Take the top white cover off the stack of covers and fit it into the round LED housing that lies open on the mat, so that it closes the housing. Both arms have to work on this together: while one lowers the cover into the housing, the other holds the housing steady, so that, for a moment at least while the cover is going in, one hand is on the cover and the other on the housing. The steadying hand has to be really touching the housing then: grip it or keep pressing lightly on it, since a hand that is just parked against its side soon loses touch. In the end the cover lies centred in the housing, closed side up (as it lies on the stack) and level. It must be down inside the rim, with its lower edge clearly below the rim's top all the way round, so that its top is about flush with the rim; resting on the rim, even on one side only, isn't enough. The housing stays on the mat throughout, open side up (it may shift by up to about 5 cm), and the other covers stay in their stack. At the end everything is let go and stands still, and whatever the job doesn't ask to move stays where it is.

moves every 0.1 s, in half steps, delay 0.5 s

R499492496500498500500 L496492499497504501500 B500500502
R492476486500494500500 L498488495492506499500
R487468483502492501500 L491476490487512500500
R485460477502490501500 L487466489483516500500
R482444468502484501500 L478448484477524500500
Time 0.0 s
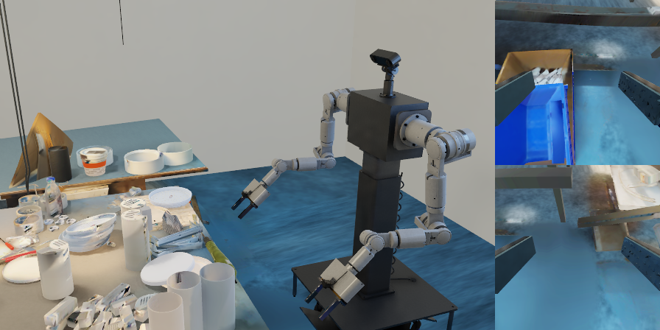C520 R479771829430567474465499594095e599718875 L552772632431568474463499593094e673718673 E500532

R478432462503482499500 L470436483470530500500
R475420457503478497500 L467426479465534502500
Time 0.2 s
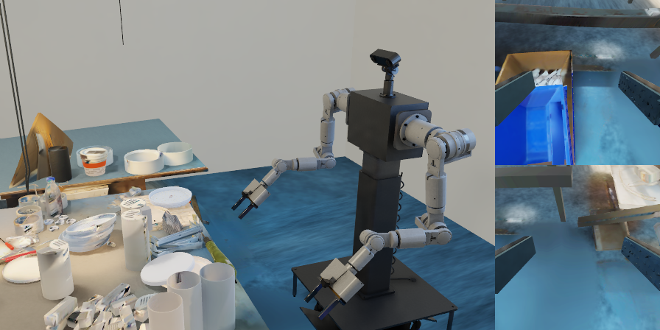C520 R480771829431567474464499593095e599718875 L551771633430567474465500594094e673718673 E500532

R474408450505474498500 L463418480463536503500
R472404447505474498500 L462418476463536501500
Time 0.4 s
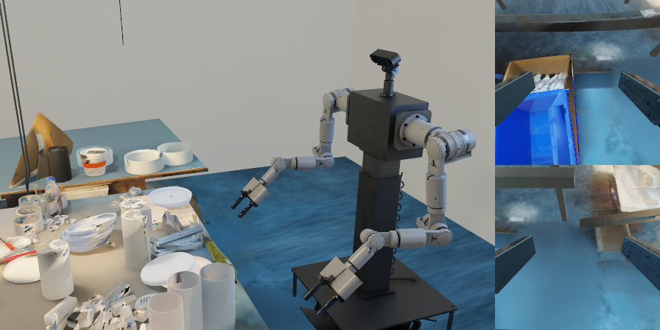C520 R479768827432568473462499592095e596717875 L550768632429565474470504595094e673718669 E500532

R471400445505472498500 L460414477463538501500e485444384
R471398445505472498500 L460414477463538503500
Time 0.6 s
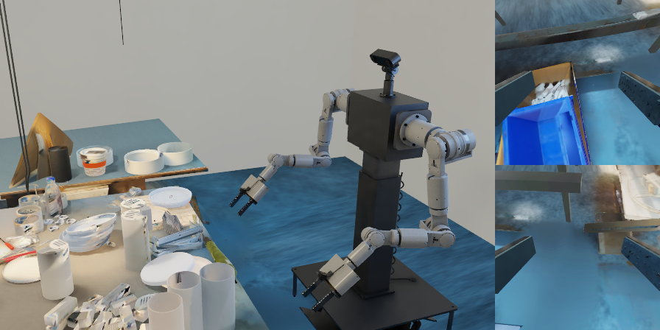C520 R477762823435569469455499589095e590716876 L546760630425562476482516597094e673716661 E500532

R471400445503472497500 L461416477463538503500
R471398445503472497500 L460414477463538503500
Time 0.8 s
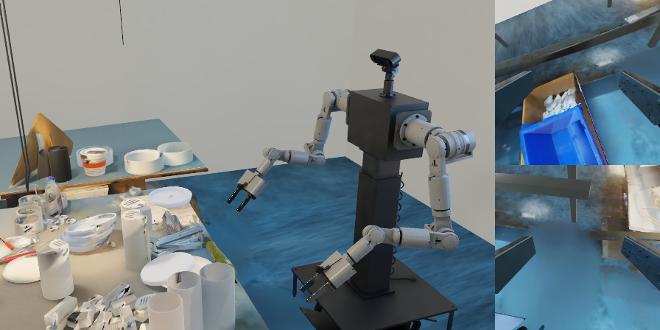C520 R475756819439571465449498586095e584715877 L543753629422559478492526596094e673714654 E500532

R473398445505472498500 L460412477461538503500
R473398445504472499500 L459412479461538503500
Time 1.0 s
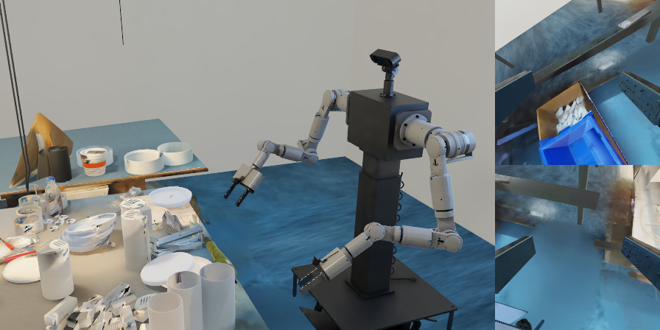C520 R472743812445573459438497579095e571710876 L537742627418555483509541591094e671707640 E500532

R474402448505472498500 L460414477463538503500
R474400448505472498500 L460414477464536504500e462364429
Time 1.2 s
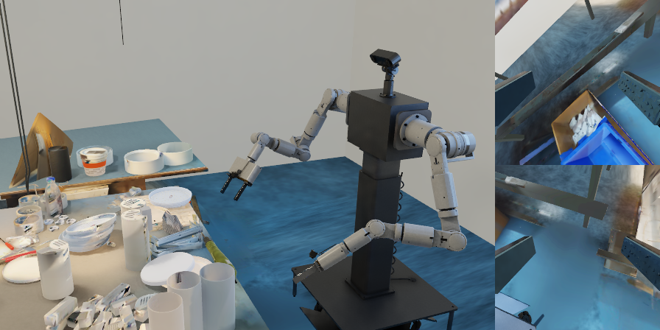C520 R470734806451575455430498572095e561705873 L533733625415551488521554582094e669699629 E500532

R473396445503472497500 L460412477463536503500
R475398446503474497500 L458408474461538503500
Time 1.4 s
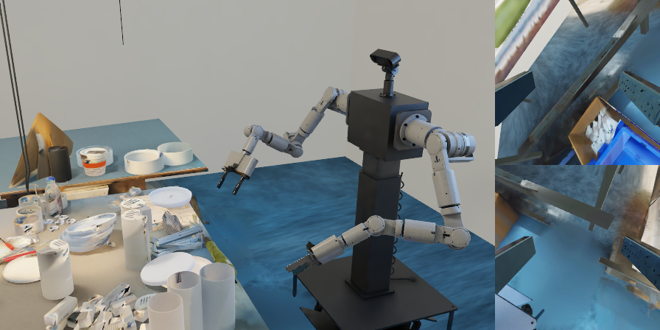C520 R467725801457577452423498564095e551698870 L528723624413549494531565570094e666689618 E500532

R477404451504476499500 L458406476464538504500
R478412456503478499500 L458408474466534505500e455396496
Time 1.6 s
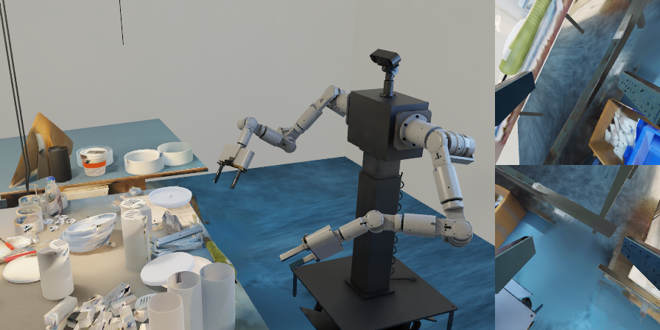C520 R465718797462578450419498558095e545691867 L525717623412548499538572559094e663680612 E500532

R480420461503480499500 L458412480471532504500e457444506
R485438471503484499500 L463422491473530503500e462482512
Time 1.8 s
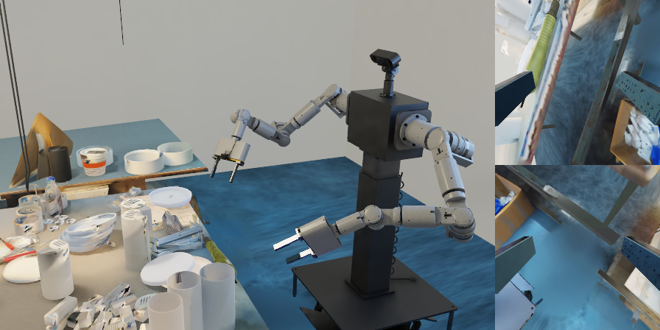C520 R463709791469579448413499549095e537681861 L520708621412547505545579542094e659665604 E500532

R487448478502490501500 L466424500477530504500e463506514
R490460486501492503500 L476446506486524503500
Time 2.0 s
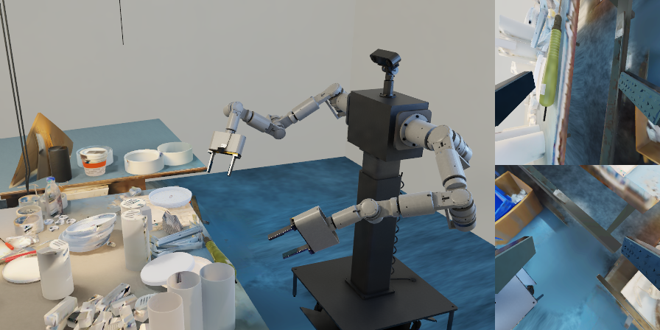C520 R460697784478581446407500538095e530666854 L516698618413548512549585519094e653647600 E500532

R493472491 L488476504494512500500
R493478495 L496494499
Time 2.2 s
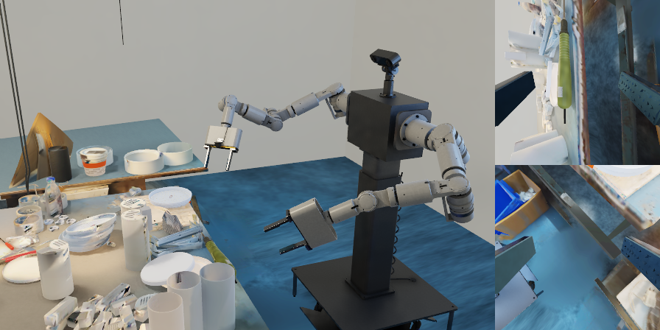C520 R458691780483582445405501530095e527655850 L513692615414549514550586507094e650641600 E500532

R496486499e498482499 Le499516502
R497490501 Le501518503
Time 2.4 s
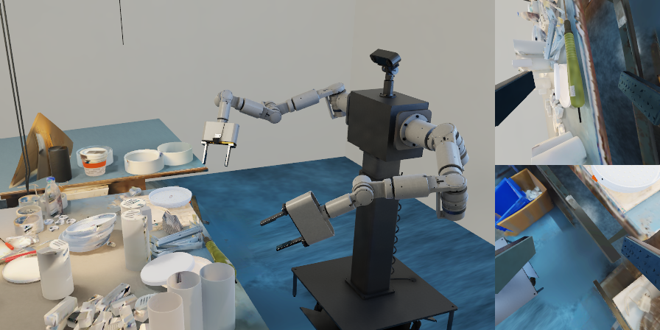C520 R458687778486583446404501527095e525648847 L510686614415549517549587496094e647640601 E500532

R497488503
R495490502
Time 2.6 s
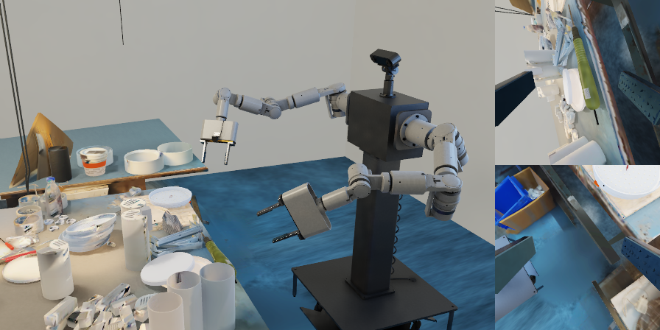C520 R457684776487583446403501524095e525643845 L508682615416550522549587489094e644641602 E500532

R496490500
R497494501
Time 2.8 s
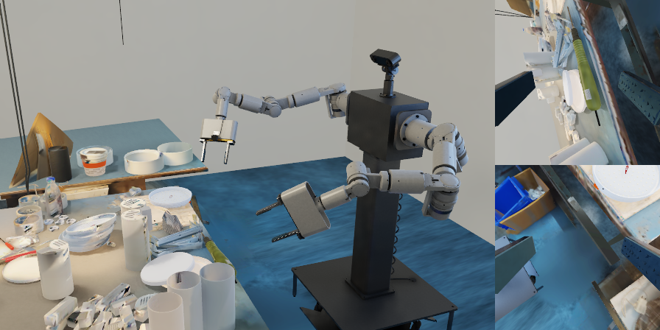C520 R457684775487583445403501524095e525641845 L508681615416550522548587488094e643641603 E500532

R499496502
hold
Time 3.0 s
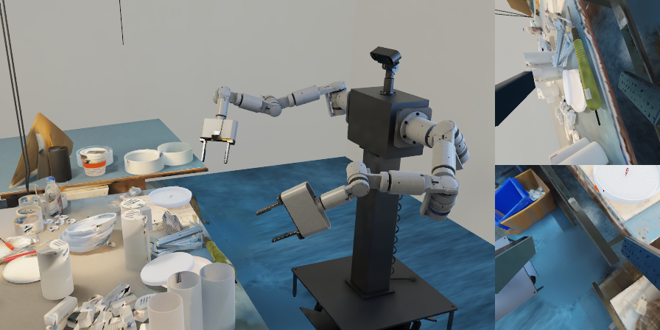C520 R457683775487583445403501524095e525641845 L508681615416550522548587489094e643643603 E500532

hold
Re499488497 B505500501
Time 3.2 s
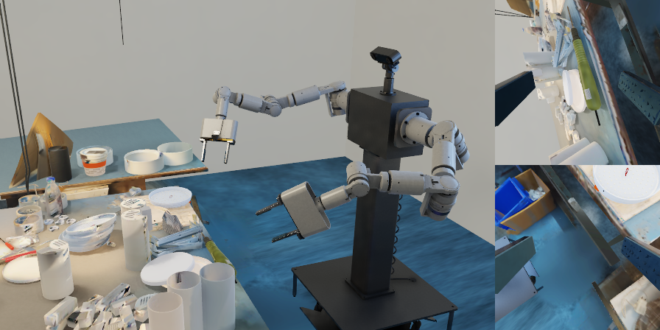C520 R457683775487583445403501524095e525641845 L508681615416550522548587488094e643643603 E500532

Re499488497 B510499502
L499494502e501504498 B515499502
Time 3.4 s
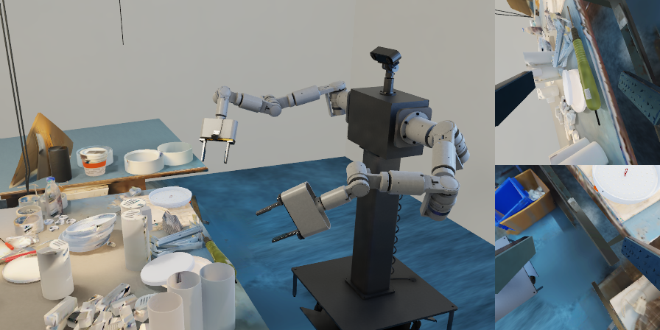C520 R457683775487583445403500524095e525641845 L508681615416550522548587488094e643643603 E500532

Le501512498 B518498503
R500506500 L500508500 B519498503
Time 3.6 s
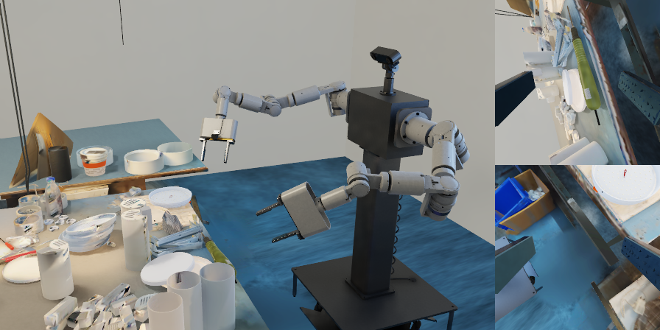C520 R457683775487583445403500524095e525640845 L508681614416550522548587488094e643643603 E500532

R500504500 L500504500 B519498503
B519497503
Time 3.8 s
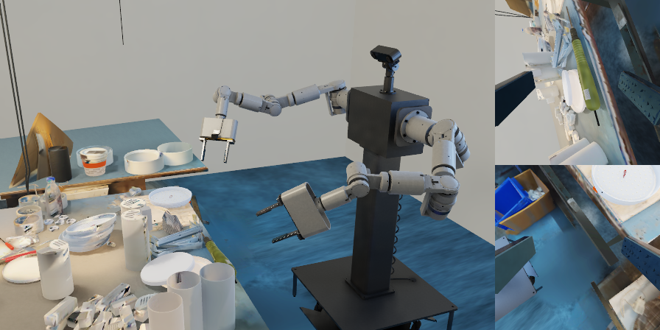C520 R456682775487583445403500524095e525640845 L508681615416550522549587488094e643642603 E500532

B519497503
B519497503
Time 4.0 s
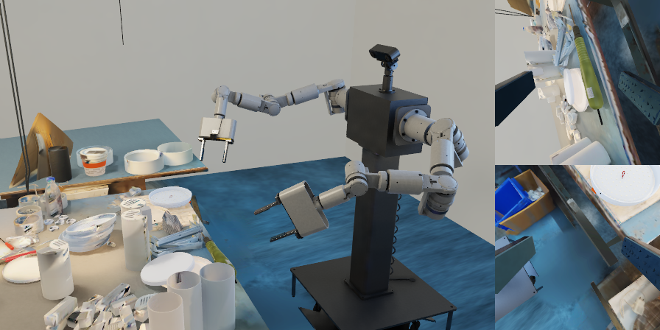C520 R454682774487583445403500524095e523640844 L505680613416550522548587488094e641642603 E500532

B519497503
B518497503
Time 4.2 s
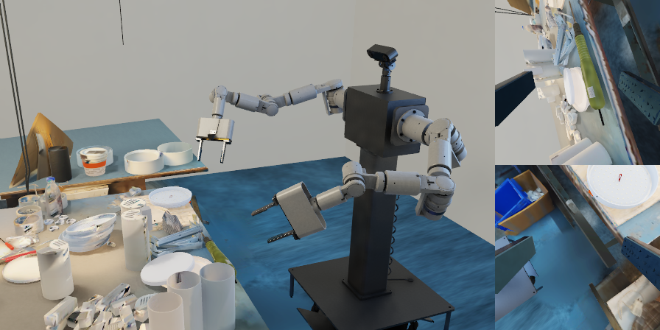C520 R452682773487583445403500524095e520640843 L503680612416550521548587488094e639643602 E500532

B518497503
B518497503
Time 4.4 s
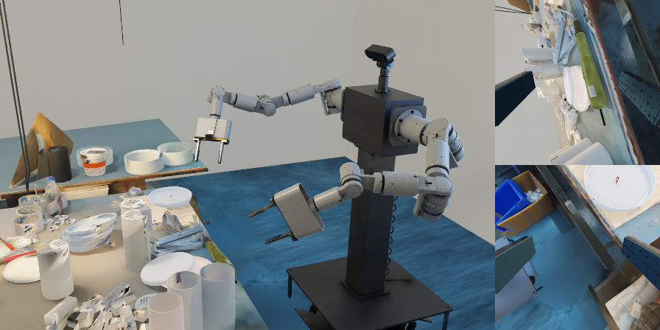C520 R449682772487583445403500523095e517640842 L501681611416550521548587489094e637643601 E500532

B519497503
B519498503
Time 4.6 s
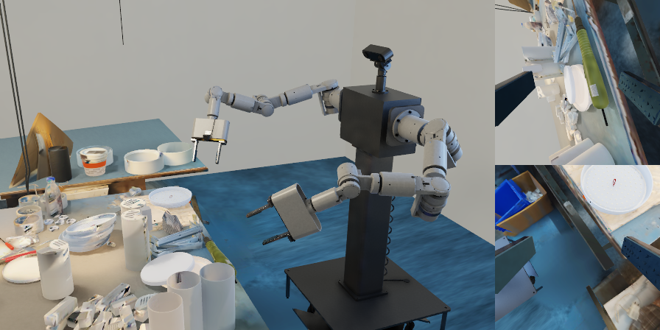C520 R447682771487583445403500523095e515640841 L499681610416550521549587489094e635643601 E500532

B519498503
B519497503
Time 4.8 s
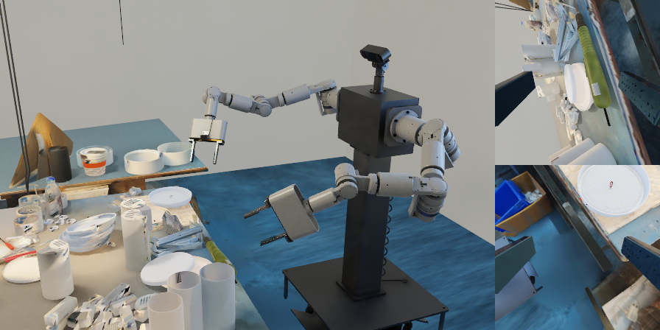C520 R445682770487583445403500523095e513640840 L498681609416550521549587489094e633643600 E500532

B519497503
B519497503
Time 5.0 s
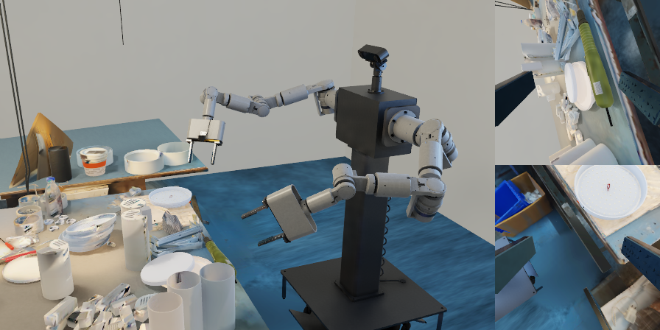C520 R442682768487583445403500523095e509640839 L495681608416550520549587489094e631643599 E500532

B518497503
B518497503
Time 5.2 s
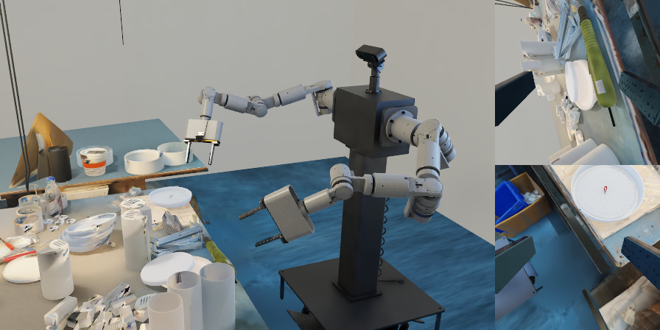C520 R439682767488583445403500522095e507640838 L493681607416550520549587489094e629643599 E500532

B518497504
B519497503
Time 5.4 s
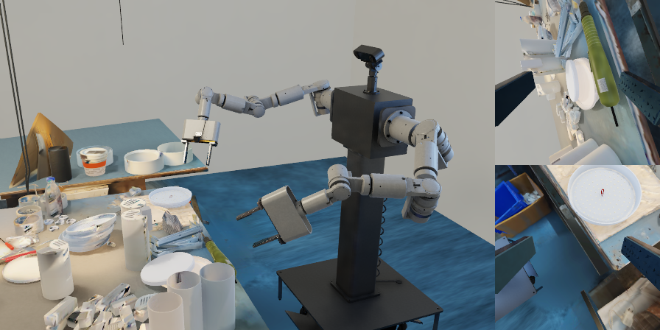C520 R438682766488583445402500522095e505640837 L492681606416550520549587489094e628643598 E500532

B519497503
B519497503
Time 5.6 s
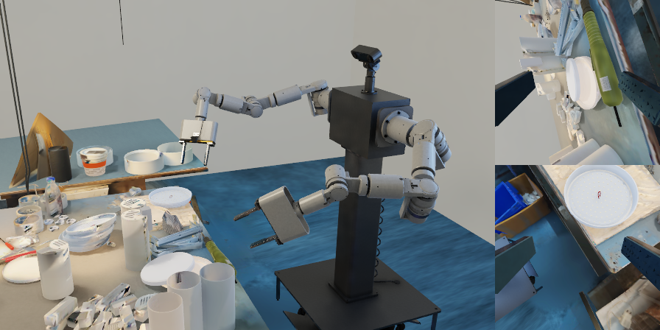C520 R435682765488583445402500522095e502640836 L490681605416550520549587489094e626643597 E500532

B519497503
B518497503
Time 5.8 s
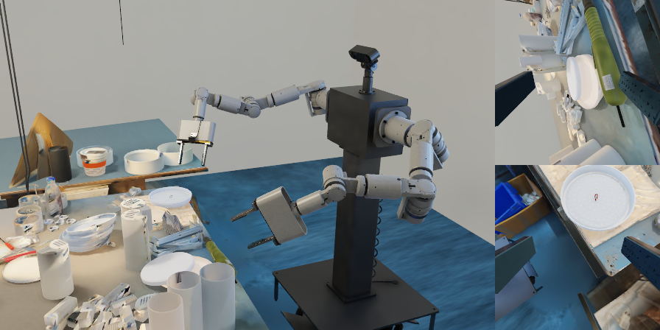C520 R432682763488583445402500522095e499640835 L488681604415550519549587490094e623643597 E500532

B518498503
B518498503
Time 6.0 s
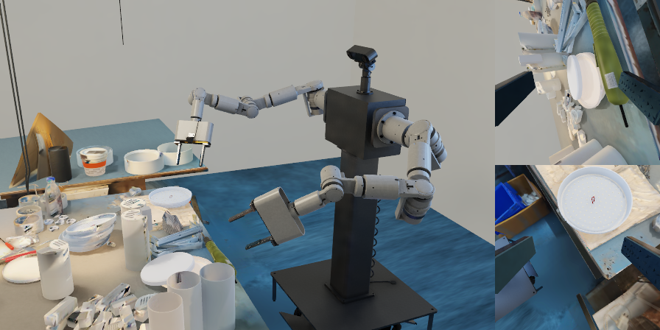C520 R430682762488583445402500521095e497640834 L486681603415550519549587490094e622643596 E500532

B519498504
B519497504
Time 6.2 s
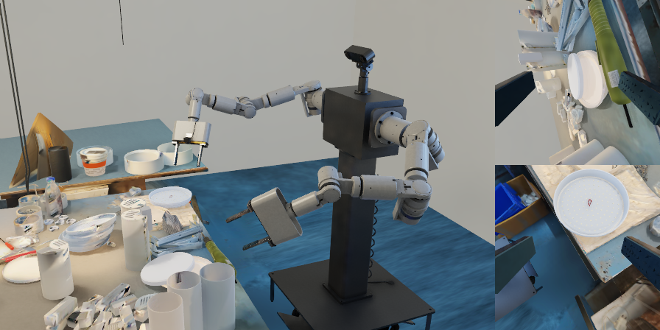C520 R427682761488583445402500521095e493640833 L484681602415550519549587490094e619643595 E500532

B519497503
B519497503
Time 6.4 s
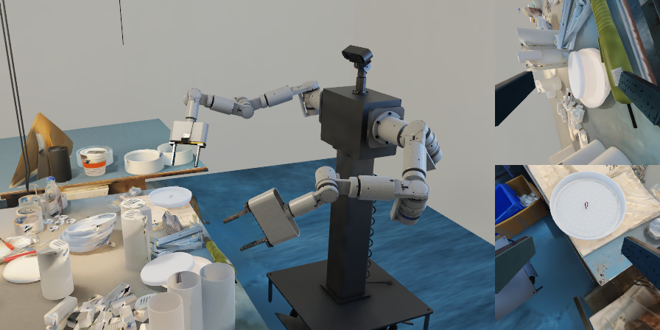C520 R425682760489583445402500521095e491640832 L482681601415550519549587490094e618643595 E500532

B519497503
B519497503
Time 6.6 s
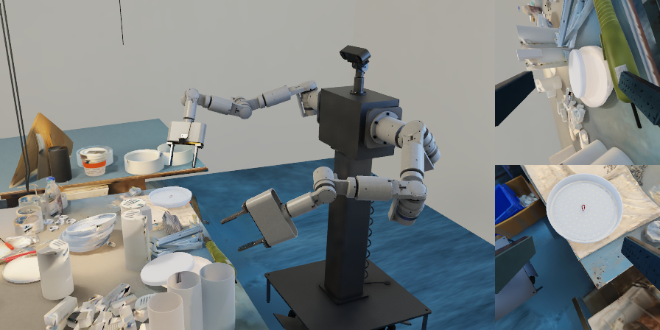C520 R423682758489583445402500520095e489640831 L480681600415550519549587490094e616643594 E500532

B519497503
B518497503
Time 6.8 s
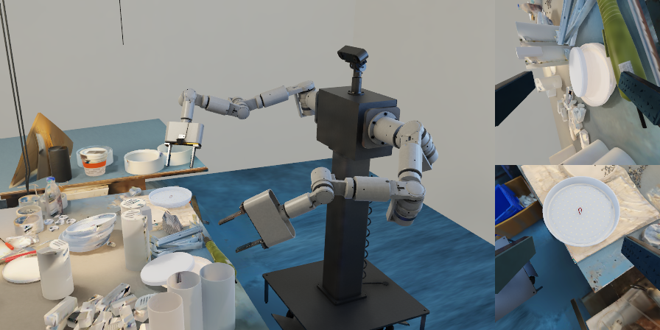C520 R420682757489583445402500520095e486640829 L478681598415550518549587490094e614643593 E500532

B518497503
B518497503
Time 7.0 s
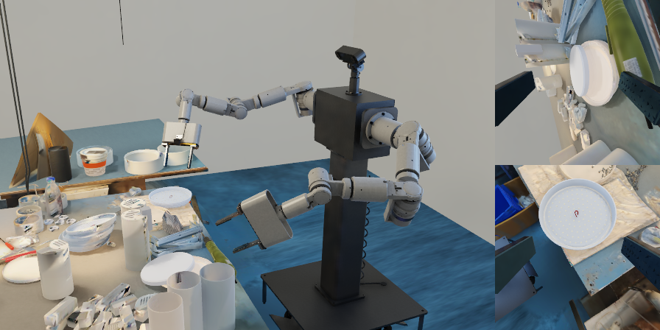C520 R418682756489583445402500520095e484640828 L476681597415550518549587490094e612643592 E500532

B519497503
B519497504
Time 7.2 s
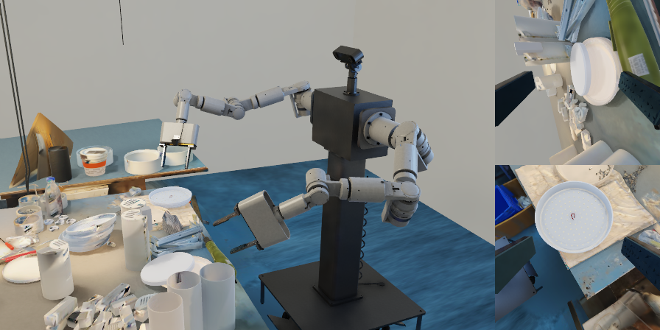C520 R415682754489583445402500519095e480640827 L474681596415550518549587491094e610643592 E500532

B519497503
B519497503
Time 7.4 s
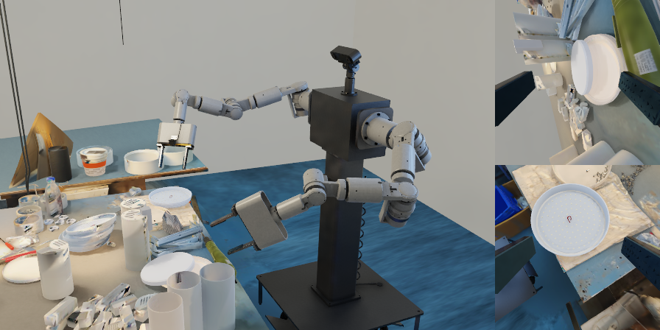C520 R413682753489583445402500519095e478640826 L472681595415550517549587491094e608643591 E500532

B519497503
B518497503
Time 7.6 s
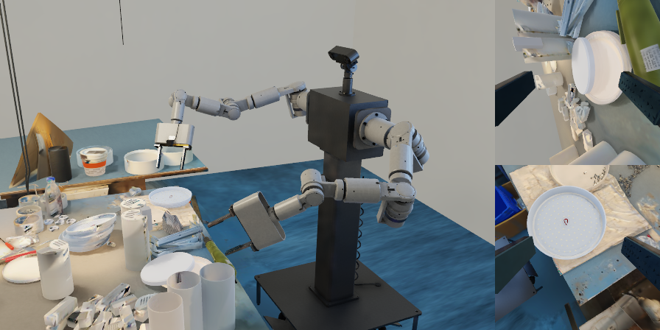C520 R410682751490583445402500519095e475640825 L470681594415550517549587491094e606643590 E500532

B518498504
B518498503
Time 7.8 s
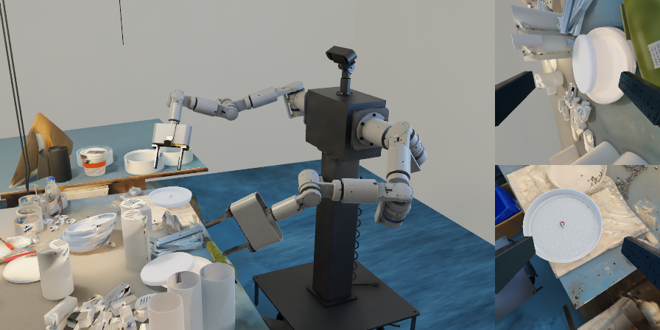C520 R408682750490583445402500518095e472640824 L468681592415550517549587491094e604643589 E500532

B519498503
B519497504
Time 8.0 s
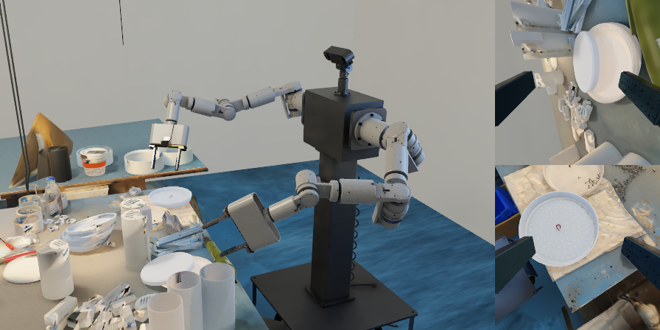C520 R406682749490583445402500518095e470640822 L466681591415550517549587491094e602643589 E500532

B519497503
B514498502
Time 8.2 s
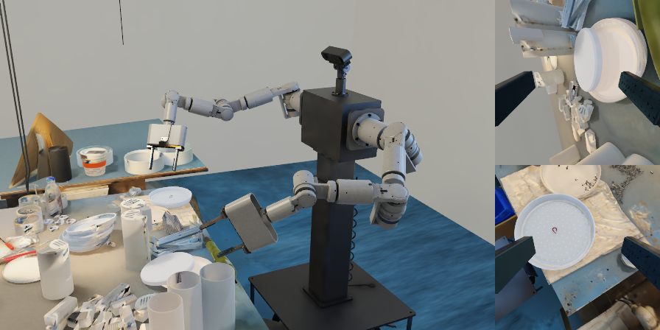C520 R403682747490583445402500518095e467640821 L464681590415550516549587491094e600643588 E500532

B509498501
hold
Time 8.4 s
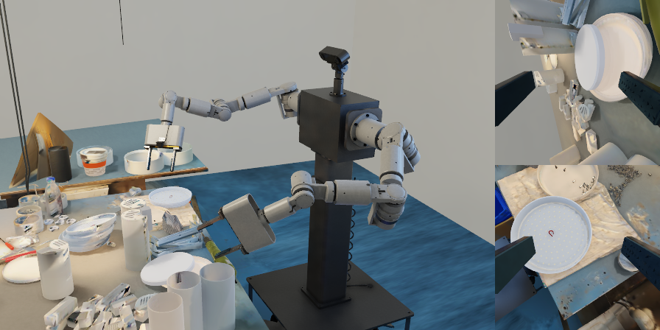C520 R402682746490583444402500518095e465640820 L463681589415550516549587491094e599643587 E500532

hold
hold
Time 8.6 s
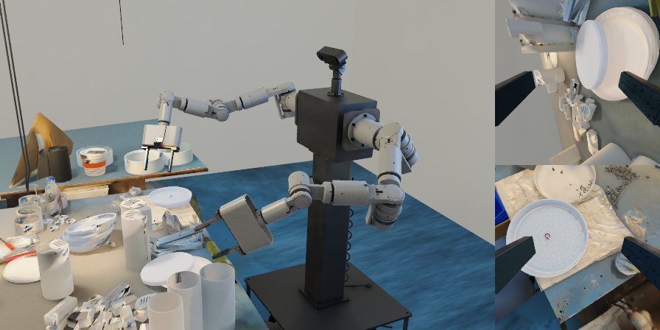C520 R399682745490583444402500517095e463640819 L461681588415550516549587492094e597643586 E500532

hold
Re499488497 L498504504500496500500
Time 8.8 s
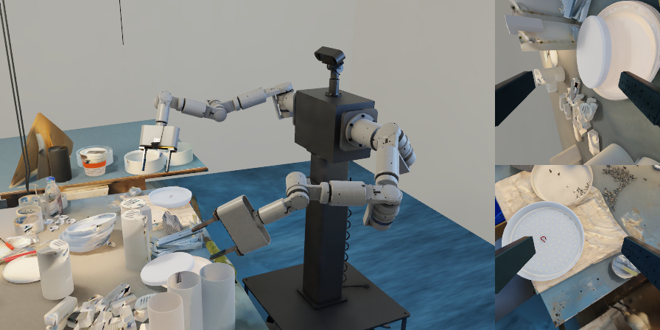C520 R397682744491583444401500517095e461640818 L459681587415550516549587492094e595643586 E500532

Re499488497 L498508505500494500500
L495518515499490502500e507518499
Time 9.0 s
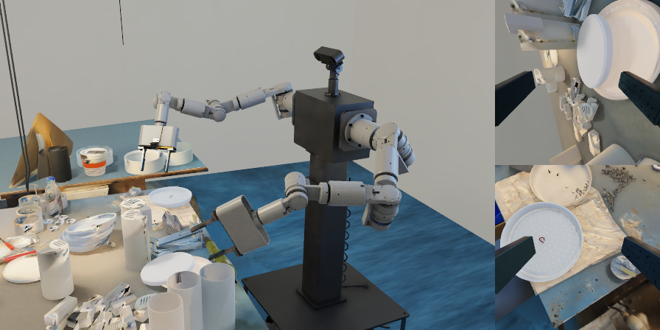C520 R396682744491583444401500517095e460640818 L459681587415550516549587492094e595643586 E500532

L493530521499482502500e505540502
R500506500 L493544530496478498500
R500506500 L489544528496476500500
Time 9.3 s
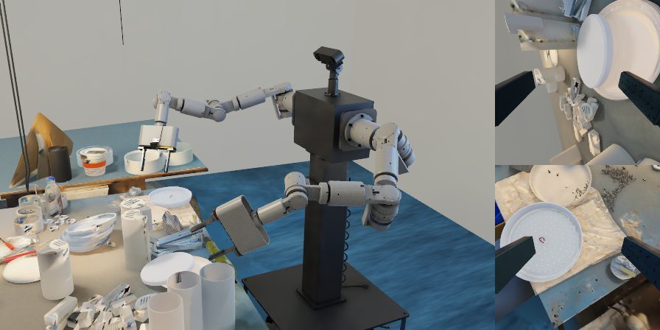C520 R396682744490583445401500517095e460640818 L459681587415550515549587492094e595643586 E500532

L480538526496482500500
L472532518497488501500
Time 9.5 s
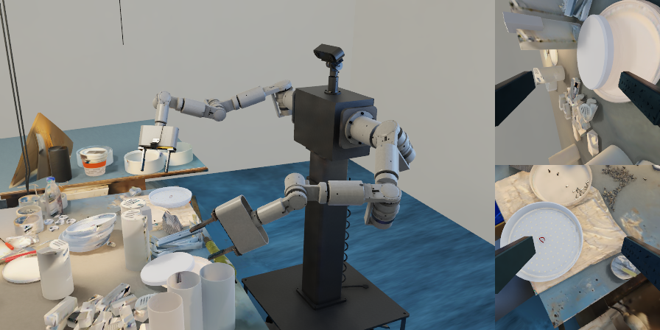C520 R397682744491583445401500517095e460639818 L458682588414549513549587494094e595643586 E500532

L474518508
L481510503
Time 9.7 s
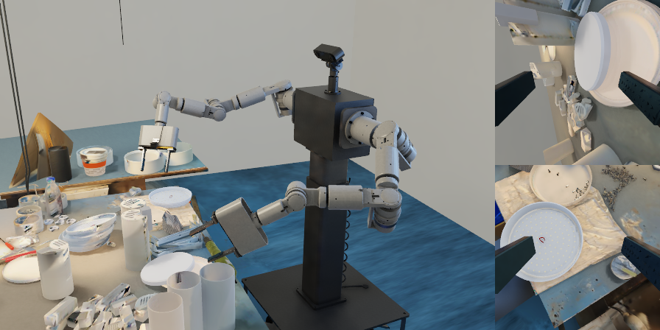C520 R397682743491583445401500517095e460639818 L457687591413550504550587500094e596650588 E500532

L489500500
L496498500
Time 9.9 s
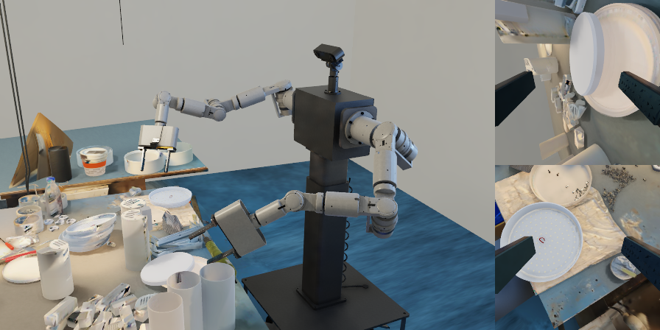C520 R396682743491583445401500517095e460639818 L456691594413550498550587502094e594656590 E500532

hold
hold
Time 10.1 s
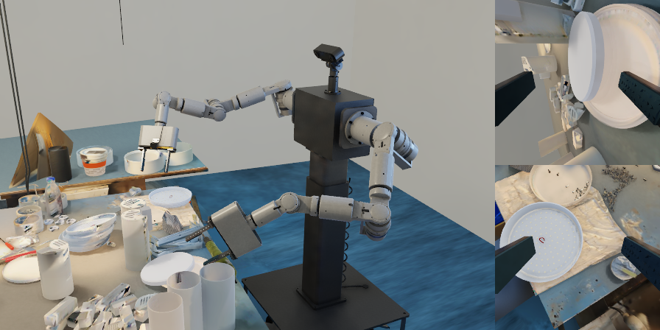C520 R397682743491583445401500517095e460639818 L452694596413549495549587504094e591661594 E500532

hold
Re499488497 L495500502
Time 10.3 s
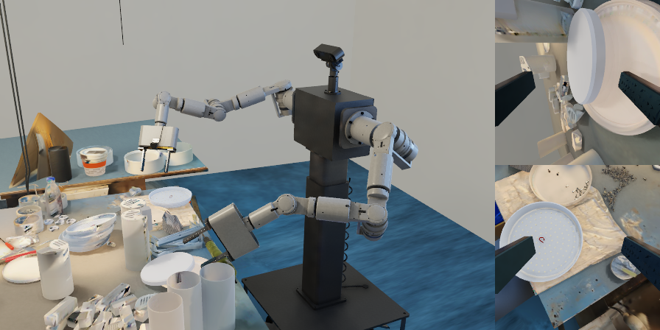C520 R396682744491583445401500517095e460639818 L451694595413549494549587503094e590662595 E500532

Re499488497 L488502501
L482498501
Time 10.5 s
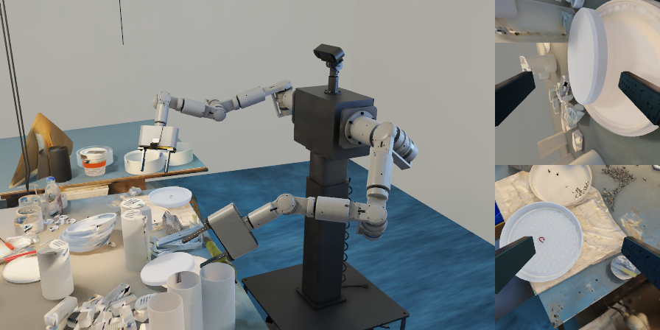C520 R396682744491583445401500517095e460639818 L451694595413549494549587504094e589662595 E500532

L478500499
L478500501
L478500499
L483500499
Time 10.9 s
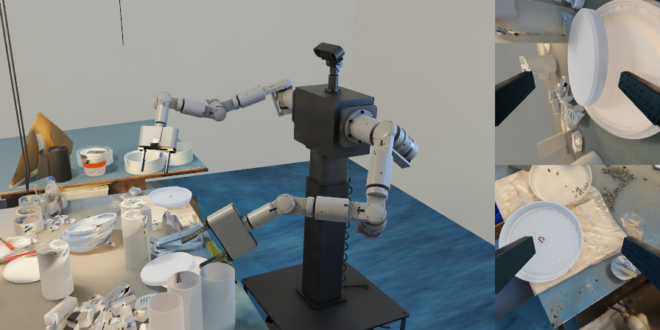C520 R397683743491583445401500517095e460639818 L450694595413549494549587504094e588661595 E500532

L487500501e485504500
L491498500
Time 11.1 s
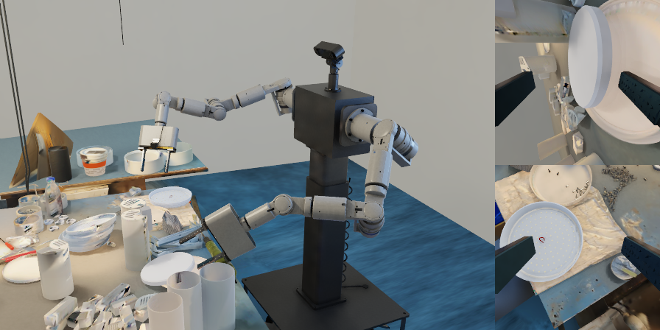C520 R397682743491583445401500517095e460638818 L448694595413549494549587503094e586660597 E500532

hold
L500496500500500500484
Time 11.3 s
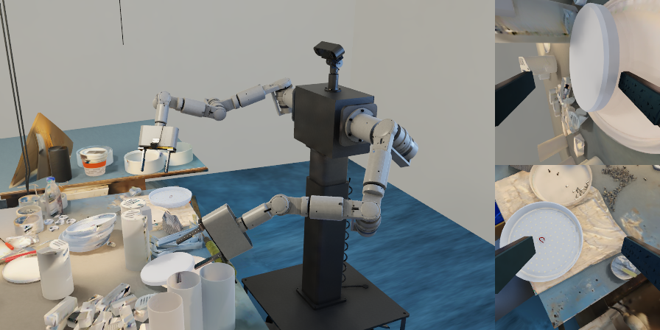C520 R397682743491583445401500517095e460638818 L445695595413549494549587503094e584660597 E500532

L502494501500500500484
L502494501500500500475
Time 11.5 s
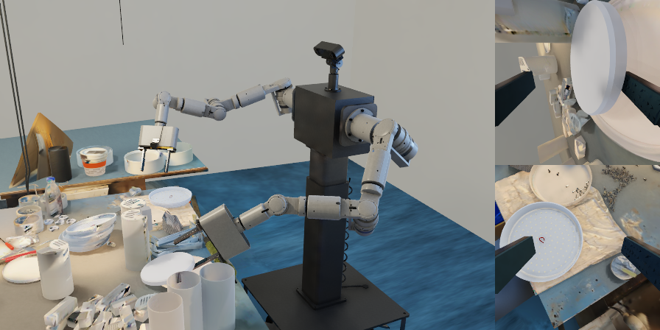C520 R397682743491583445401500517095e460638818 L444695595413549494549587503094e583660598 E500532

L502494501500500500481
L503494499499500502473
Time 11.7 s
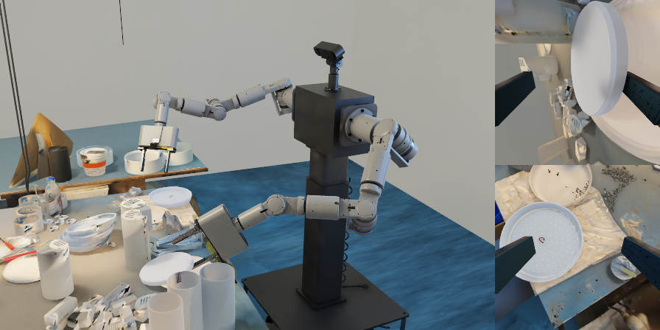C520 R397682743491583445401500517095e460638818 L443695595413549494549587503094e582660598 E500532

L501496498501500503480e503510493
L501498498502500501475
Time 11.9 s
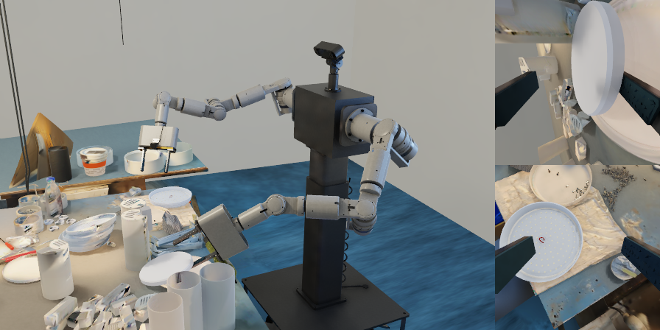C520 R397682743491583445401500517095e460638818 L443695595413549494549587503083e582660598 E500532

L502498501500500500482
L500498500499500502477e501508494
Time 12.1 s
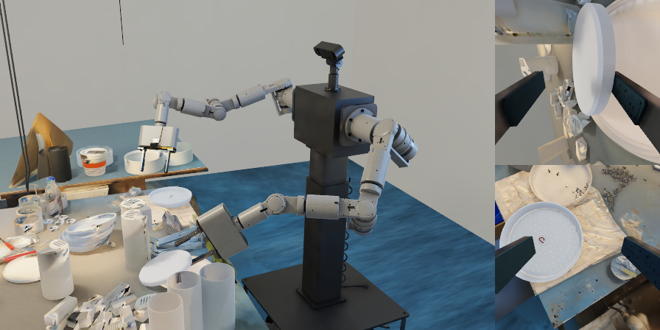C520 R397682743491583445401500517095e460638818 L444694595413549494549587503067e582660598 E500532

L499498502500500500483
L499498502500500500477
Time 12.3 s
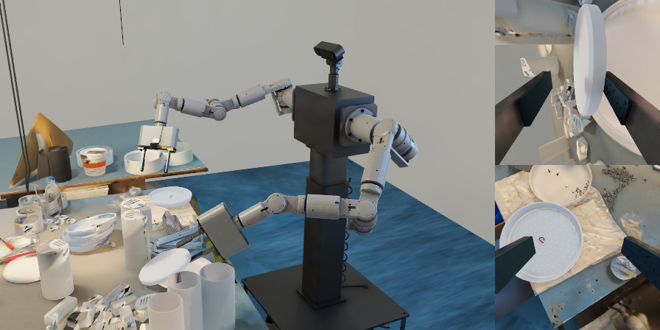C520 R396682743491583445401500517095e460638818 L444693595413548494548588503047e583660598 E500532

L498496499500500500483
L500498500500500500485
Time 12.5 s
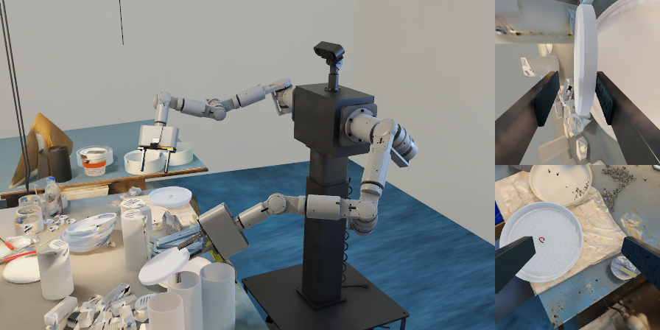C520 R396682743491583445401500517095e460638818 L444693595412548495548588504035e583660598 E500532

L500498500500500500485e501506494
L500500500500500500485
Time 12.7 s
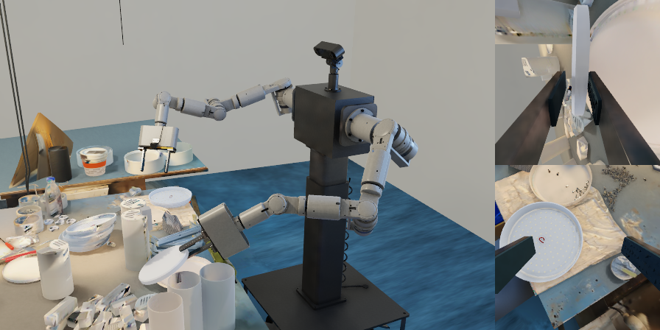C520 R396682743491583445401500517095e460638818 L444693595412548495548588503020e583660598 E500532

hold
hold
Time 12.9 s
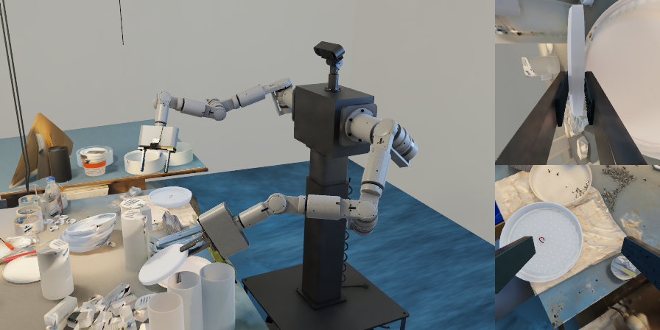C520 R396682743491583445401500517095e460638818 L444693595412548494548588503016e583660598 E500532

hold
Re499488497 L504488502
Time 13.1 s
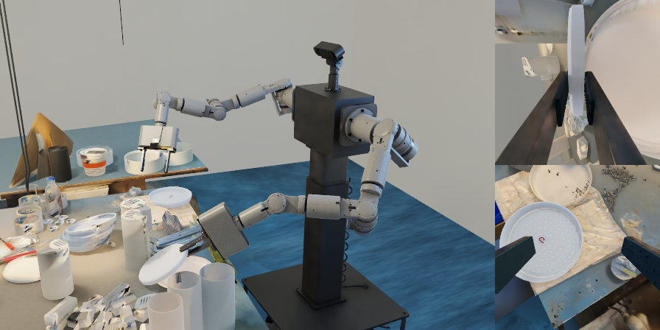C520 R396682743491583445401500517095e460638818 L444693595412548494548588503015e583660598 E500532

Re499488497 L505478502
R500496500 L514456504e509490484
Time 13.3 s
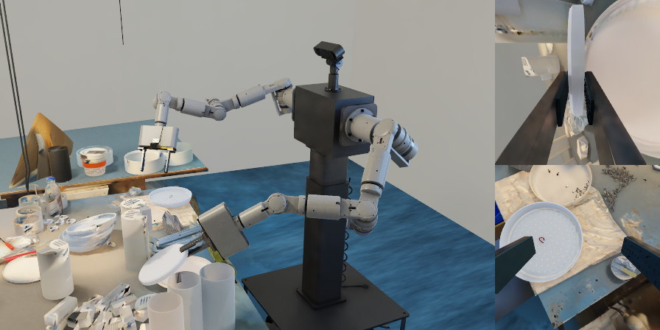C520 R396682743491583445401500517095e460638818 L444693595412548494548588503015e583660598 E500532

L520440509e513488477
L545432512498500504490
L569426518499500508490
L581450545500500511490
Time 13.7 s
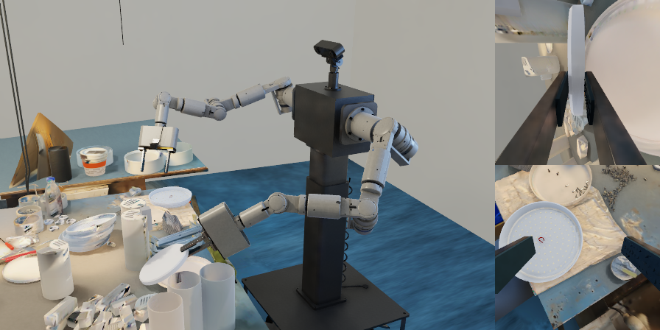C520 R397682743491583445401500517095e461638818 L444691596412548495548588503015e584659598 E500532

L583466573498502514490
R500502500501498498495 L557490602499510513490e545504479
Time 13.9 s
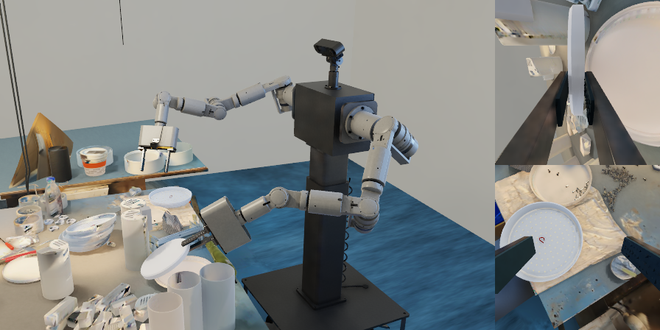C520 R396682744491583445401500517095e461637818 L446687596412548495548588503015e585658597 E500532

R499504502501498498495 L525506614499516508490e510406443
R497508503500500500484e497510501 L497504613495528506490
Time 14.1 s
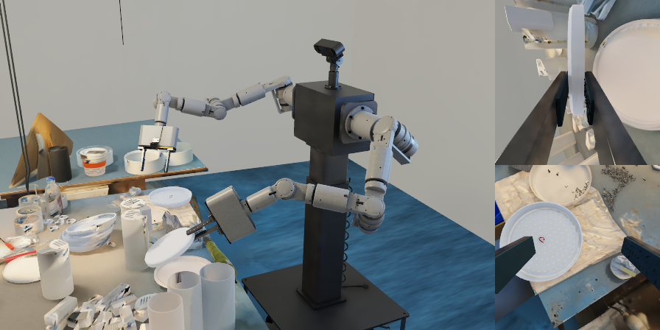C520 R396682744491583445401500517095e461637818 L451678599411546495546589503015e589657595 E500532

R499514502500500500485e499514502 L476498606493538506490
R498518504501500498474 L463502609500538504490
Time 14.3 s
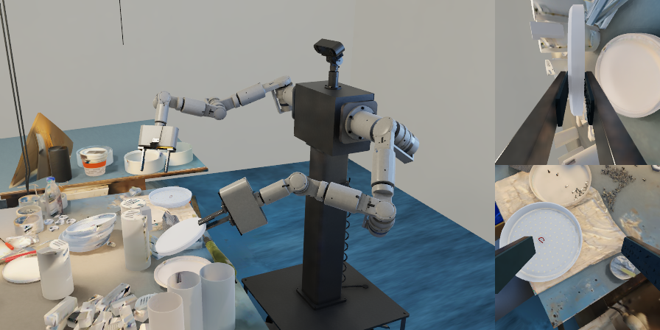C520 R396682743490583444401500517095e460637818 L462672607408540496540592503015e598659593 E500532

R497522505501500498478 L461502610503536503490e445514514
R498524504498500499472e498516504 L458506615503530503490e435530527
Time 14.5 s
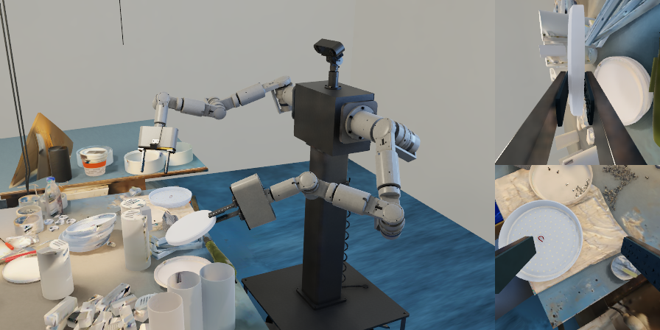C520 R396683743492583445401501516094e460637818 L465673616407538499538593504015e601658592 E500532

R498524504498498499480 L456510619504524502490
R498524504501498498477 L456512619501522503490
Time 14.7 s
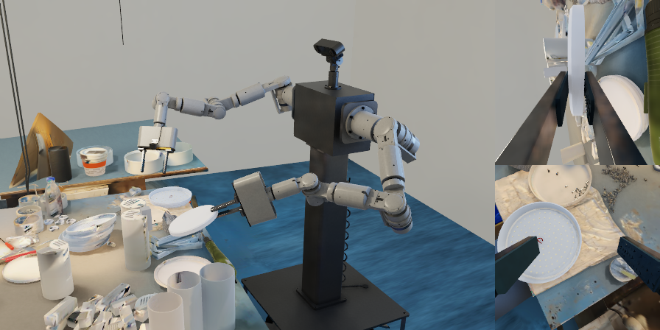C520 R396684743491583445401500516082e460637817 L464673630407535512535594495015e599650589 E500532

R500520500501500498483 L455514618501520503490e425534549
R502520501500500500480e499522502 L456514620501520503490e424534555
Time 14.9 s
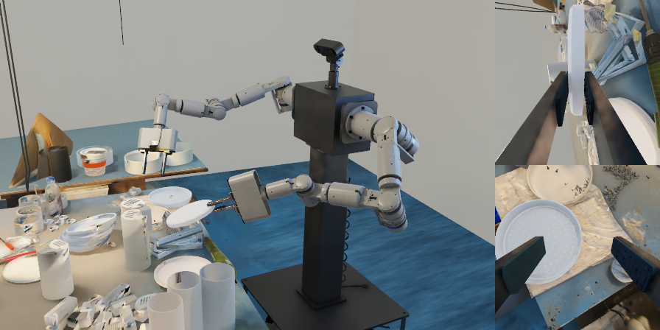C520 R396686743492583445401501516065e460638818 L460674642410534525533594490015e594651591 E500532

R502522501500500500485e501522503 L456514620504520502490
R503524499500500500481 L454512624502520501490
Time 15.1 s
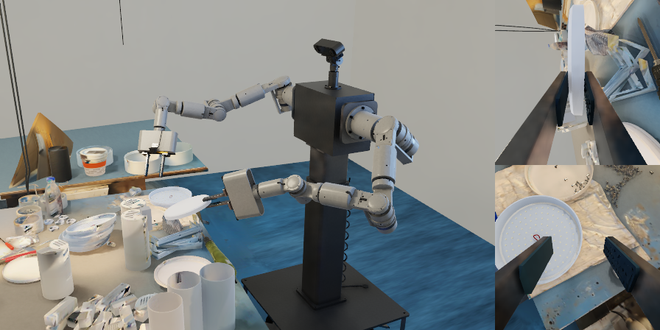C520 R396688743492583444401501516052e460639818 L456675651411533532531594489015e589653593 E500532

R501522498500500500486 L454512624501520503490e425524576
R500520500501500498488 L460512616504518502490e434522575
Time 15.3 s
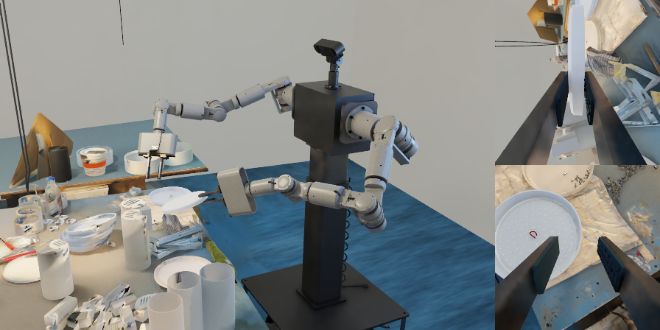C520 R395691744493583444401501515039e460640818 L452677664414533539530595486015e581655598 E500532

R500516500500500500492 L462512612504516500490
R500510500500498500491e497512503 L470510590502514501490
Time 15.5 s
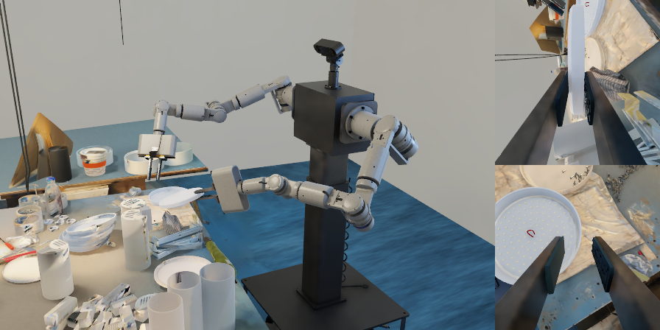C520 R395693744492583444401501516027e461641818 L447679677417532545528595485015e573657605 E500532

R502506501500498500494 L474508567502512501490e460502550
R500506500 L483506547503508499490
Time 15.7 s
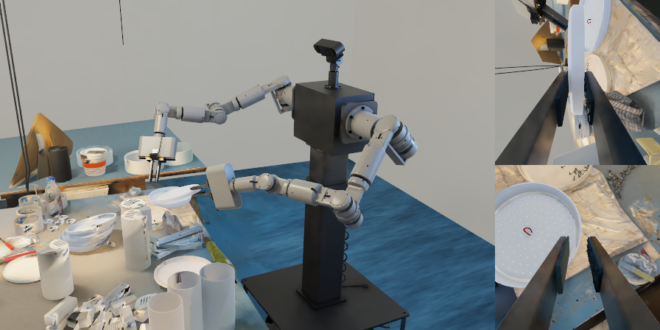C520 R395695744492583444401501516017e461643818 L442681690420531551525595482015e565658612 E500532

L493502530
L496500514
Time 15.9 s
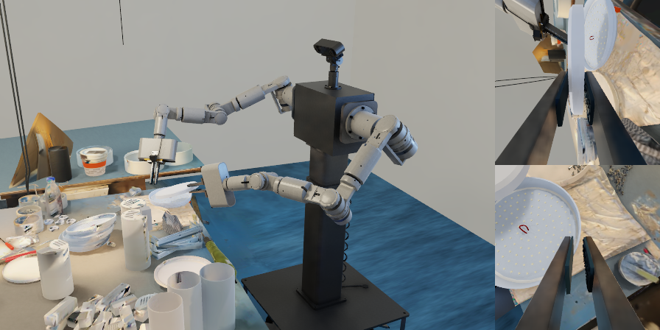C520 R395697744492583444401501516007e461644818 L436683704424530558523595481015e557659622 E500532

hold
hold
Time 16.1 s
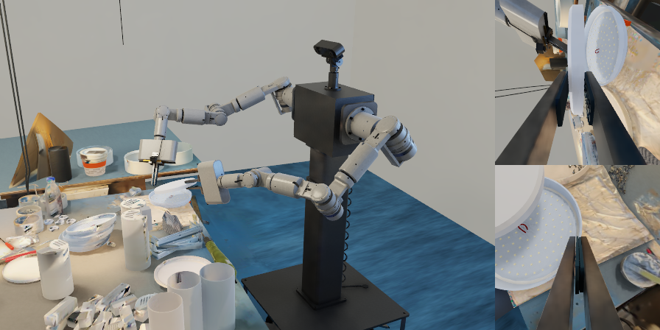C520 R395698744492583444401501516000e461645819 L434684711427530561522595479015e553659627 E500532

hold
hold
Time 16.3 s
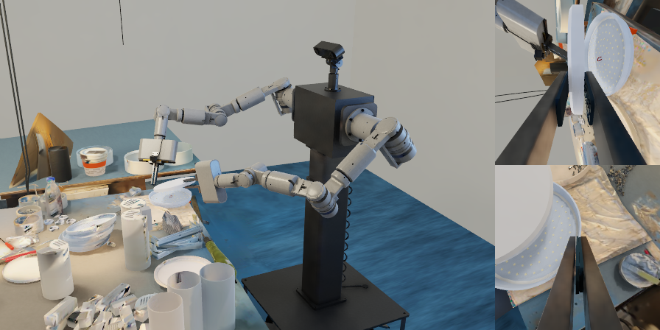C520 R395697744491582444401500516000e461645819 L432684716428530563522595480015e550658631 E500532

hold
hold
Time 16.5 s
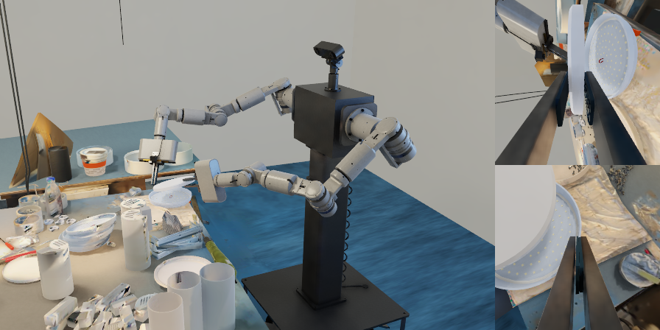C520 R395697744492582444401501516000e461645819 L432684716428530563522596480015e550658631 E500532

R502510501 L497510503
R501520503 L496518505
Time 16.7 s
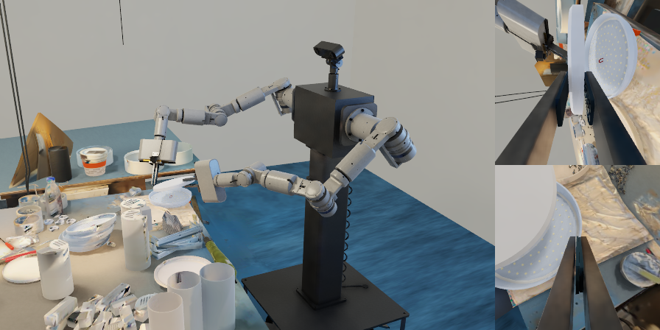C520 R395698744492582444401501516000e461645819 L432684716428530563522596480015e550658631 E500532

R501522503 L495526506
R501518503 L493530506e505534528
R502516501 L491526509e507542538
R502514501 L492524514
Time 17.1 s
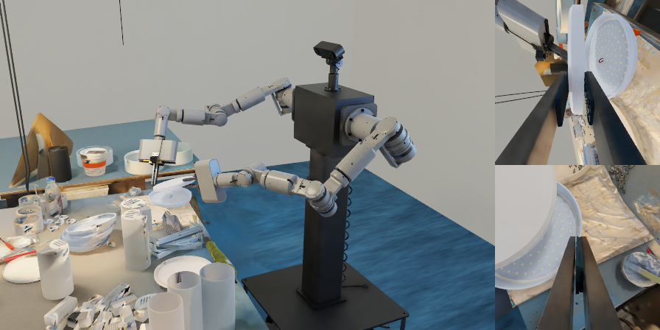C520 R395698744492582444401501516000e461646819 L432685716428530563522596480015e549658632 E500532

R500508500 L489516515
L487512514e497520540
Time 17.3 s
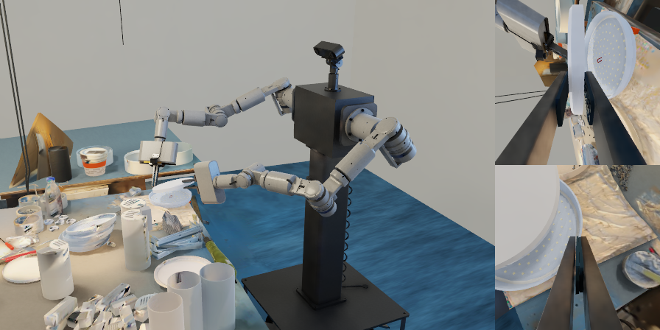C520 R395700745492582444401501516000e462647819 L431687717428530563522596480015e549660634 E500532

L487508514e501524542
L490510513
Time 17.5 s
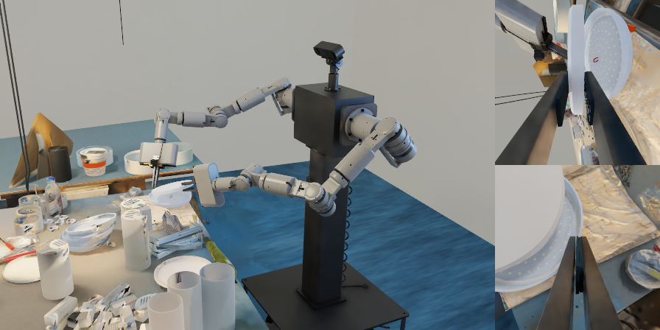C520 R396702745492583444401501516000e462648819 L430689717428530563521596479015e549662636 E500532

L491506509502502501490
L494504508
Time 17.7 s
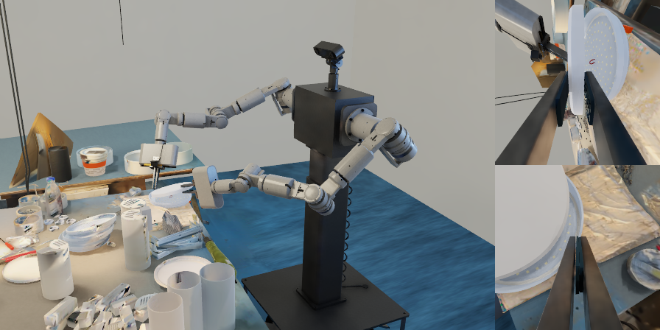C520 R396703745492582444401501516000e462648819 L429692719428530563522595480015e549664640 E500532

L498502505502500501514
L498500504500500500508
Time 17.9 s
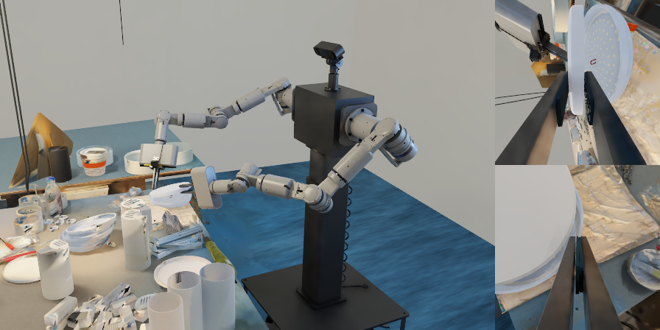C520 R395703745492582444401501516000e462648819 L428692720428529563522596480015e549666643 E500532

L497502501497500497510
L497506501494500493505e494494508
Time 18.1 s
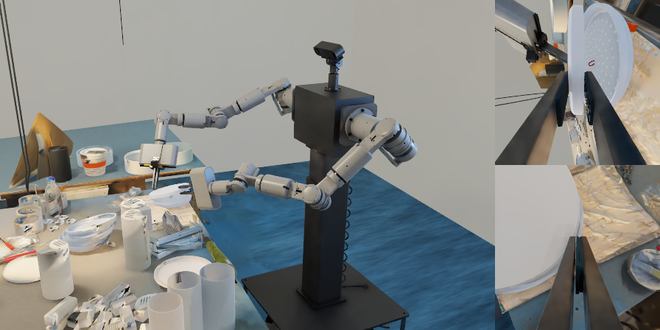C520 R395703745492582444401501516000e462648819 L427694721429529564521596480015e548666646 E500532

L497504503493500492510e492492512
L497504503493500492507
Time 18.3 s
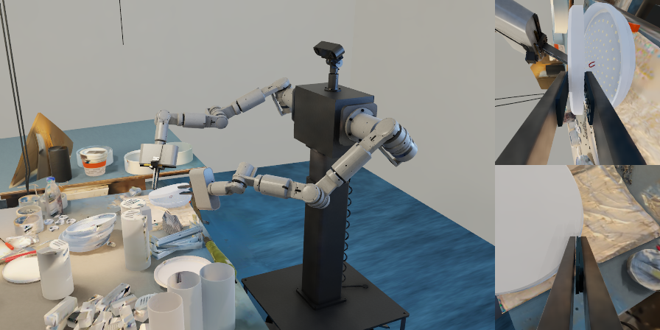C520 R395703745492582444401501516000e462648819 L426694722429529564521596480017e548666647 E500532

L497506503493500492509
L497504503494500493507
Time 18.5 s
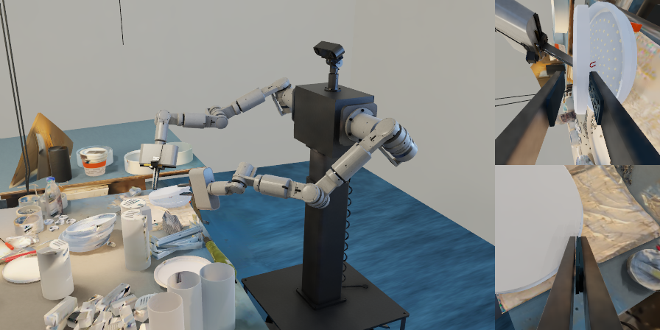C520 R395703745492582444401501516000e462648819 L426694722429530563522596480026e548666648 E500532

L497502503494500493510
L497504501493500492507
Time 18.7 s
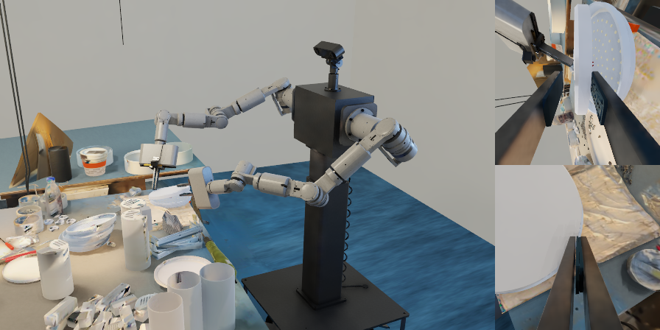C520 R395703745492582444401501516000e462648819 L426694722430534563525594478033e547664649 E500532

L503500497
L510498493e510518493
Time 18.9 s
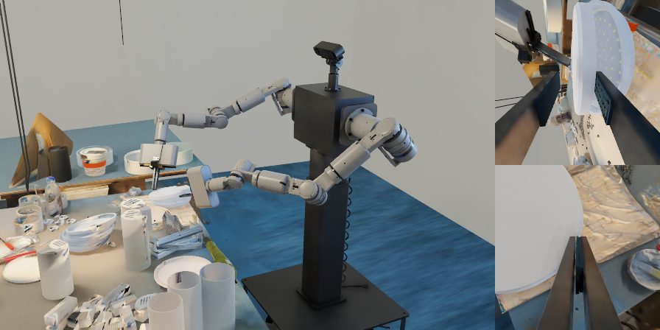C520 R395703745492582444401501516000e462648819 L425695722431537562528593476040e545663649 E500532

L511500490e514524493
L512502488
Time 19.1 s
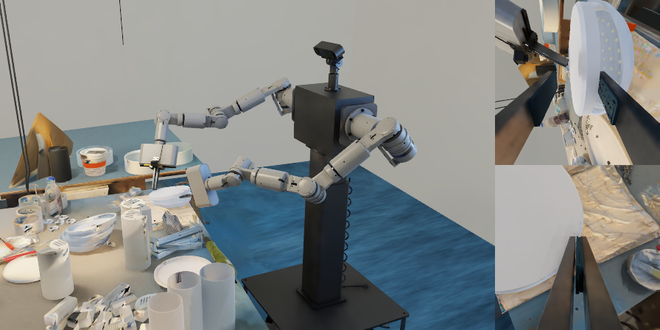C520 R395703745492582444401501516000e462648819 L425695722432540561531591474047e544660650 E500532

L512502488
R500502500 L512502488
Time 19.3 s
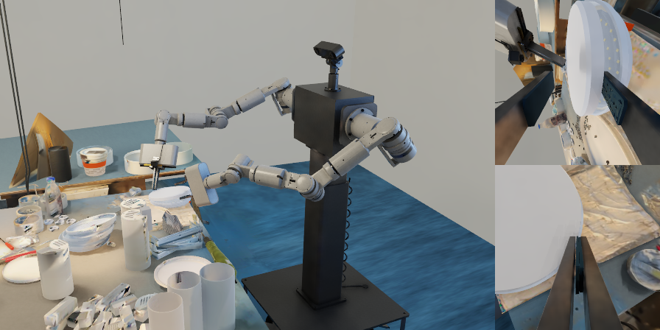C520 R395703745492582444401501516000e462648819 L425695723433543560532590472050e544660650 E500532

L511500490
L511500490
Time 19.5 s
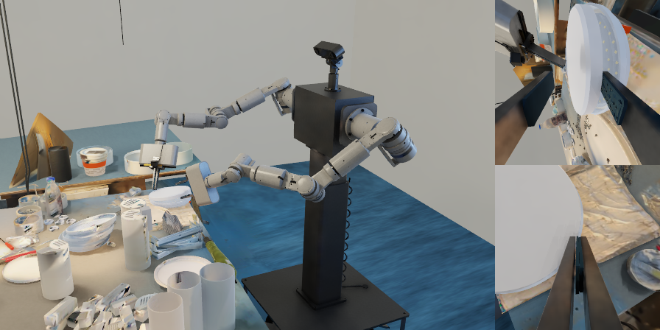C520 R395703745492582444401501516000e462648819 L426695722433543560532590471050e545661650 E500532

L506500492
L502502496
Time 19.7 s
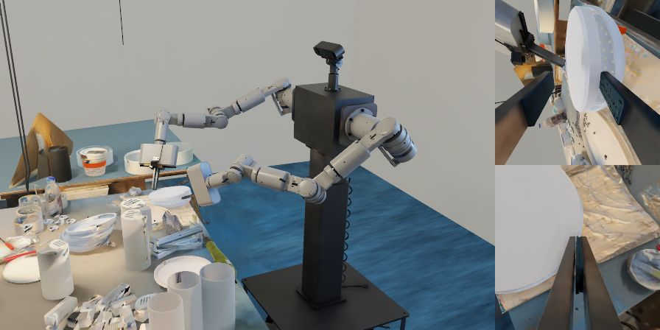C520 R395703745492582444401501516000e462648819 L427695721433543560532590472050e546663648 E500532

Le504508506
Le504508506
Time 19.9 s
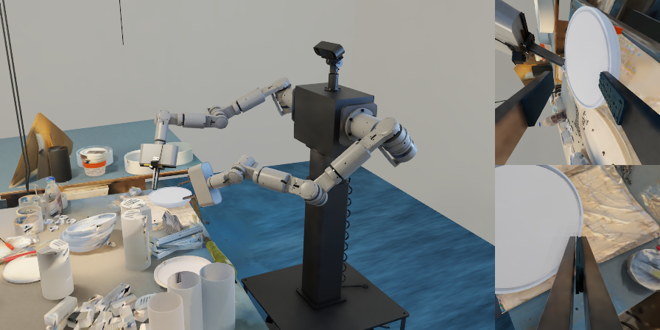C520 R395703745492582444401501516000e462648819 L428694720433543560532590472050e546663647 E500532

hold
hold
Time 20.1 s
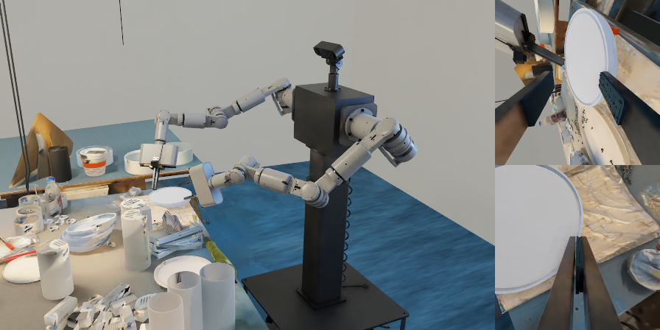C520 R395703745492582444401501516000e462648819 L429694719433543560532590472050e547664646 E500532

hold
hold
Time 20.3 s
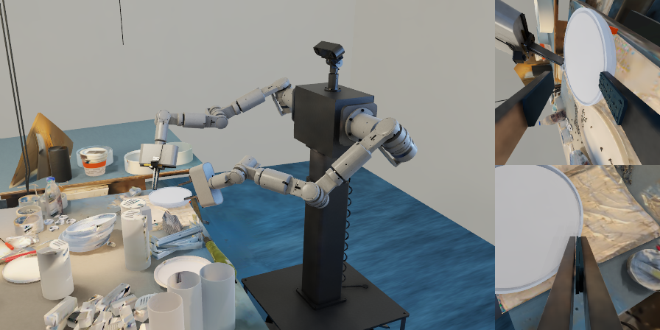C520 R395703745492582444401501516000e462648819 L429695718433543560532590471050e548665646 E500532

L495500506
L489496510
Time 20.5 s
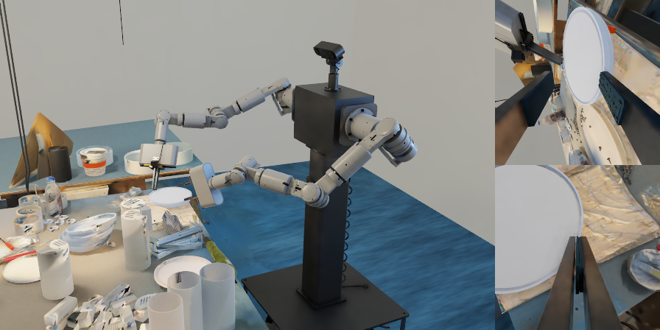C520 R395703745492582444401501516000e462648819 L430695718433543560532590471050e548665646 E500532

L481496518
L473500525
L479506521
L487508514
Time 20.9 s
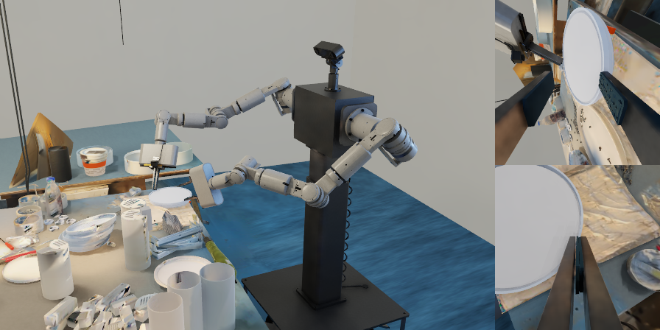C520 R395703745492582444401501516000e462648819 L429695719433544560532590471050e547665647 E500532

L493512506
L498510504
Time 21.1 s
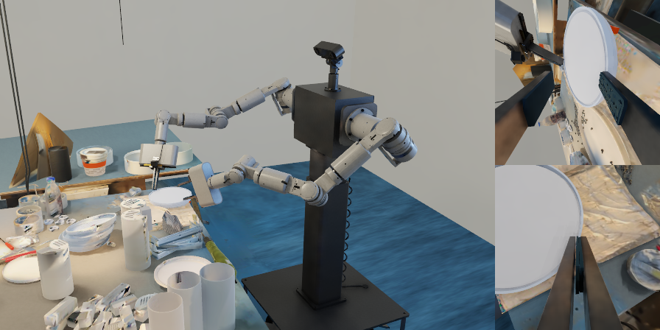C520 R395703745492582444401501516000e462648819 L427695720433544560532590471050e546663649 E500532

L499506502
hold
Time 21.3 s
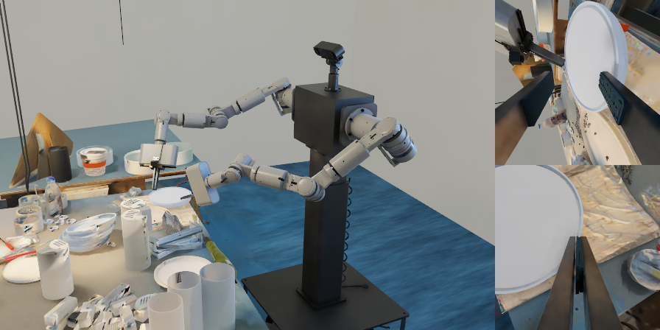C520 R395703745492582444401501516000e462648819 L425695723433544560532590471050e544661652 E500532

hold
hold
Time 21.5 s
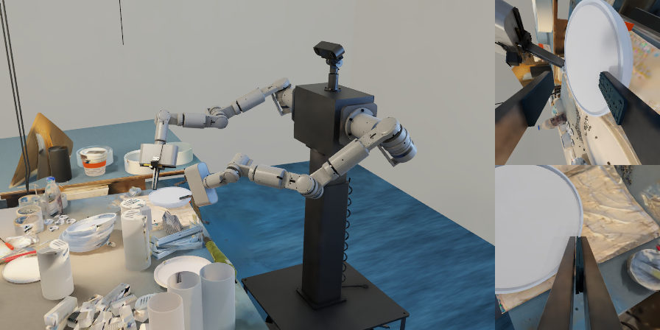C520 R395703745492582444401501516000e462648819 L424696723433544560532590471050e543660654 E500532

R499494502 L503492497
R499486502 L506482496
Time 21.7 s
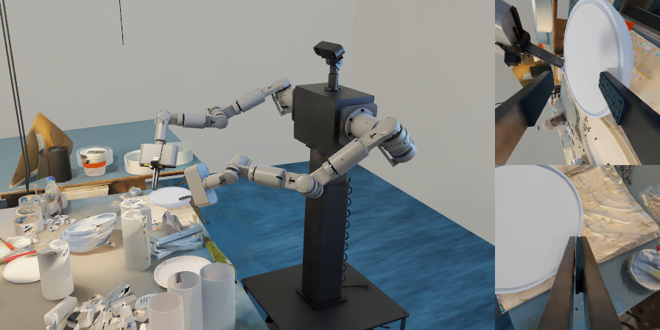C520 R395703745492582444401501516000e462648819 L424697723433543560532590471050e543660654 E500532

R498466505500500500514 L513462486500500500505
R498450508500500500508 L520444481500500500505
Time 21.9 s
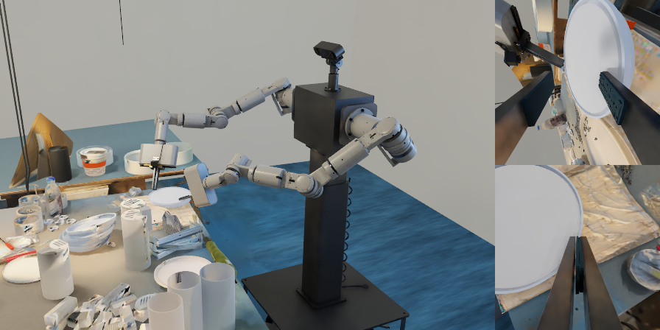C520 R395703745492582444401501516000e462648819 L424697723432543560532590471050e543660654 E500532

R510436516500500500540 L532434468499500502522
R522430523500500500540 L543430458499500502520
R524440524500500500540 L541438457497500501525
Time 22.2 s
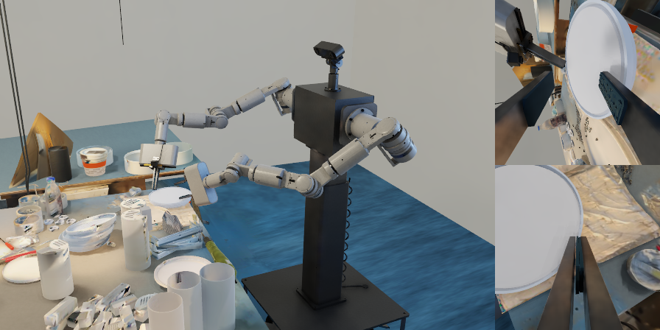C520 R396703745492583444401501515000e462648820 L424695724433543560532590472050e544660653 E500532

R521452521500500500540 L534446463498500499515
R515468516500500500540 L522464475500500500511
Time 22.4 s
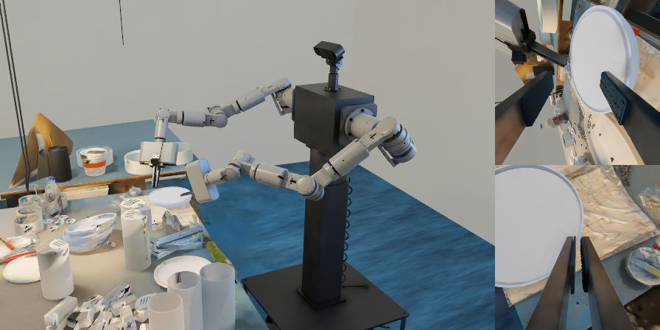C520 R396699746492583444401502516007e461647820 L426690722433543560533590472053e544660650 E500532

R509482509500500500537 L513482486500500500505e507510494
R505492504500500500524 L506492492e503510503
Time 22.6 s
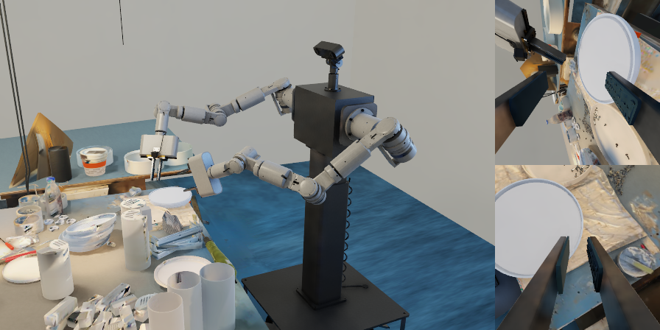C520 R397691748492583444401501516025e461646821 L430682719433542561532591473069e546661644 E500532

R500498500500500500511 L501498498
hold
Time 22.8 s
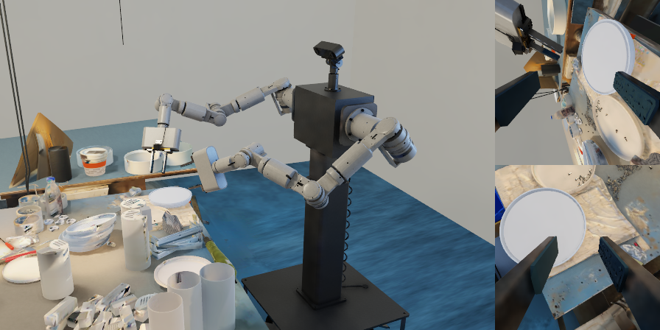C520 R400683750492582444401501516057e460646824 L435675714433543560532590471089e548660637 E500532

hold
hold
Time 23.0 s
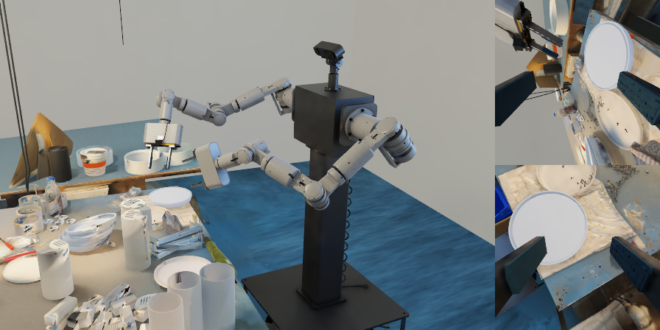C520 R401681751492582444401501516076e460646824 L436673713433543560532590471092e549660636 E500532

hold
hold
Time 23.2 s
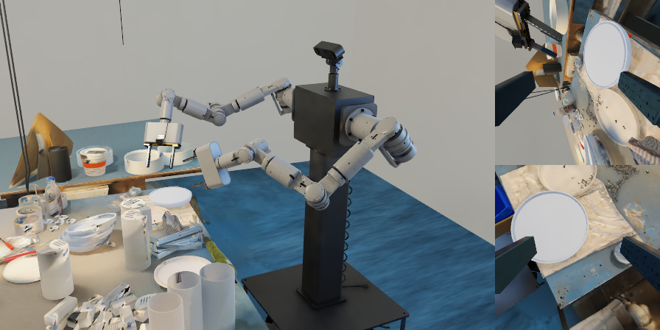C520 R401681752492583444401501516093e460646825 L437672712433543560532590471093e549661636 E500532

hold
hold
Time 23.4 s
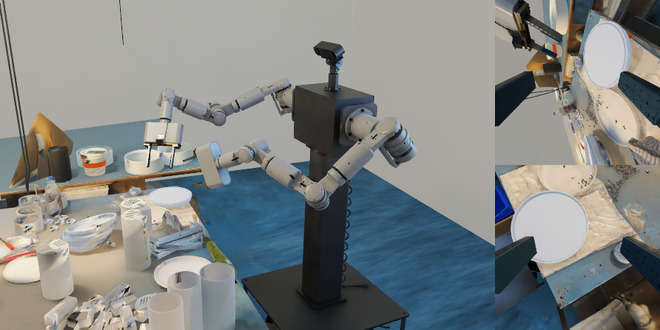C520 R401681752492583444401501516093e460646825 L437672712433543560532590471093e549661636 E500532

hold
hold
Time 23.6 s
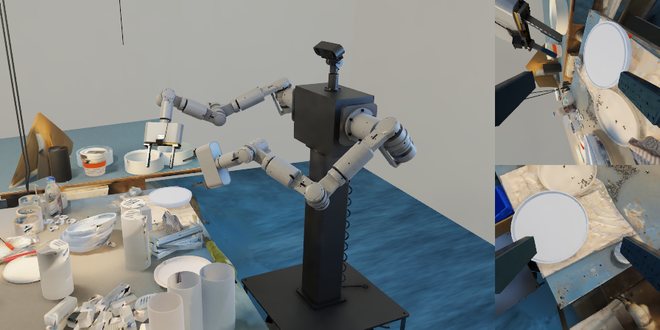C520 R401681752492583444401501516093e460646825 L437672712433543560532590471093e549661636 E500532

hold
hold
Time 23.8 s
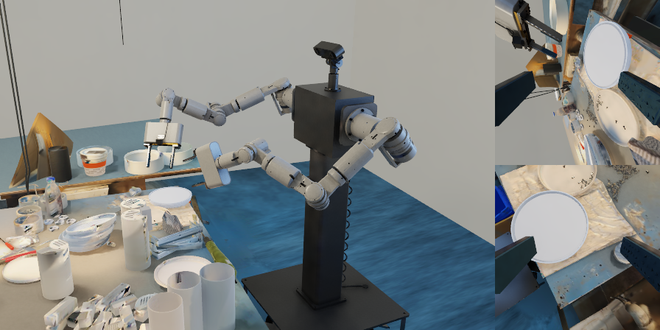C520 R401681752492583444401501516093e460646825 L437672712433543560532590471093e549661636 E500532

hold
hold
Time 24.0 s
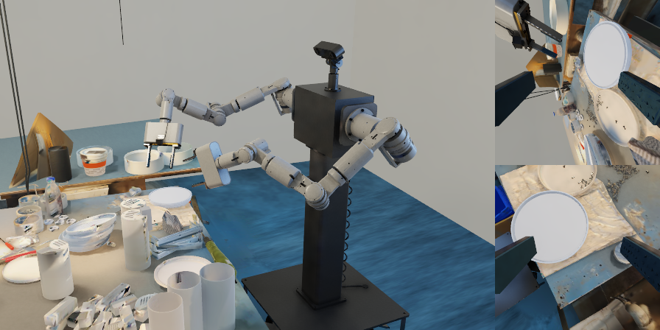C520 R401681752492583444401501516093e460646825 L437672712433543560532590471093e549661636 E500532

done
